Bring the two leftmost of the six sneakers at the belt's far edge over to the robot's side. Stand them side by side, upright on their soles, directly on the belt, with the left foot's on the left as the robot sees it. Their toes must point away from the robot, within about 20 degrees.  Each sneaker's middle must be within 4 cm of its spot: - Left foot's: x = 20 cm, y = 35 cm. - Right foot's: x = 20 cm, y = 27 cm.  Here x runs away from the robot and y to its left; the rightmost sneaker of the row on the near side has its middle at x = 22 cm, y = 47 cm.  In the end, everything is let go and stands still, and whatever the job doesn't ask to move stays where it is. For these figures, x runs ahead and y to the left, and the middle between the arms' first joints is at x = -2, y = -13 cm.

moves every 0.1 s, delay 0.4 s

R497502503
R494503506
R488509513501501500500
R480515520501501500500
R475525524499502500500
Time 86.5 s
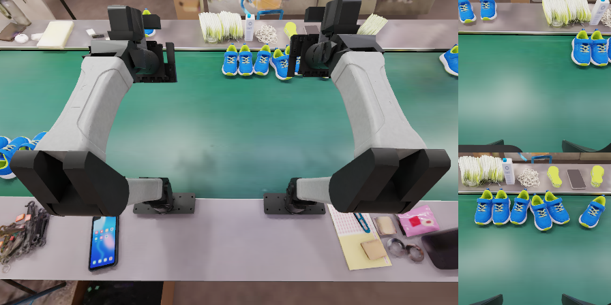C564 R558609374501564577600499500074 L451613371501566575600499500074

R474535525496503500500
R478537521495504499500
R478539520495504499500
R478539521496504499500
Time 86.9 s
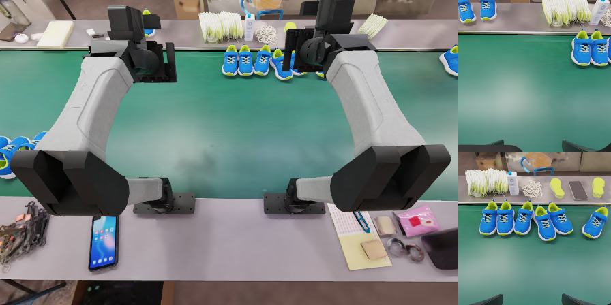C564 R553606380499558581600500501074 L451613371501566575600499500074

R479538519496504499500
R478540519495504498494
R477539520496504498494
R477536520496503498500
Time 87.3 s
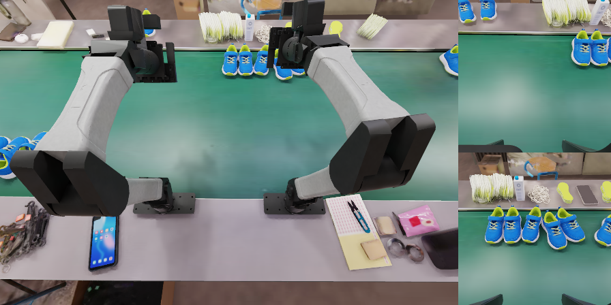C564 R544611389500556583600501500074 L451613371501566575600499500074

R477532522498503498500
R475527526500503498500
R476523526500503498500
R475525525500503498500
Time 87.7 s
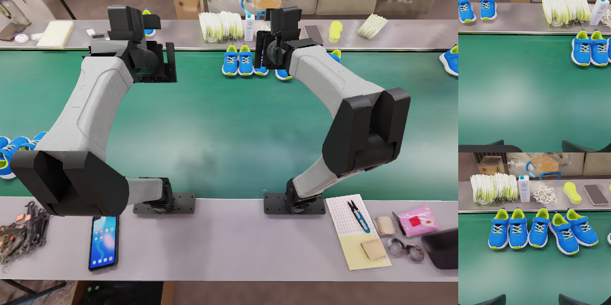C564 R535619396501556583600501498067 L451613371501566575600499500074

R475526526500503499500
R476525524500503499500
R476527525500503498500
R475527527500503498500
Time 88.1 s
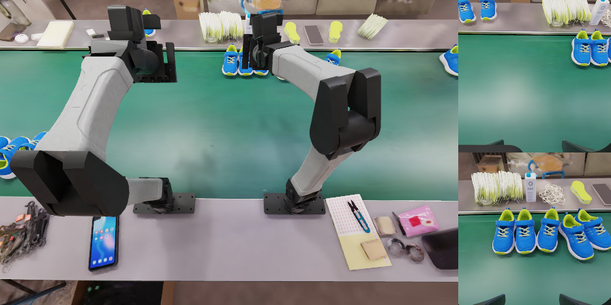C564 R527625405503554584600500497068 L451613371501566575600499500074

R475528528500503498500
R476529529500502498500
R477529531500502498500
R478529532
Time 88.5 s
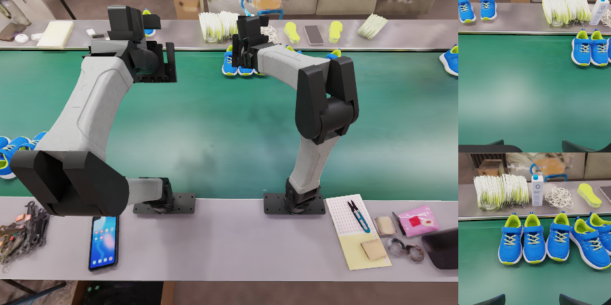C564 R517631415504551586600500495068 L451613371501566575600499500074

R484525522
R487525521499502498500
R489525522498502498500
R489526523498501498500
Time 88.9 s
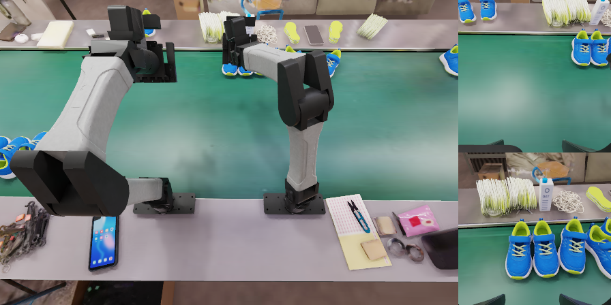C564 R511635424505549587600500494068 L451613371501566575600499500074

R491529518497501497500
R495527509496500497500
R497525508496500497500
R498523508496500497500
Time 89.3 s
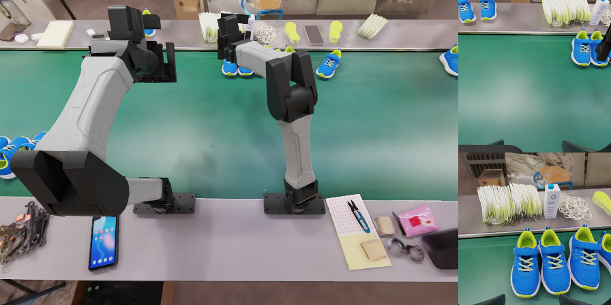C564 R506637434506546588600501492068 L451613371501566575600499500074

R499523510496500497500
R500525508496500497500
R501527507495500497500
R501526505495500497500
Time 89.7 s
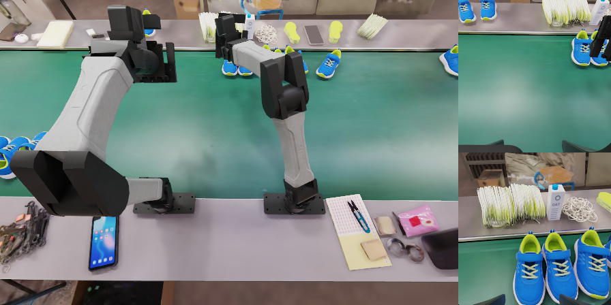C564 R504639438507546589600501492068 L451613371501566575600499500074

R501525506495500497500
R502525507496500497500
R502525505496500497500
R504526502495499497500
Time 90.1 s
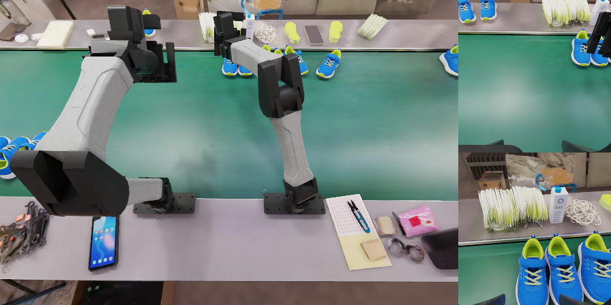C564 R503639441507546589600501492068 L451613371501566575600499500074

R504525500495500497500
R504524500495499497500
R504524500495499497500
R504524500495499497500
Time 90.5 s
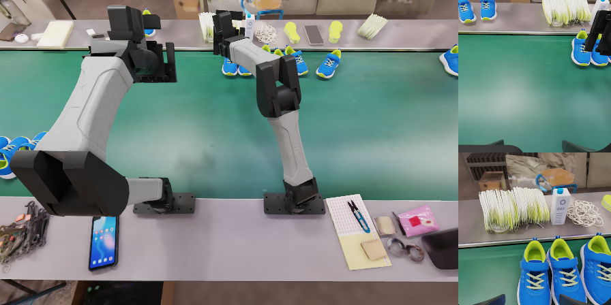C564 R502640442506546589600502492068 L451613371501566575600499500074

R504522499496499497500
R502515499497499498500
R501506499
R500503499
R500502499
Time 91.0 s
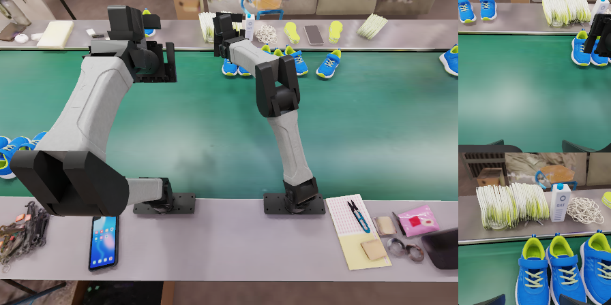C564 R503644443507548587600500492068 L451613371501566575600499500074

R500502499
R500502499
R500502499
R501502499
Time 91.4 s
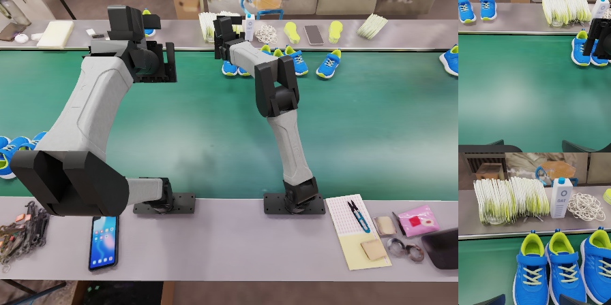C564 R503645443507549587600499493068 L451613371501566575600499500074

R500502499
R501502499
R501502499
R501502499
R500502499
R500502499
R500502499
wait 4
R500503504501500500500
R500506508
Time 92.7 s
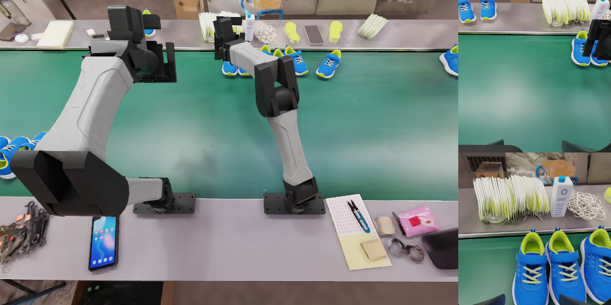C564 R503646442507549587600499493068 L451613371501566575600499500074

R500515520504500500500
R500520531507500500500
R500510526506500500500
R501506525506500499500
R499497528509500500500
R498495530510499501500
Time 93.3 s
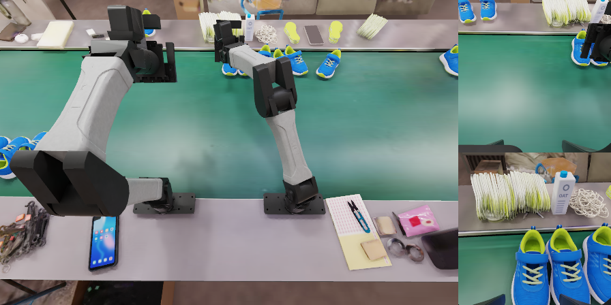C564 R503651445507549587600498493068 L451613371501566575600499500074

R501497523508500500500
R502499519506500500500
R500496518506500500500
R499492517506499501500
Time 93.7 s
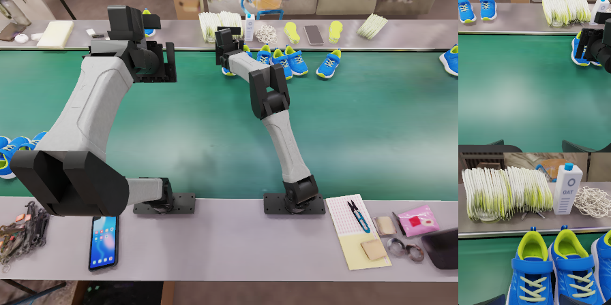C564 R503659452508545589600498492068 L451613371501566575600499500074

R499491515506499501500
R500492514505499501500
R500492512505500500500
R499493511505500500500
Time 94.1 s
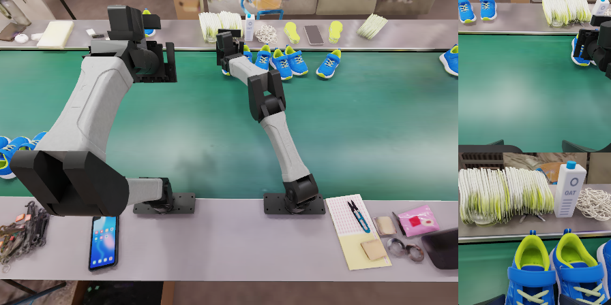C564 R504663457508542590600498492068 L451613371501566575600499500074

R499494511504500500500
R499493510504499500500
R500491508504500500500
R501489506503500500500
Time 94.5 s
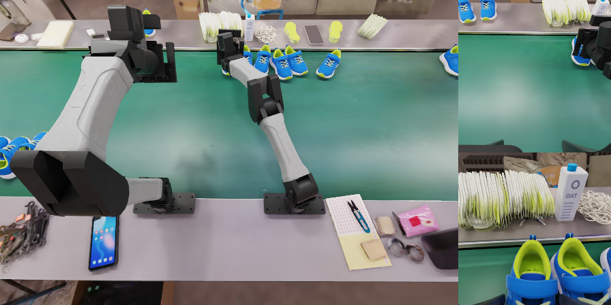C564 R504664460508540591600498492068 L451613371501566575600499500074

R500488505503500501500
R500488505503500501500
R500489505503500501500
R500490504503500501500
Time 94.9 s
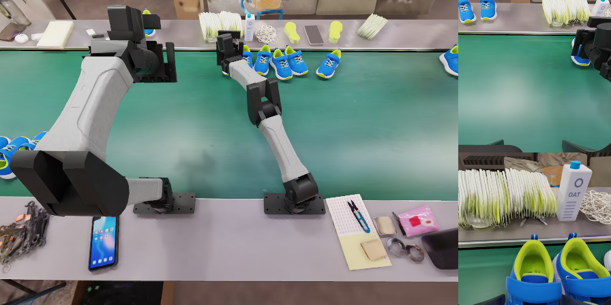C564 R504665461508539592600497492068 L451613371501566575600499500074

R500495502
R500498501
R499498500
R499498500
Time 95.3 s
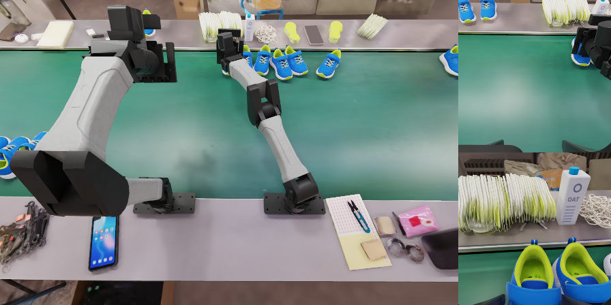C564 R504663462508538592600498492068 L451613371501566575600499500074

hold
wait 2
R500500500500500500460
R500500499500500500460
R500500499500500500460
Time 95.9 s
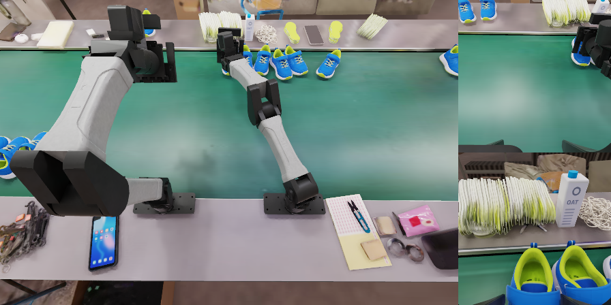C564 R504663463508537593600499492068 L451613371501566575600499500074

R500500499499500500460
R500500498499500500460
R500499499499500500460
R500497498
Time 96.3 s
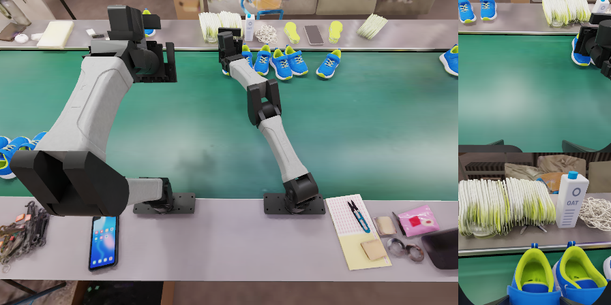C564 R504663463508536593600499492051 L451613371501566575600499500074

R499494498
R497487495
R495479493
R492473490500498500490
R490467488
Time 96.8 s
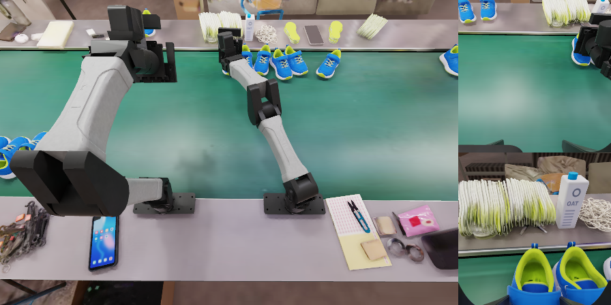C564 R504662463508536593600499492051 L451613371501566575600499500074

R486467484503493501490
R482466482505488501490
R477466477505481502490
R472466474505476502490
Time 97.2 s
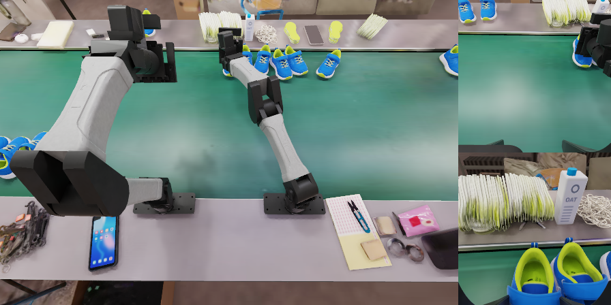C564 R505662460508540591600497492051 L451613371501566575600499500074

R467466469505473502490
R465466465506471502490
R470465476506478502490
R468465475506478502490
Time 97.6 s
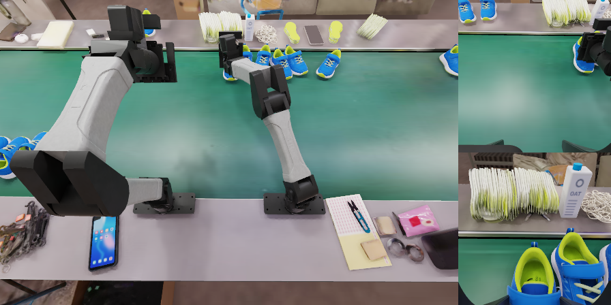C564 R503662451497542591600498505051 L451613371501566575600499500074

R466465471507477502490
R469466473507480502490
R468464472508478503490
R467464470508477503490
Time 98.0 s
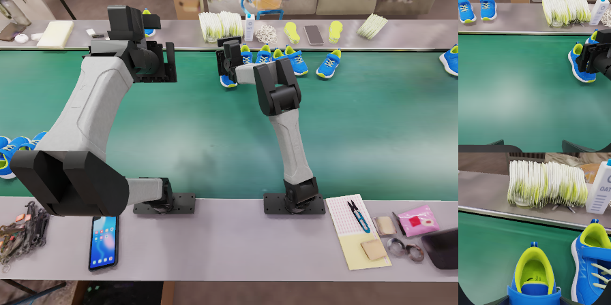C564 R498662442479543588597499524051 L451613371501566575600499500074

R471465474508480503490
R469465472508479503490
R468465469508477503490
R472466473508480503490
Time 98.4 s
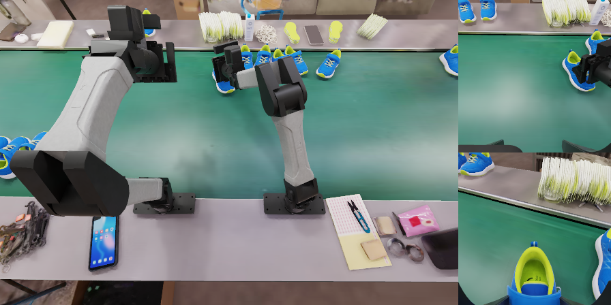C564 R493662432462544581591501542051 L451613371501566575600499500074

R470465472508479504490
R469466469508477504490
R472467473508480504490
R470468470509478504490
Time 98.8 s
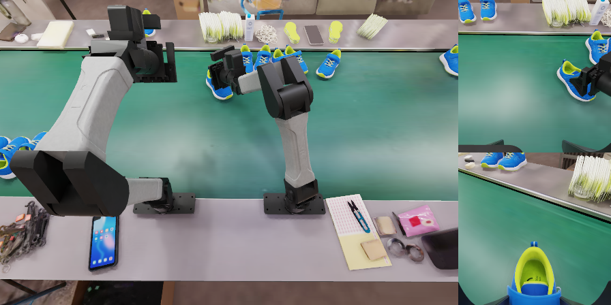C564 R486662419445544571579502561051 L451613371501566575600499500074

R470469467509477504490
R473469472508480504490
R471469470508478504490
R471469466508476504490
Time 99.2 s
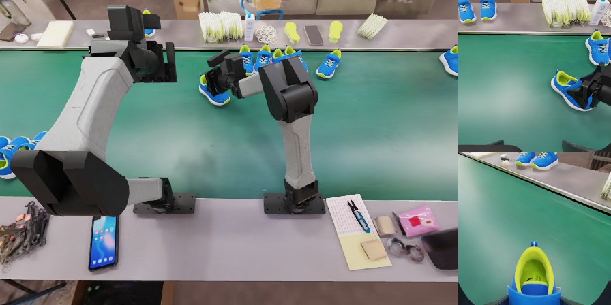C564 R482661411433543561569504573051 L451613371501566575600499500074

R476471472508480504490
R476473473508478504490
R477475474507476504490
R479477476507473504490
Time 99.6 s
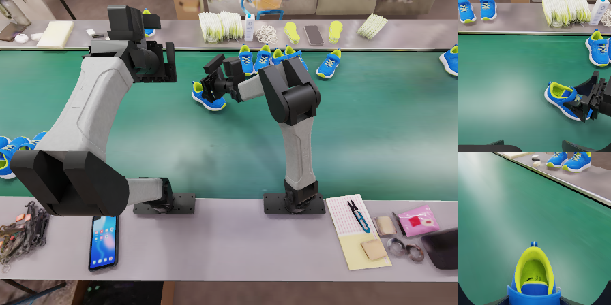C564 R475659399421542545551505586051 L451613371501566575600499500074

R479476481508471505490
R480478493510473507490
R482485502512478508490
R486496504509484506490
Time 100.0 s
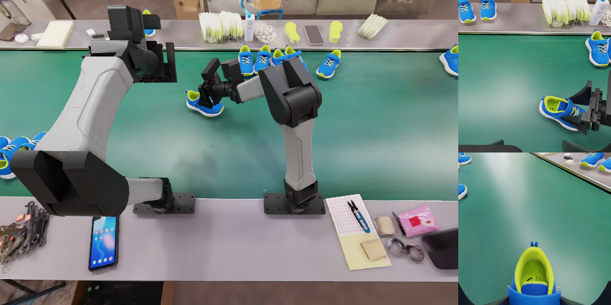C564 R472660391414543529535508593051 L451613371501566575600499500074

R492507502505489503490
R494506505505494503490
R494501509506496503490
R494500510506497503490
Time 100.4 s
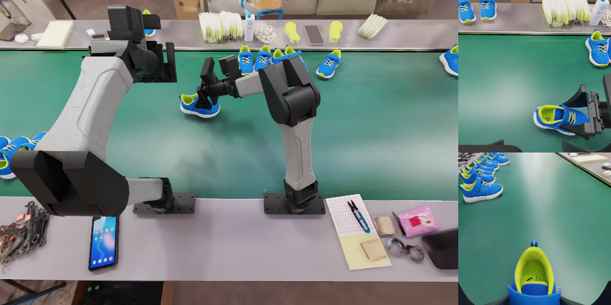C564 R468657386408539509512505599051 L451613371501566575600499500074

R495502510505498503490
R495503510504498503490
R496503509504499502490
R496503509504499502490
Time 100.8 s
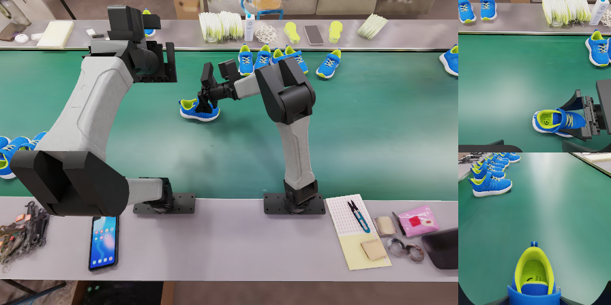C564 R467661384408538504506505600051 L451613371501566575600499500074

R496503509503499501490
R497503508503500501490
R497503509503500501490
R497503508
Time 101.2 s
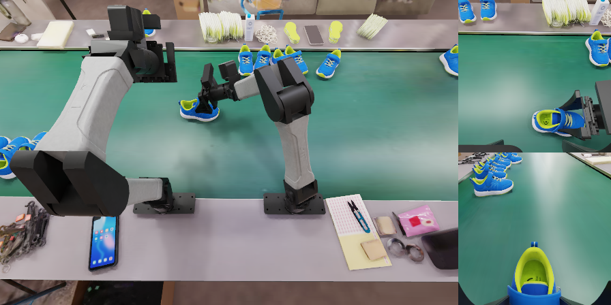C564 R467662384407537503505504600051 L451613371501566575600499500074

R497503508
R497503508
R499502507
R500502507
R501502506
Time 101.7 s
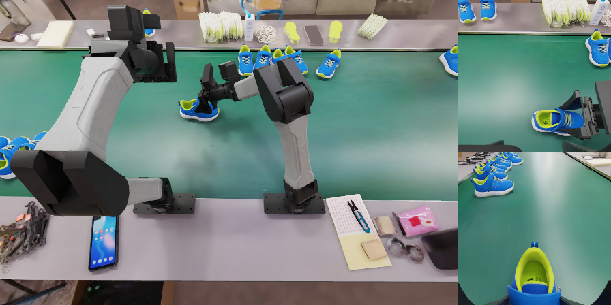C564 R467662384407536502504503600051 L451613371501566575600499500074

R501502505
R501502504
R501501503
R501501503
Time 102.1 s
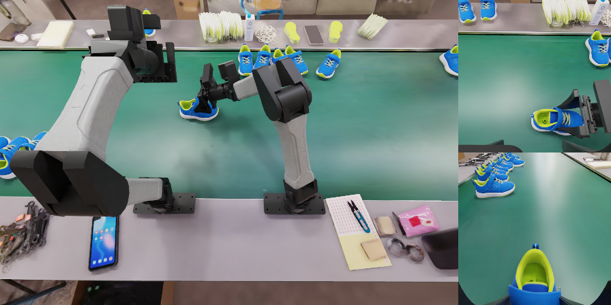C564 R466662385406535502503503600051 L451613371501566575600499500074

R501501502501501499524
R501501502501501499524 L500500500500500501500
R502499502500501499523
R502493498
R504483496498498502500
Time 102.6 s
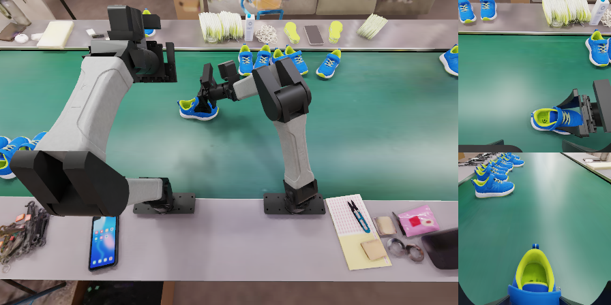C564 R466662386406535502503502600051 L451613371501566575600499500074

R508476496499497502500
R513465497499497503500 L500501501499501501500
R514450499502497504500 L500502501499503501500
R513441502504499506500 L501505503497507501500
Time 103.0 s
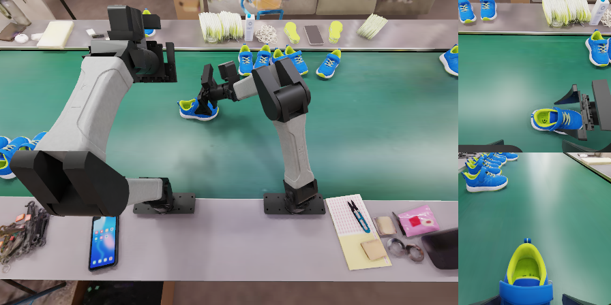C564 R467664388408538506506500600075 L451613371501566575600499500074

R511436505507501507500 L503509504495512501500
R513445507505506506500 L505514507492518501500
R516458507502511504500 L505516508490522501500
R520471507499517503500 L506516510490524501500
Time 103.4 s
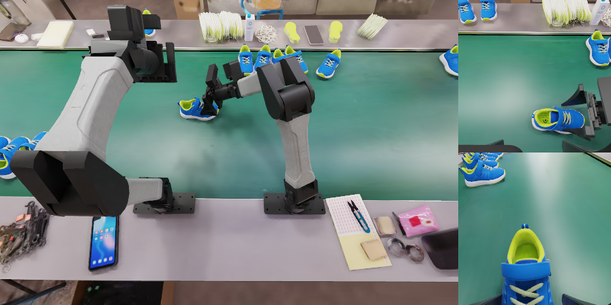C564 R473665388410542506509506599074 L451613371501566575600500499074

R523479506496520502500 L507515510491526502500
R525482507494523501500 L507515510492527502500
R525480509494524502500 L507515510493527502500
R525478511496524502500 L506515511493527503500
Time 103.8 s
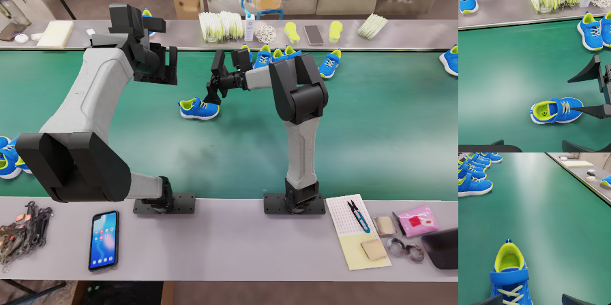C564 R479653395410539519519497598074 L451618372510573567599501485074

R525477511496524503500 L505516511493527503500
R525478511496525503500 L504516512494527504500
R525479511496525503500 L504516512494527505500
R525479511497525503500 L504516512495527505500
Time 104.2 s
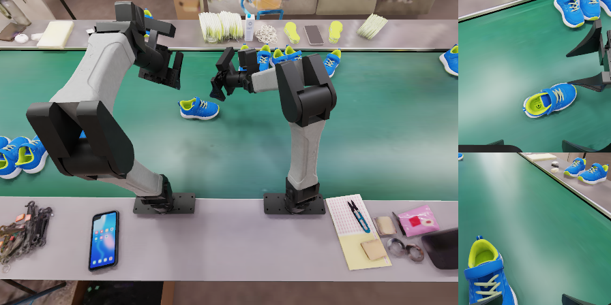C564 R487653401418542540542497590074 L453623374523581554592500461074

R525478511497525503500 L503517513495527506500
R526478512498525504500 L505518512495527506500
R525477513498525504500 L506518512496527506500
R525475514499525504500 L506518512496527507500
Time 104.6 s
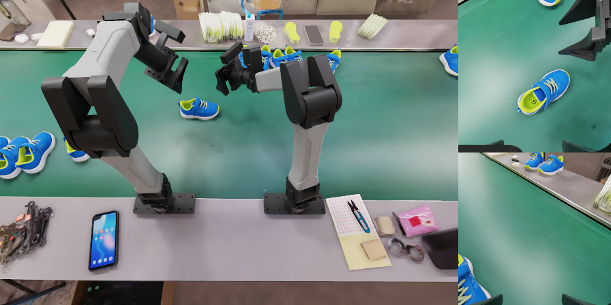C564 R497651409435545562568497574074 L453628377531588537578499437074

R524472516500525505500 L505518512496527508500
R523469520501525505500 L503520512497527509500
R524471520500526505500 L501521512497526510500
R523476525500526505500 L500521511497526510500
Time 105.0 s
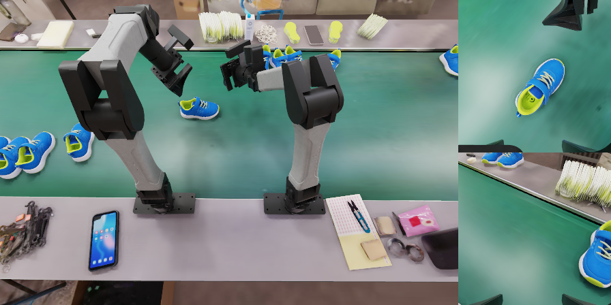C564 R505652414452548574583496556074 L454633379533592524562498421074

R523484529499526506500 L500521511498526511500
R519494531498522506500 L500520510498525510500
R515501527498517505500 L500518509498522510500
R509502523498512505500 L499516509498519508500
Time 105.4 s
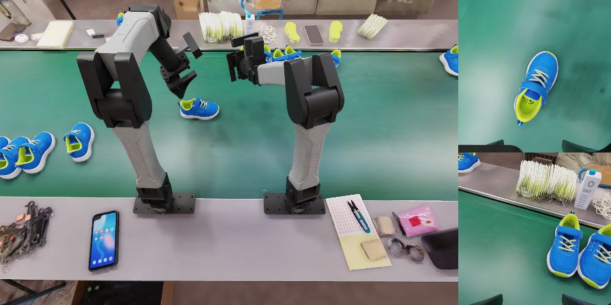C564 R514646421475548584595495531074 L456638381530595511539498408074

R502499514499507505500 L498512506499513506500
R497497512500503506500 L498511505499510505500
R494497511500501506500 L499511504498509504500
R493498511499500506500 L500512503498509504500
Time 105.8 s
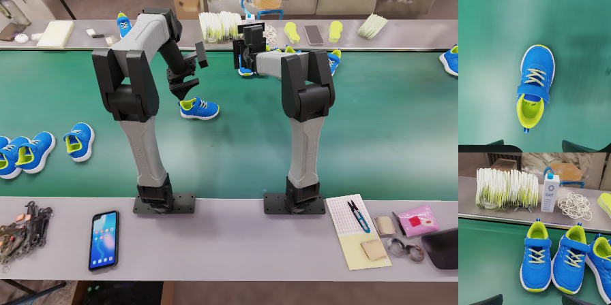C564 R522645432496549587599494508074 L457642384523597504517500401074

R493500508498499506500 L501512503498508503500
R492500507499499506500 L500511502498507503500
R491499506499498505500 L500511502498506503500
R491500505499498505500 L500512502497505503500
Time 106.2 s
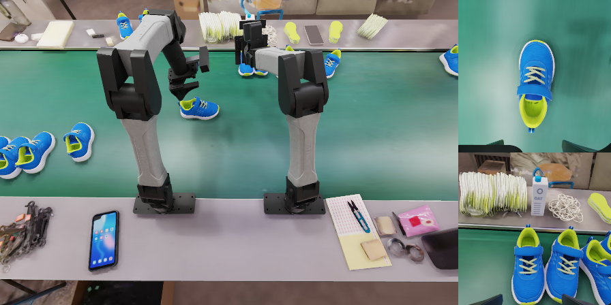C564 R524645438502548588600494501074 L456644385518598502507501400074

R491500505499497505500 L501512501497504502500
R491500504499497505500 L501511501497504502500
R491499502498497505500 L501509501498503501500
R490499499498497505500 L501509501498502501500
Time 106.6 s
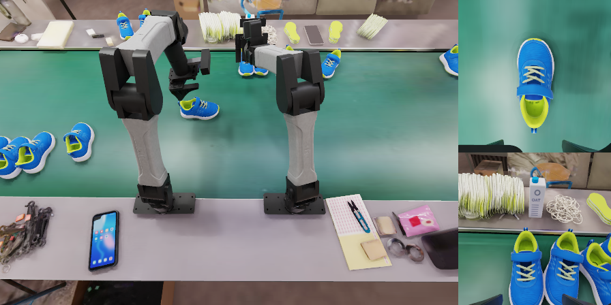C564 R525646441503548588600494500074 L456644386516599501500501400074

R490498498499497505500 L501509501
R490498498499497506500 L501509501
R490498498499497505500 L501507501
R490498498499497505500 L501503501
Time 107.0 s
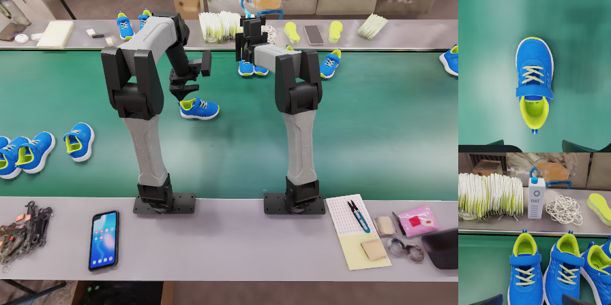C564 R525646443504548587600494499074 L456645386515599501498501400074

R490498498499497505500 L500500501
R491498499500497504500
R493497499500497503500
R496497499
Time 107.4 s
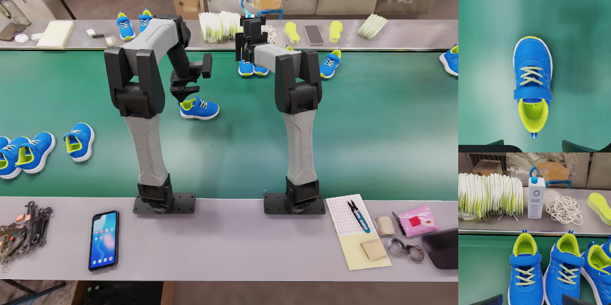C564 R525646443504549587600495499074 L456647386514599498497499400074

R498497500
R500497500
R500496500
R501497500
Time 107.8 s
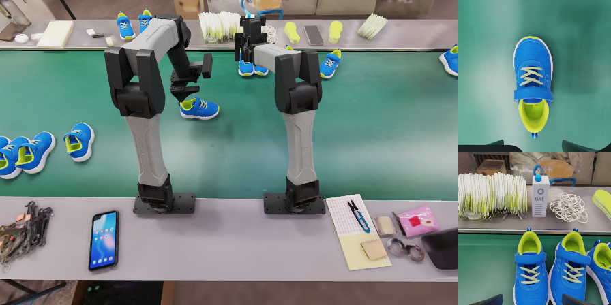C564 R523647443500550587600498501074 L456647386514599498497499400074

R501497500
R501497500
R501497500
R501497500
R501497500
R501497500
R501497500
R500497500
R500497500
R500497500
R500497500
R500501504 L502506500
R500504508 L504511500500498501500
R500513518501499500500 L510525498499497502500
R501528525501499499500 L514539492497496503500
R503541521 L512538487495495503500
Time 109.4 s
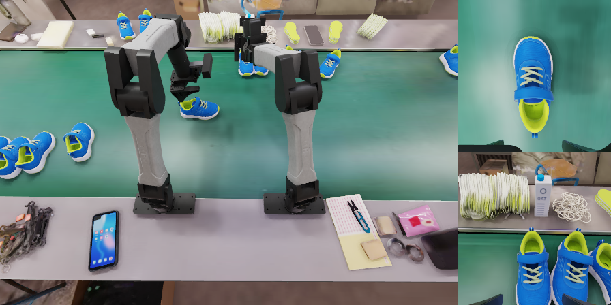C564 R522647442499550587600499502074 L456647386514599499497499400074

R502554519495499498500 L509537485493495503500
R500551520496499498500 L506531488495496503500
R499543521497498499500 L506530489496496503500
R500537515497499499500 L505526488495497503500
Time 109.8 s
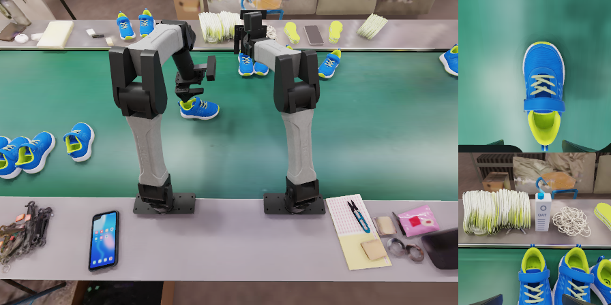C564 R522642449498544590600500502074 L460652389513599504498504400074

R501535512497499499500 L503521488495497503500
R501534511497499499500 L501518489495498502500
R501535509497499498500 L500516489496498502500
R501537507496499498500 L500516489496498501500
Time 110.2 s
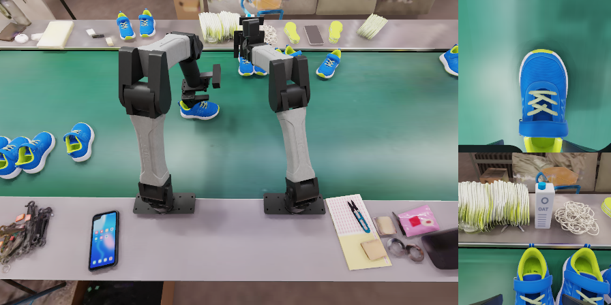C564 R522651456498544590600500502074 L463660389511599503500503400074

R501537505495499498500 L501515489496499501500
R502535504496499499500 L501514489495499501500
R502534504496499499500 L501513489495499501500
R502533505496499499500 L500513489496499501500
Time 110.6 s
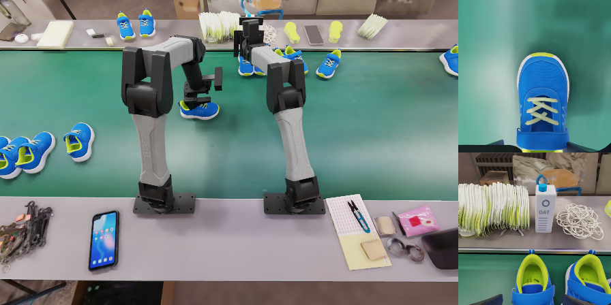C564 R522653460498543590600500502074 L463662389510599503500503400074

R501532504496500498500 L500511490496499501500
R501532501496499498500 L500510490496498501500
R501531498496499498500 L500508492497499501500
R501530498496500498500 L499506493
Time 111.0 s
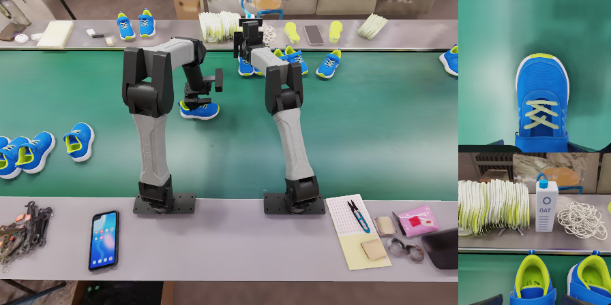C564 R522656462498543590600500502074 L464663388510599502500502400074

R501530498496500499500 L499504496
R501530498496500499500
R501527498496500499500
R501518498
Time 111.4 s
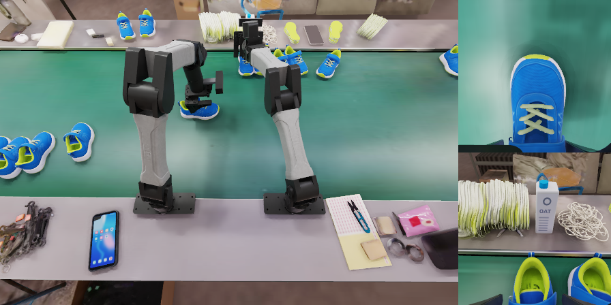C564 R522656463498543590600500503074 L464665386509600500501500400074

R501505500
R500497501
R500496501
R500496501
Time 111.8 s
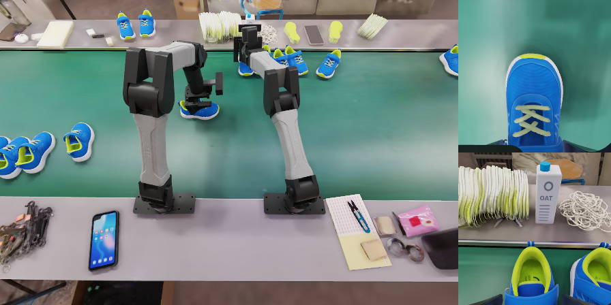C564 R522665462498547588600499503074 L464666386509600499501499400074

R500496501
R500496501
R500496501
R500497500
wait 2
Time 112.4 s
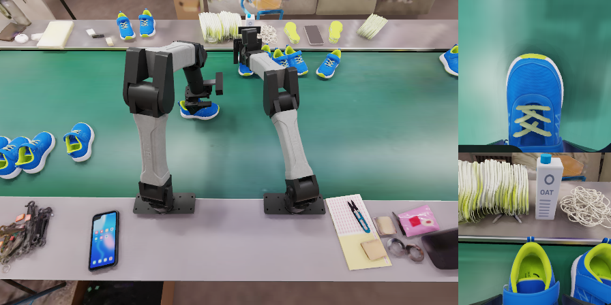C564 R522665462498547588600499503074 L464666386509600499501499400074

hold
R500499500500500500460 L500500500500500500460
R500499500500500500460 L500500500500500500460
R500499500500500500460 L500500500500500500460
R500499500500500500460 L500500500500500500460
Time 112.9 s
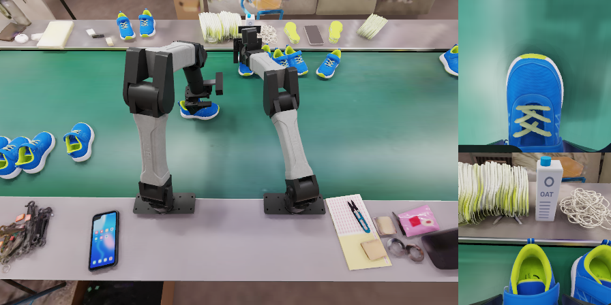C564 R522664462498546589600499503074 L464666386509600499501499400074

R500499500500500500460 L501500500500500500460
R500499500500500500460 L500500499500500500460
R500497499 L500496500
R499494498 L500492500
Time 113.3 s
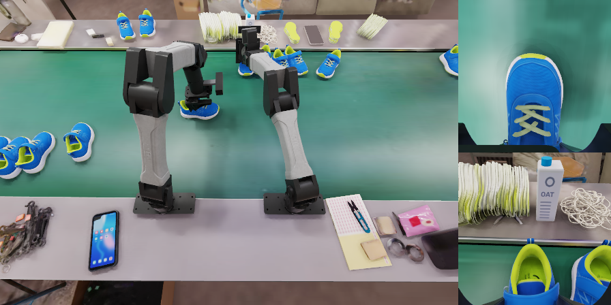C564 R522664462498546589600499503053 L464666386509600499501499400049

R497486496 L498482498500498500490
R495478493 L496473497500496500490
R490472487500498500490 L489468494502490499490
R487466483 L484463497506484499490
R483466480502493501490 L475464491508479499490
R476466478504488501490 L466467481507475499490
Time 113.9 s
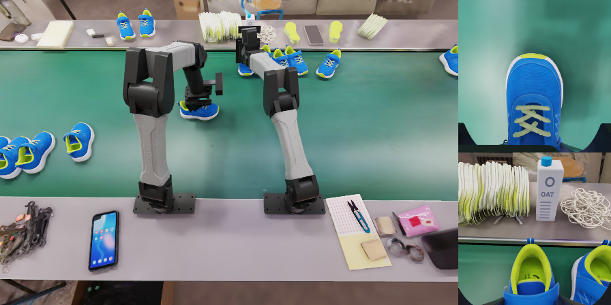C564 R522664462498547588600499503053 L463665383508600494502494400049

R476467484505488501490 L472474483506479499490
R471470479504484501490 L473480485506479499490
R467472474505480501490 L472482482506478500490
R469474476504481501490 L476482484505482500490
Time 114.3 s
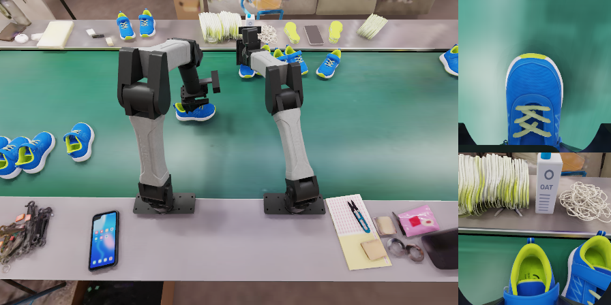C564 R522663457497550586600498505053 L459661379508600495515494401049

R466473473504480502490 L473481485506481500490
R463472469504479502490 L473482485507480500490
R463472467504479502490 L473482483506481500490
R460472466505479502490 L473482484506481500490
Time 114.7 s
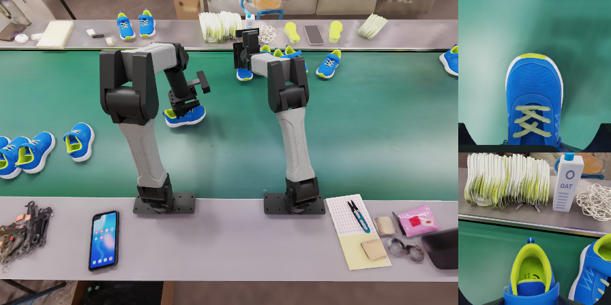C564 R517662450485550585598499518053 L450660371508600496535494406049

R460473464505478502490 L473483485506481500490
R461475462504479502490 L473484484506481501490
R461476461504478502490 L472485483506480501490
R461476461505478502490 L472485482506480501490
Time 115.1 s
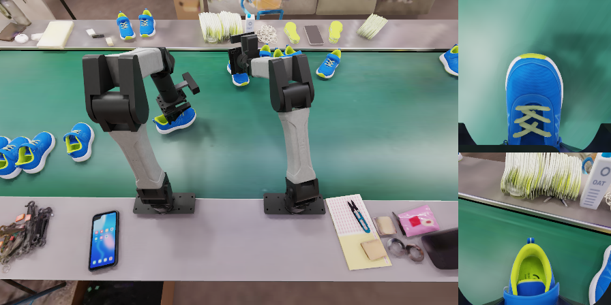C564 R509661440468550580593500537053 L441659364508600498553495416049

R462476462505479502490 L472485483506481501490
R462477460505478502490 L472486483506481501490
R462477459505478502490 L472486483506481502490
R463477460505479502490 L472486482505481502490
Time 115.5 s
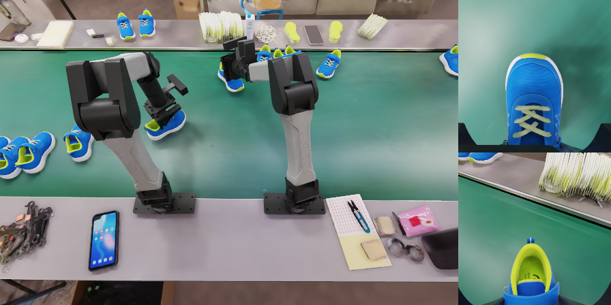C564 R501661430454551573585501552053 L434659357507600500567495426049

R463478460505479503490 L472486482505481502490
R463478459504478503490 L471487482505481502490
R465479459504479503490 L472488482505481502490
R465479458504478503490 L472488483505481503490
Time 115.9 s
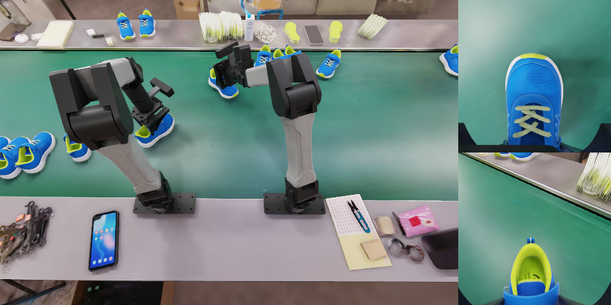C564 R492660419441550563573502568053 L426659350507600501580495440049

R465481456504478502490 L473488483505481503490
R468482458503479502490 L475488485505482503490
R469483458503476502490 L476488485505479503490
R470483458503474503490 L477489486505477503490
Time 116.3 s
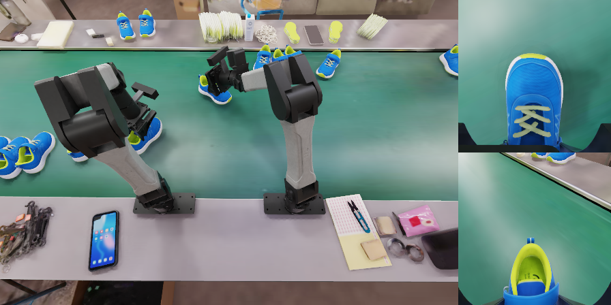C564 R482659408429549551559502581053 L417658343506600502590495457049

R474484464504472503490 L481494489505476503490
R476484470505470504490 L485500493504478504490
R480487482506474505490 L492506496504484503490
R482492493507478506490 L495510498503489502490
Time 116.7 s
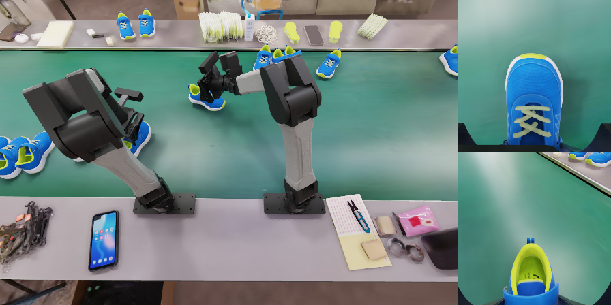C564 R473659395419550532539504592053 L409658336505600504598496479049

R487505494504483504490 L497509498502493501490
R492516493501488502490 L497507499501495501490
R494515494501492502490 L497505499501496501490
R495511496501495502490 L497503499501497501490
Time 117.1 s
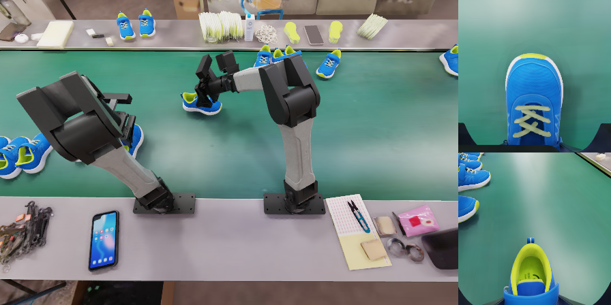C564 R469656389413547513515502599053 L406662335502600507600499495049

R494507497501496502490 L497502499
R495509497501497502490 L496502499
R496511496 L496501499
R497513495 L497500499
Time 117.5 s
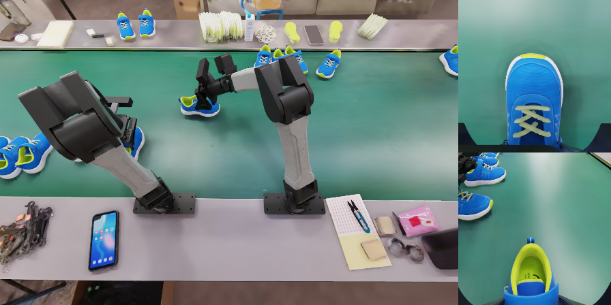C564 R468661387412547505507502600053 L406665335501600507600499498049

R498512493 L497500499
R498512492498498500490 L496500499
R498511492498498500490 L497500499
R498511492498498500490 L497500499
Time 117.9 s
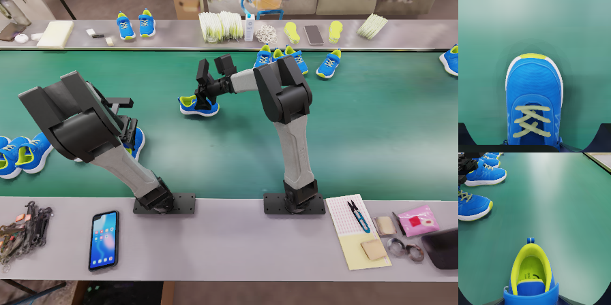C564 R467661388411545506506499600053 L406666335501600507600499498049

R499511492497498500490 L497500499
R499511492497498500490 L497499500
R499509492498498500490 L497499500
R500506495 L497499500
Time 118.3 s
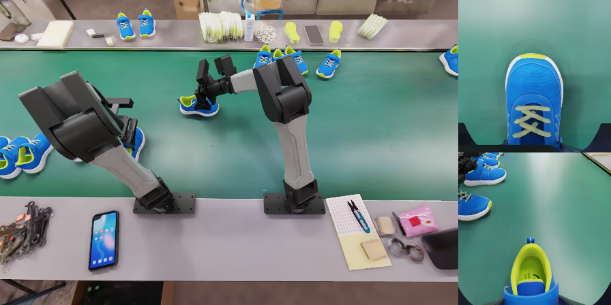C564 R467661388411545506506499600053 L406666335501600507600499498049

R500501498 L497499500
R500501498 L497499500
R500501499 L497499500
L497499500
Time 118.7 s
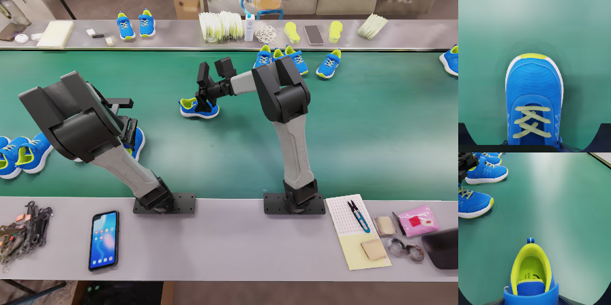C564 R467664387411545504505501600053 L406666335501600507600499498049

L497499500
L497499500
L497499500
L497499500
L497499500
L497499500
L497499500
R500501499499500499522 L497499500501498501526
R500501499499500499522 L497499500501498501526
R500501500499500499521 L496499500501498501525
L498498499
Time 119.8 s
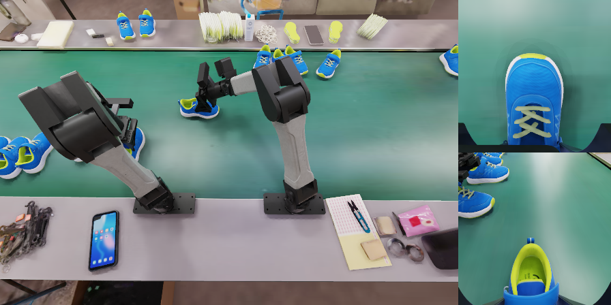C564 R467664387411545504505500600053 L406666335501600507600499498049

R500500502 L499498499
R500498503 L500498500
R500498503 L499498500
R501495503 L499495500
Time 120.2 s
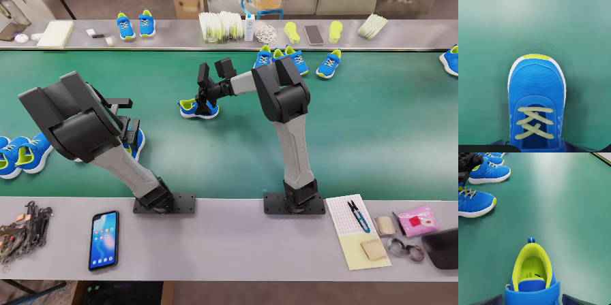C564 R467664386411545503504502600075 L406666335501600508600499499075

R502492504 L500492500
R506485505 L500483501
R509477506503501501500 L498475503
R514465507504501502500 L494462508503501503500
R520454508504501502500 L491452513506501505500
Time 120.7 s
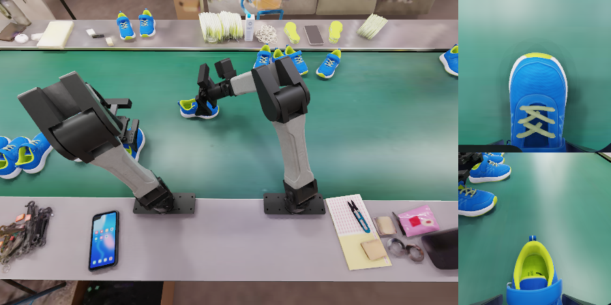C564 R467665386411546502504503600074 L406666334501600508600499500074

R526445509506500503500 L494455518507504505500
R528441511509499505500 L499462519506507504500
R532445511511499506500 L507474522505512503500
R536451509511498505500 L513482526505516503500
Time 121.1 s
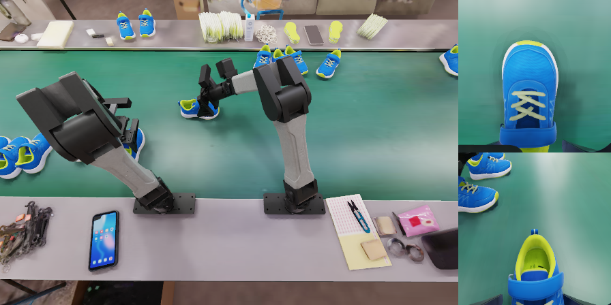C564 R471665384413549500505508600074 L407661332504600503600496500074

R531460506510498505500 L512486524505516503500
R531464505510498504500 L512486524505516502500
R533465502509497504500 L512487524505517502500
R538464501509497504500 L515488527505519502500
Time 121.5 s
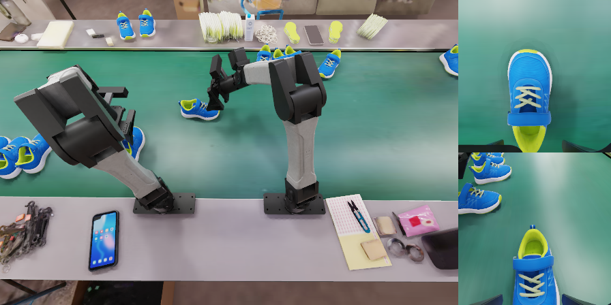C564 R482656385413549501506509599074 L408653335503600505600497495074

R527465507511498504500 L511490521505515501500
R526462510514498504500 L512490522504516500500
R529461507513497504500 L515491524504518500500
R529461505512497503500 L517491527504519500500
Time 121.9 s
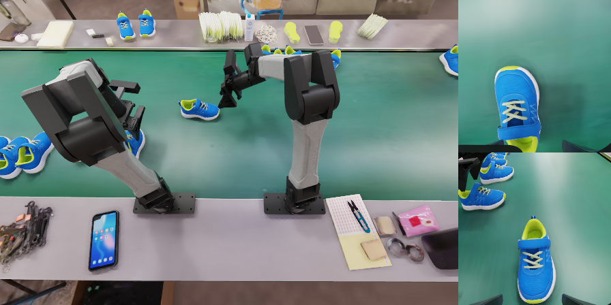C564 R496652384413549499506513599074 L414651341503600505598498478074

R531463510514498503500 L521494529503522499500
R529465510514498503500 L524494532503525499500
R520469509514498503500 L528494535503528499500
R512473510513498503500 L530494535503529498500
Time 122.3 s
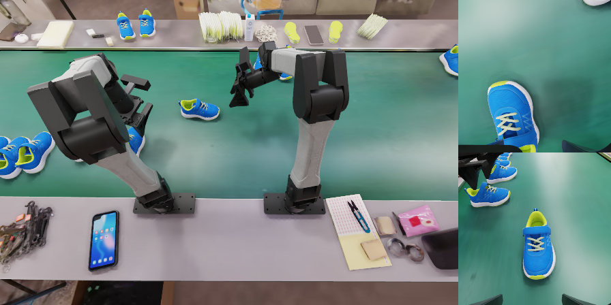C564 R504649383412548499506514599074 L418650345503600506594499466074

R505477507511498502500 L530494535503529498500
R501480505509499502500 L530495535503529497500
R501482505508499501500 L530495535503529497500
R501483504507500501500 L531495535503529497500
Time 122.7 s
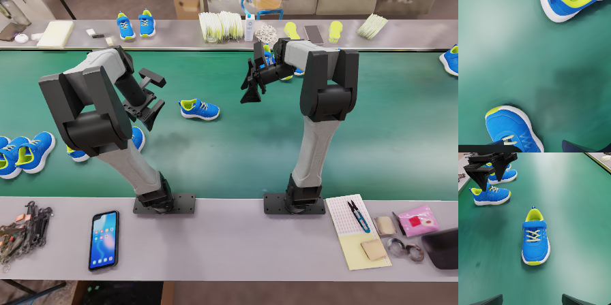C564 R513644384411547500505510599074 L425650353504600506583500445074

R501483504507500501500 L532495535503530497500
R501483504506500501500 L533495535503530497500
R501483503506500501500 L533495535502530497500
R501486503505500501500 L533495535502530497500
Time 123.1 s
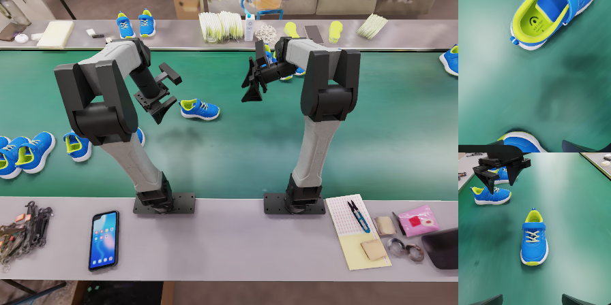C564 R514643385411546500504507600074 L433649362507600505565499424074

R501491503503500501500 L533495534502529497500
R501496502 L530496531503527497500
L526496526503523497500
L522497522502519497500
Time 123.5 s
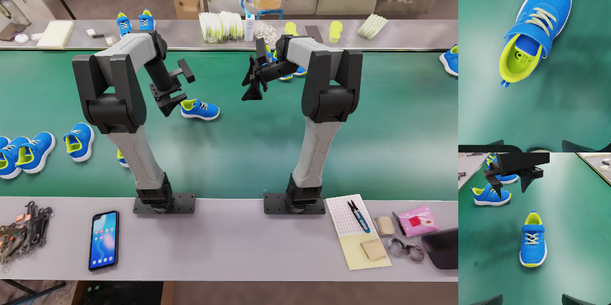C564 R514640385411545502504504600074 L442649371509600503542499409074

L520497519501517497500
R500502499 L519497517501515497500
L518497515502513497500
L517497514502512497500
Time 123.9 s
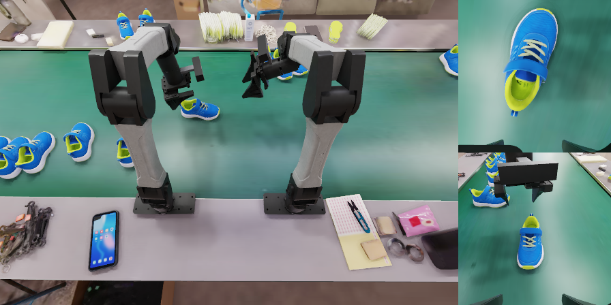C564 R514638386411545503504501600074 L448648379511599501520499402074

L515497512502510497500
L515498511501510497500
L516498511501510497500
L516498512501509497500
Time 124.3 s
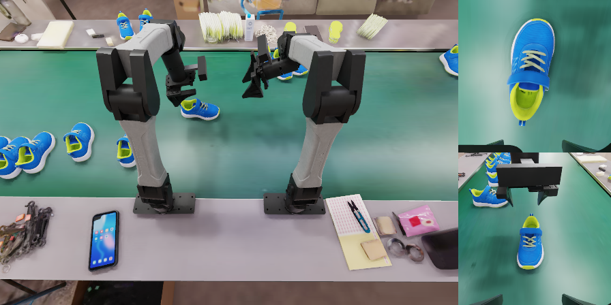C564 R514638386411545503504501600074 L451648382511599500509499400074

L514498510501508497500
L512498507501506497500
L511497506501505498500
L510497505501504498500
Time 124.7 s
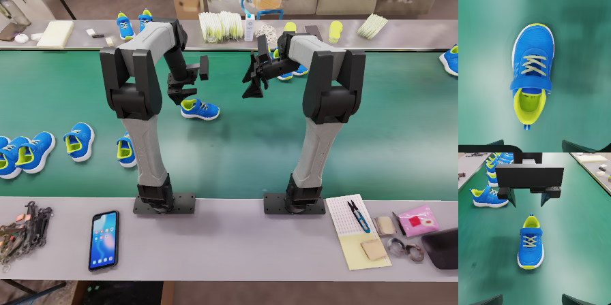C564 R514638386411545503504501600074 L453648384512599499502498400074

L510498506501504498500
L510498506501504498500
L509498504501503498500
L506499502
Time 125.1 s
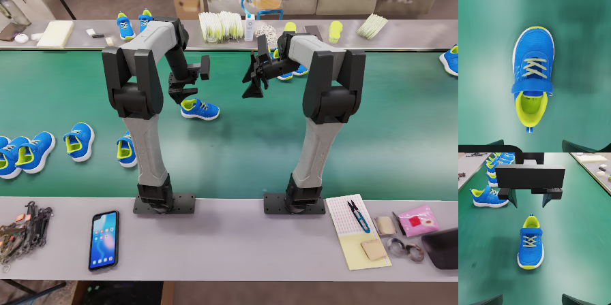C564 R514638386411545503504501600074 L454648385512599498501498400074

L502500501
hold
hold
hold
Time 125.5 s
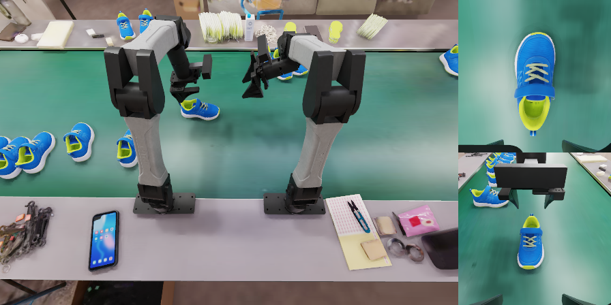C564 R514638386411545503504501600074 L456648386513599499498499400074

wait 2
L502505500500501500500
L505511499500502501500
L510523497500503502500
L513532495499504503500
L511535489496504504500
L505525490496502504500
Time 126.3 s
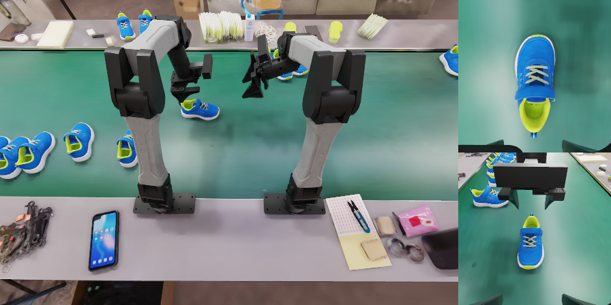C564 R514638386411545503504501600074 L457648387514599499497500400074

L501522491497500504500
L501520492498499504500
L501520491498499504500
L501520490497499504500
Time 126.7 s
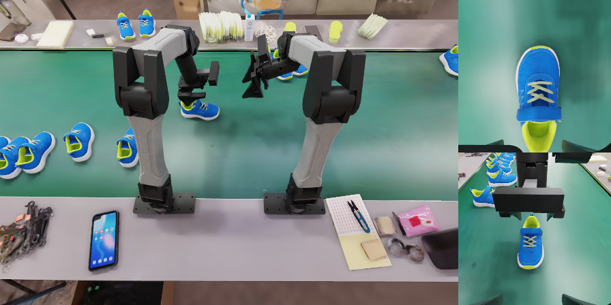C564 R514638386411545503504501600074 L462655387514599500492501400074

L500518491497498504500
L499517492498498504500
L499516491498498504500
L499516491497498504500
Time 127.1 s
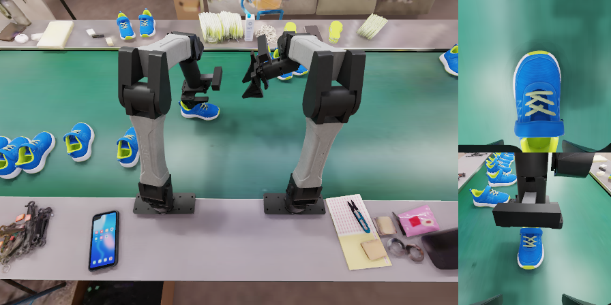C564 R514638386411545503504501600074 L464660387513599500490501401074

L498516491497498504500
L497513492498498503500
L496510491498498503500
L496508491498498503500
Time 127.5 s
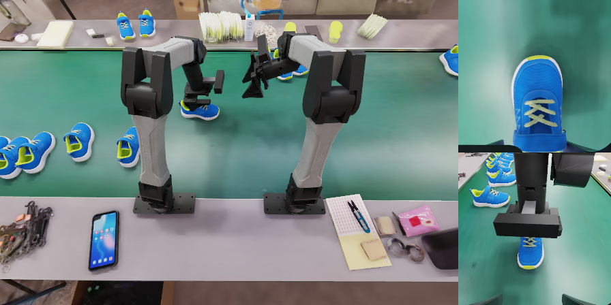C564 R514638386411545503504501600074 L465662387512599500490501401074

L496507492498498503500
L496507493498498503500
L496507493498498503500
L497505494499498502500
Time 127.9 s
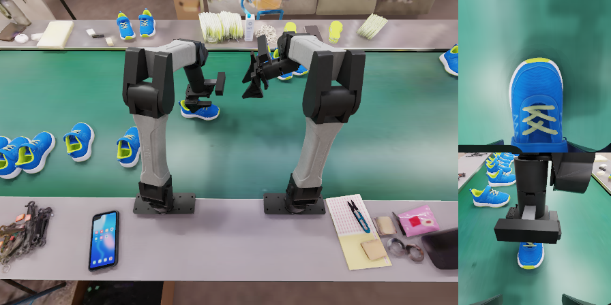C564 R514639386411545503504501600074 L466664387511599499490501401074

L498504496
L499501498
hold
hold
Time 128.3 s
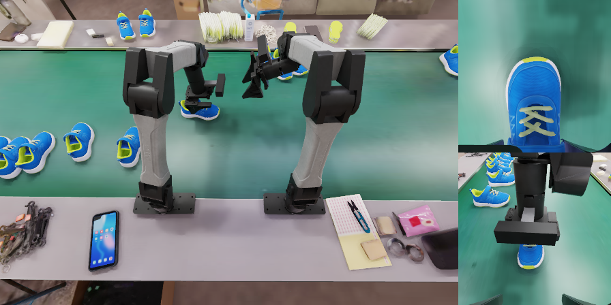C564 R514639386411545503504501600074 L465666385510600498491499400074

hold
hold
hold
L500498500
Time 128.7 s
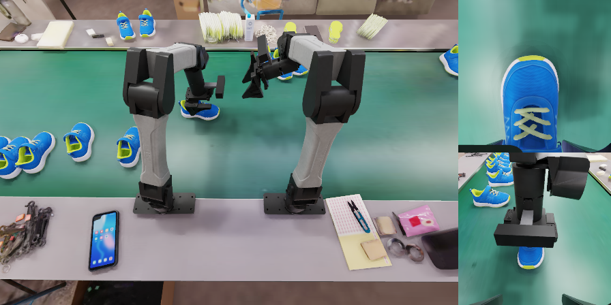C564 R514639386411545503504501600074 L465666385509600498492498400074

L500498501
L500498501
L500498501
L500497501
L500498501
L500498501
L500498501
L500498501
L500498501
L500498501
L500498501500500500460
L500498501500500500460
L500498501500500500460
L500498501500500500460
L500498501500500500460
L500498501500500500460
L501495502
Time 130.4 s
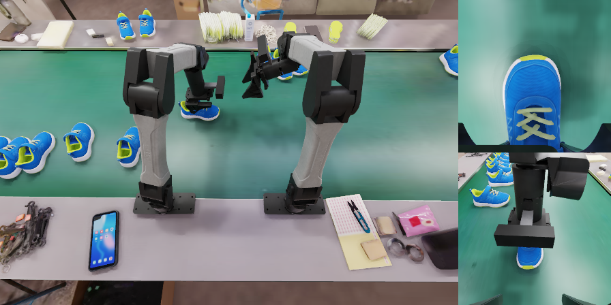C564 R514639386411545503504501600074 L465666385509600498492499400050

L501493502
L499484503
L496476504502499500490
L487467504503494499490
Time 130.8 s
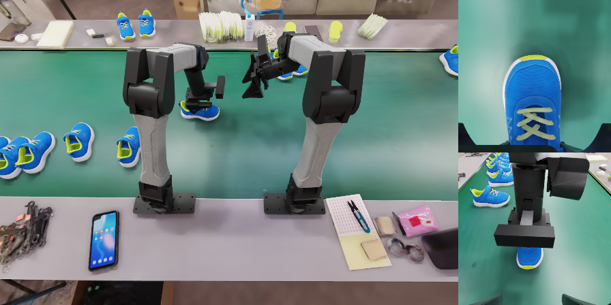C564 R514639386411545503504501600074 L464666385509600498492498400050

L479461504505491499490
L464457501505485499490
L453457499505480499490
L451465498504480500490
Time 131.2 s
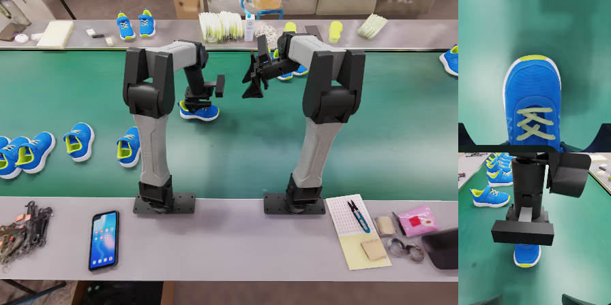C564 R514639386411545503504501600074 L464664383508600494492495400050

L455473498504482500490
L459478496503484500490
L471483497503488500490
L469484498503488500490
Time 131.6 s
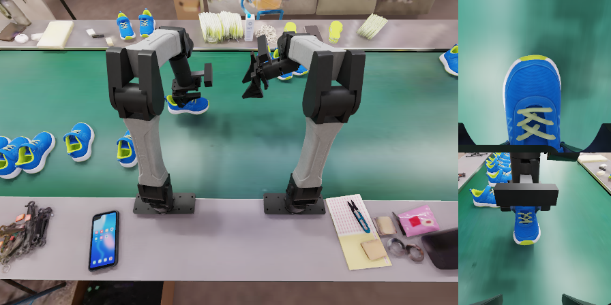C564 R514639386411545503504501600074 L452652381509600497507496400050

L465484497503487500490
L459484496503486500490
L468486498504488500490
L469488497504489501490
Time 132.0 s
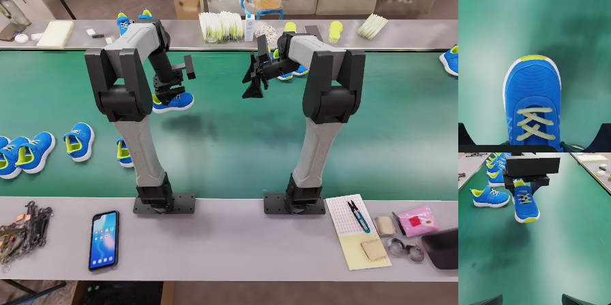C564 R514639386411545503504501600074 L440648379509600499523497403050

L466489496503488501490
L460490495503486501490
L467491497503488501490
L468493496502488500490
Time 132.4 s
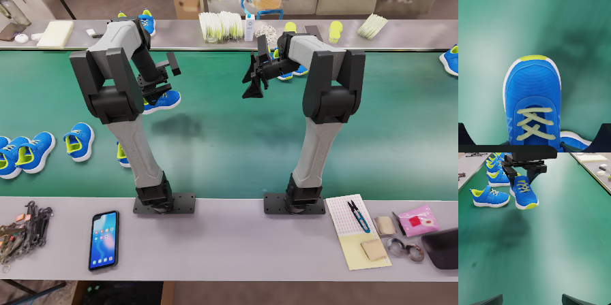C564 R514639386411545503504501600074 L427645377509600500537497407050

L466495495501488500490
L460497495501486500490
L467502496500488500490
L469507493498488500490
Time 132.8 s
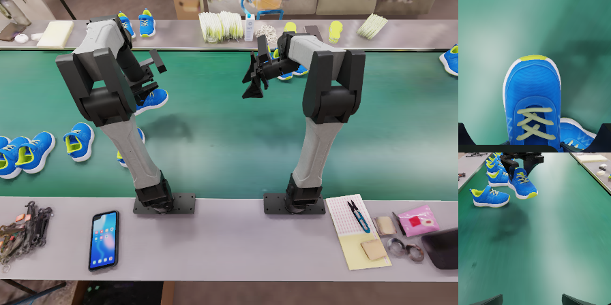C564 R514639386411545503504501600074 L416643375508600503548499413050

L467510490497487499490
L462510488498486499490
L469508490498488499490
L472508485498488499490
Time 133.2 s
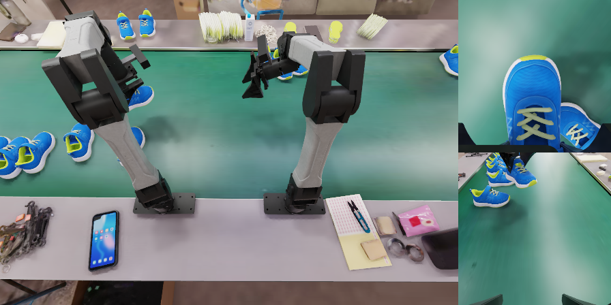C564 R514639386411545503504501600074 L405640373506600507559502419050

L472508481498486499490
L473509478498486498490
L474509469498484498490
L479509463498483498490
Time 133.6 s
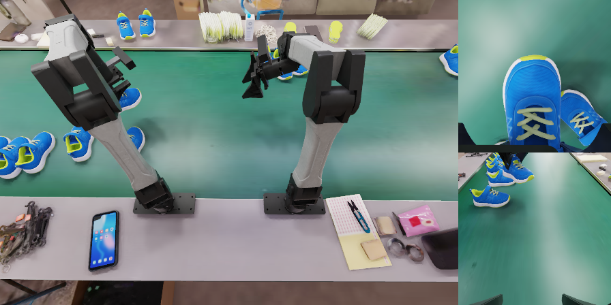C564 R514639386411545503504501600074 L394640368505600508569502428050

L485508463498484498490
L489501460499483500490
L493496459501482501490
L497496463501484501490
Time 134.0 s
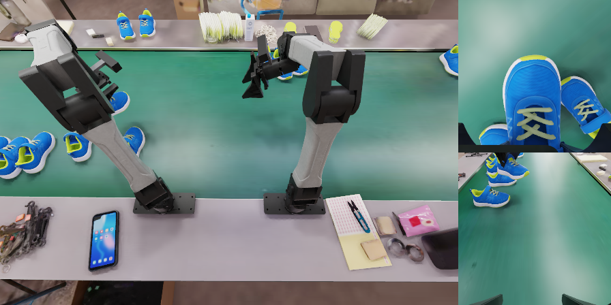C564 R514639386411545503504501600074 L386642361505600507578500438050

L498498465500481500490
L499501466500479500490
L501503469500476499490
L501502473500475500490
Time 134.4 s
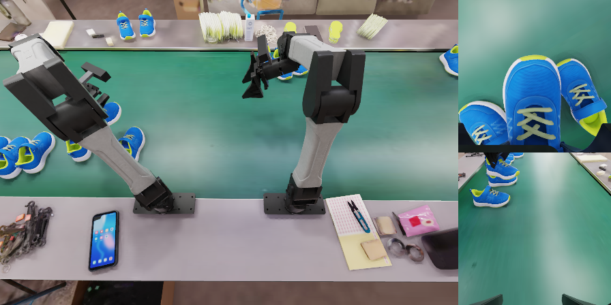C564 R514639386411545503504501600074 L383643348505600507588499452050

L502505483500475500490
L502509489499476500490
L502518493499479500490
L502525494499483499490
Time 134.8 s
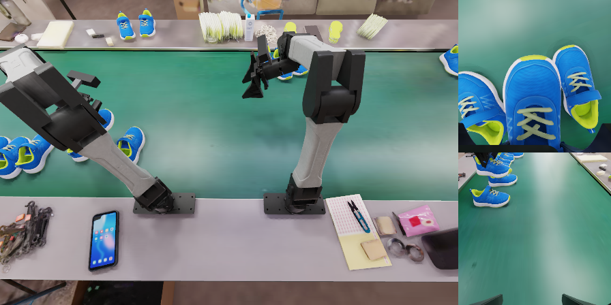C564 R514639386411545503504501600074 L382642338504600508596499471050

L503535492498488499490
L504538492497492498490
L505533491497495498490
L504530492497497497490
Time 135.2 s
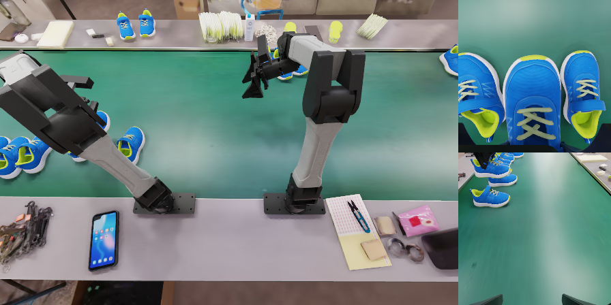C564 R514639386411545503504501600074 L382646337500599510600501493050

L502530493497497497490
L502529493496498497490
L504528492496498496490
L505526491496498496490
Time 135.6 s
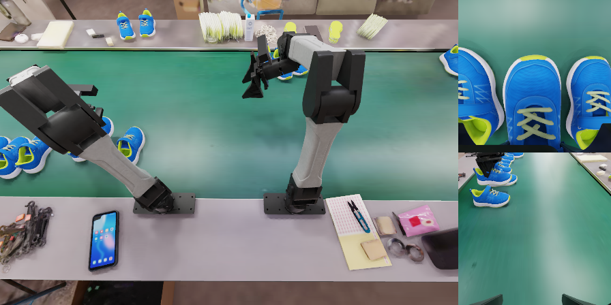C564 R514639386411545503504501600074 L382653337499599511600502498050

L504524492496498497490
L503524492496498497490
L504524492496498497490
L504522492496498497490
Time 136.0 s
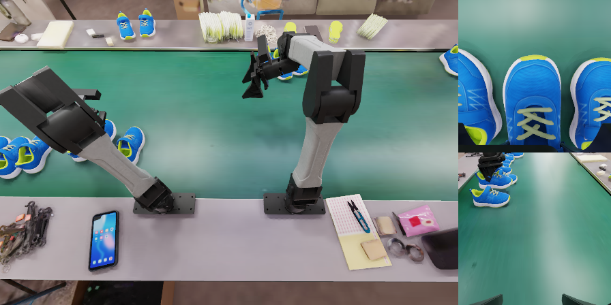C564 R514639386411545503504501600074 L382658337498599511600502498050

L504520491496498497490
L504520492496498497490
L504519492496498497490
L504517491496498496490
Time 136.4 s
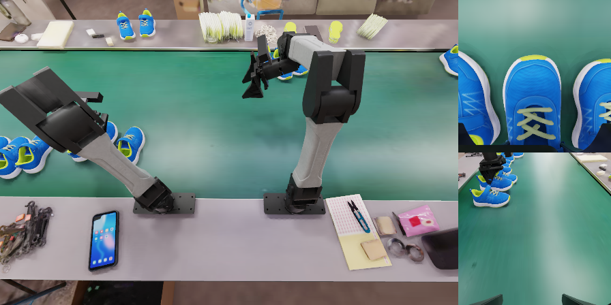C564 R514639386411545503504501600074 L382661337498599512600502498050

L504515492496498497490
L504515492496498497490
L504515492496498497490
L504515492496498497490
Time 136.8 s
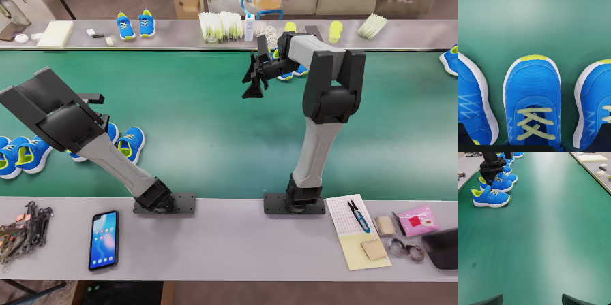C564 R514639386411545503504501600074 L382663337498599512600502498050

L503512493496498497490
L501506495
L500502498
hold
hold
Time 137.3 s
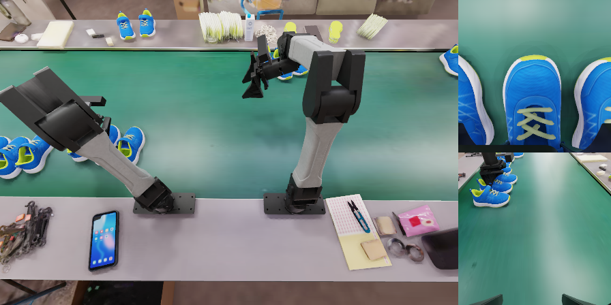C564 R514639386411545503504501600074 L383665336500600509600500499050

L499500499500500500515
L500500499500500500515
L500500499500500500514
hold
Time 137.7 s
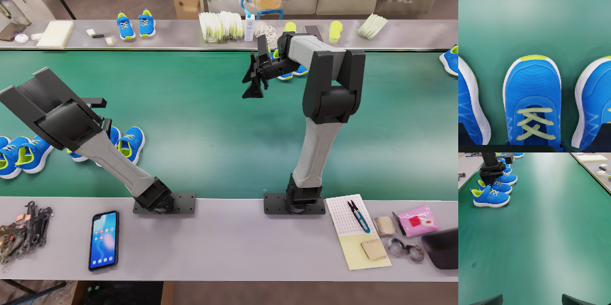C564 R514639386411545503504501600074 L383666335501600508600499500050

hold
hold
hold
hold
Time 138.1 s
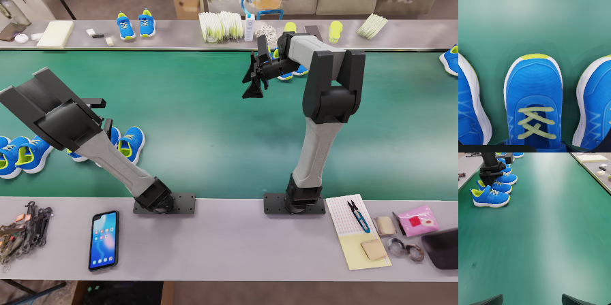C564 R514639386411545503504501600074 L383666335500600508600500500062

L500495501
L500489501
L500474502
L498459503
L491438509504501504500
L488424512506501506500
L487430513507501508500
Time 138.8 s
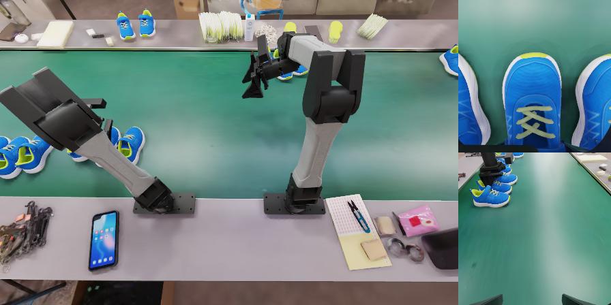C564 R514639386411545503504501600074 L384666334502600506600498500063

L489444512507500508500
L493466507505500506500
L495479505504501504500
L496483505504501504500
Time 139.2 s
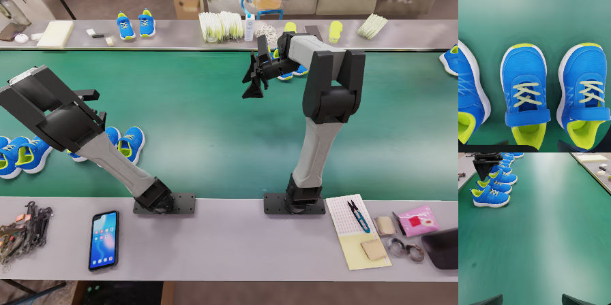C564 R514639386411545503504501600074 L385651333506600503600494501063

L496483505504501504500
L496483505504500504500
L496483505504500504500
L497485504504500504500
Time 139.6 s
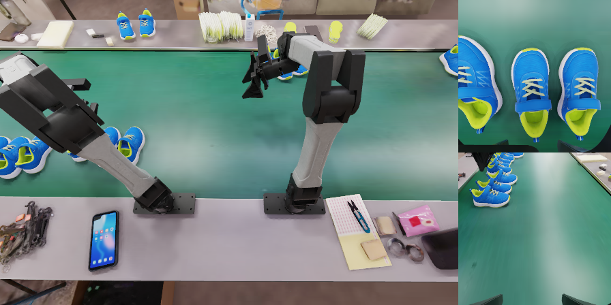C564 R514639386411545503504501600074 L383644334504600505600496500063

L499489503503501502500
L500495501
hold
hold
hold
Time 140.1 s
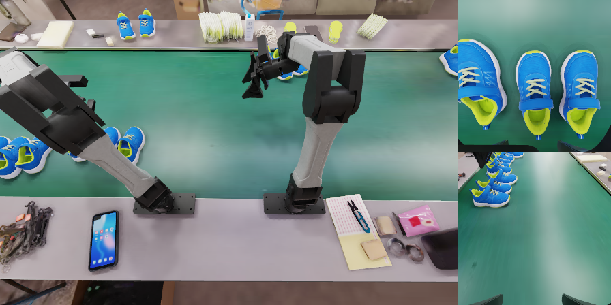C564 R514639386411545503504501600074 L382640335500600508600500500063

hold
hold
hold
hold
hold
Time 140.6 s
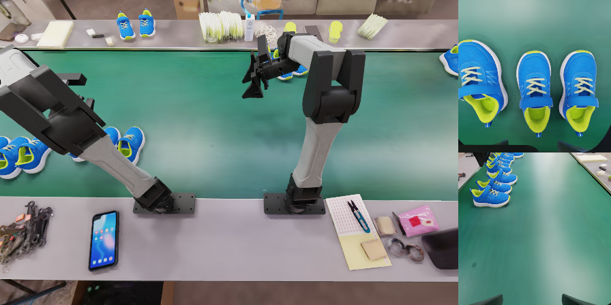C564 R514639386411545503504501600074 L382640335500600508600500500063

hold
hold
hold
hold
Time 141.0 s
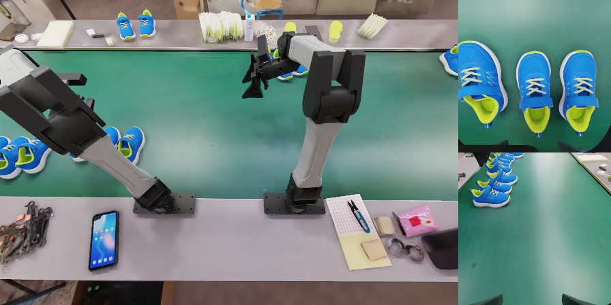C564 R514639386411545503504501600074 L382640335500600508600500499063

hold
hold
hold
hold
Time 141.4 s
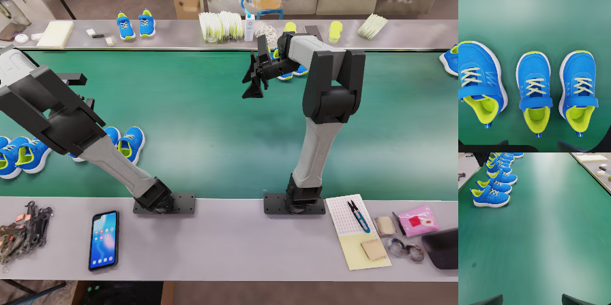C564 R514639386411545503504501600074 L382640335500600508600500499063

hold
hold
hold
hold
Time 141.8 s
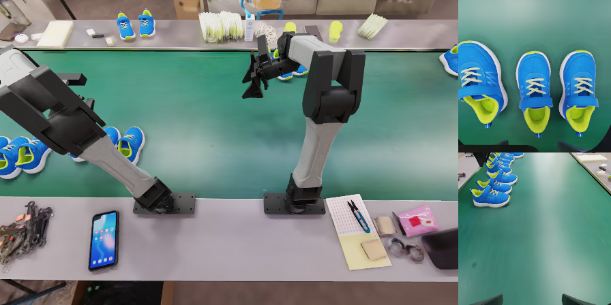C564 R514639386411545503504501600074 L382640335500600508600500500063

done
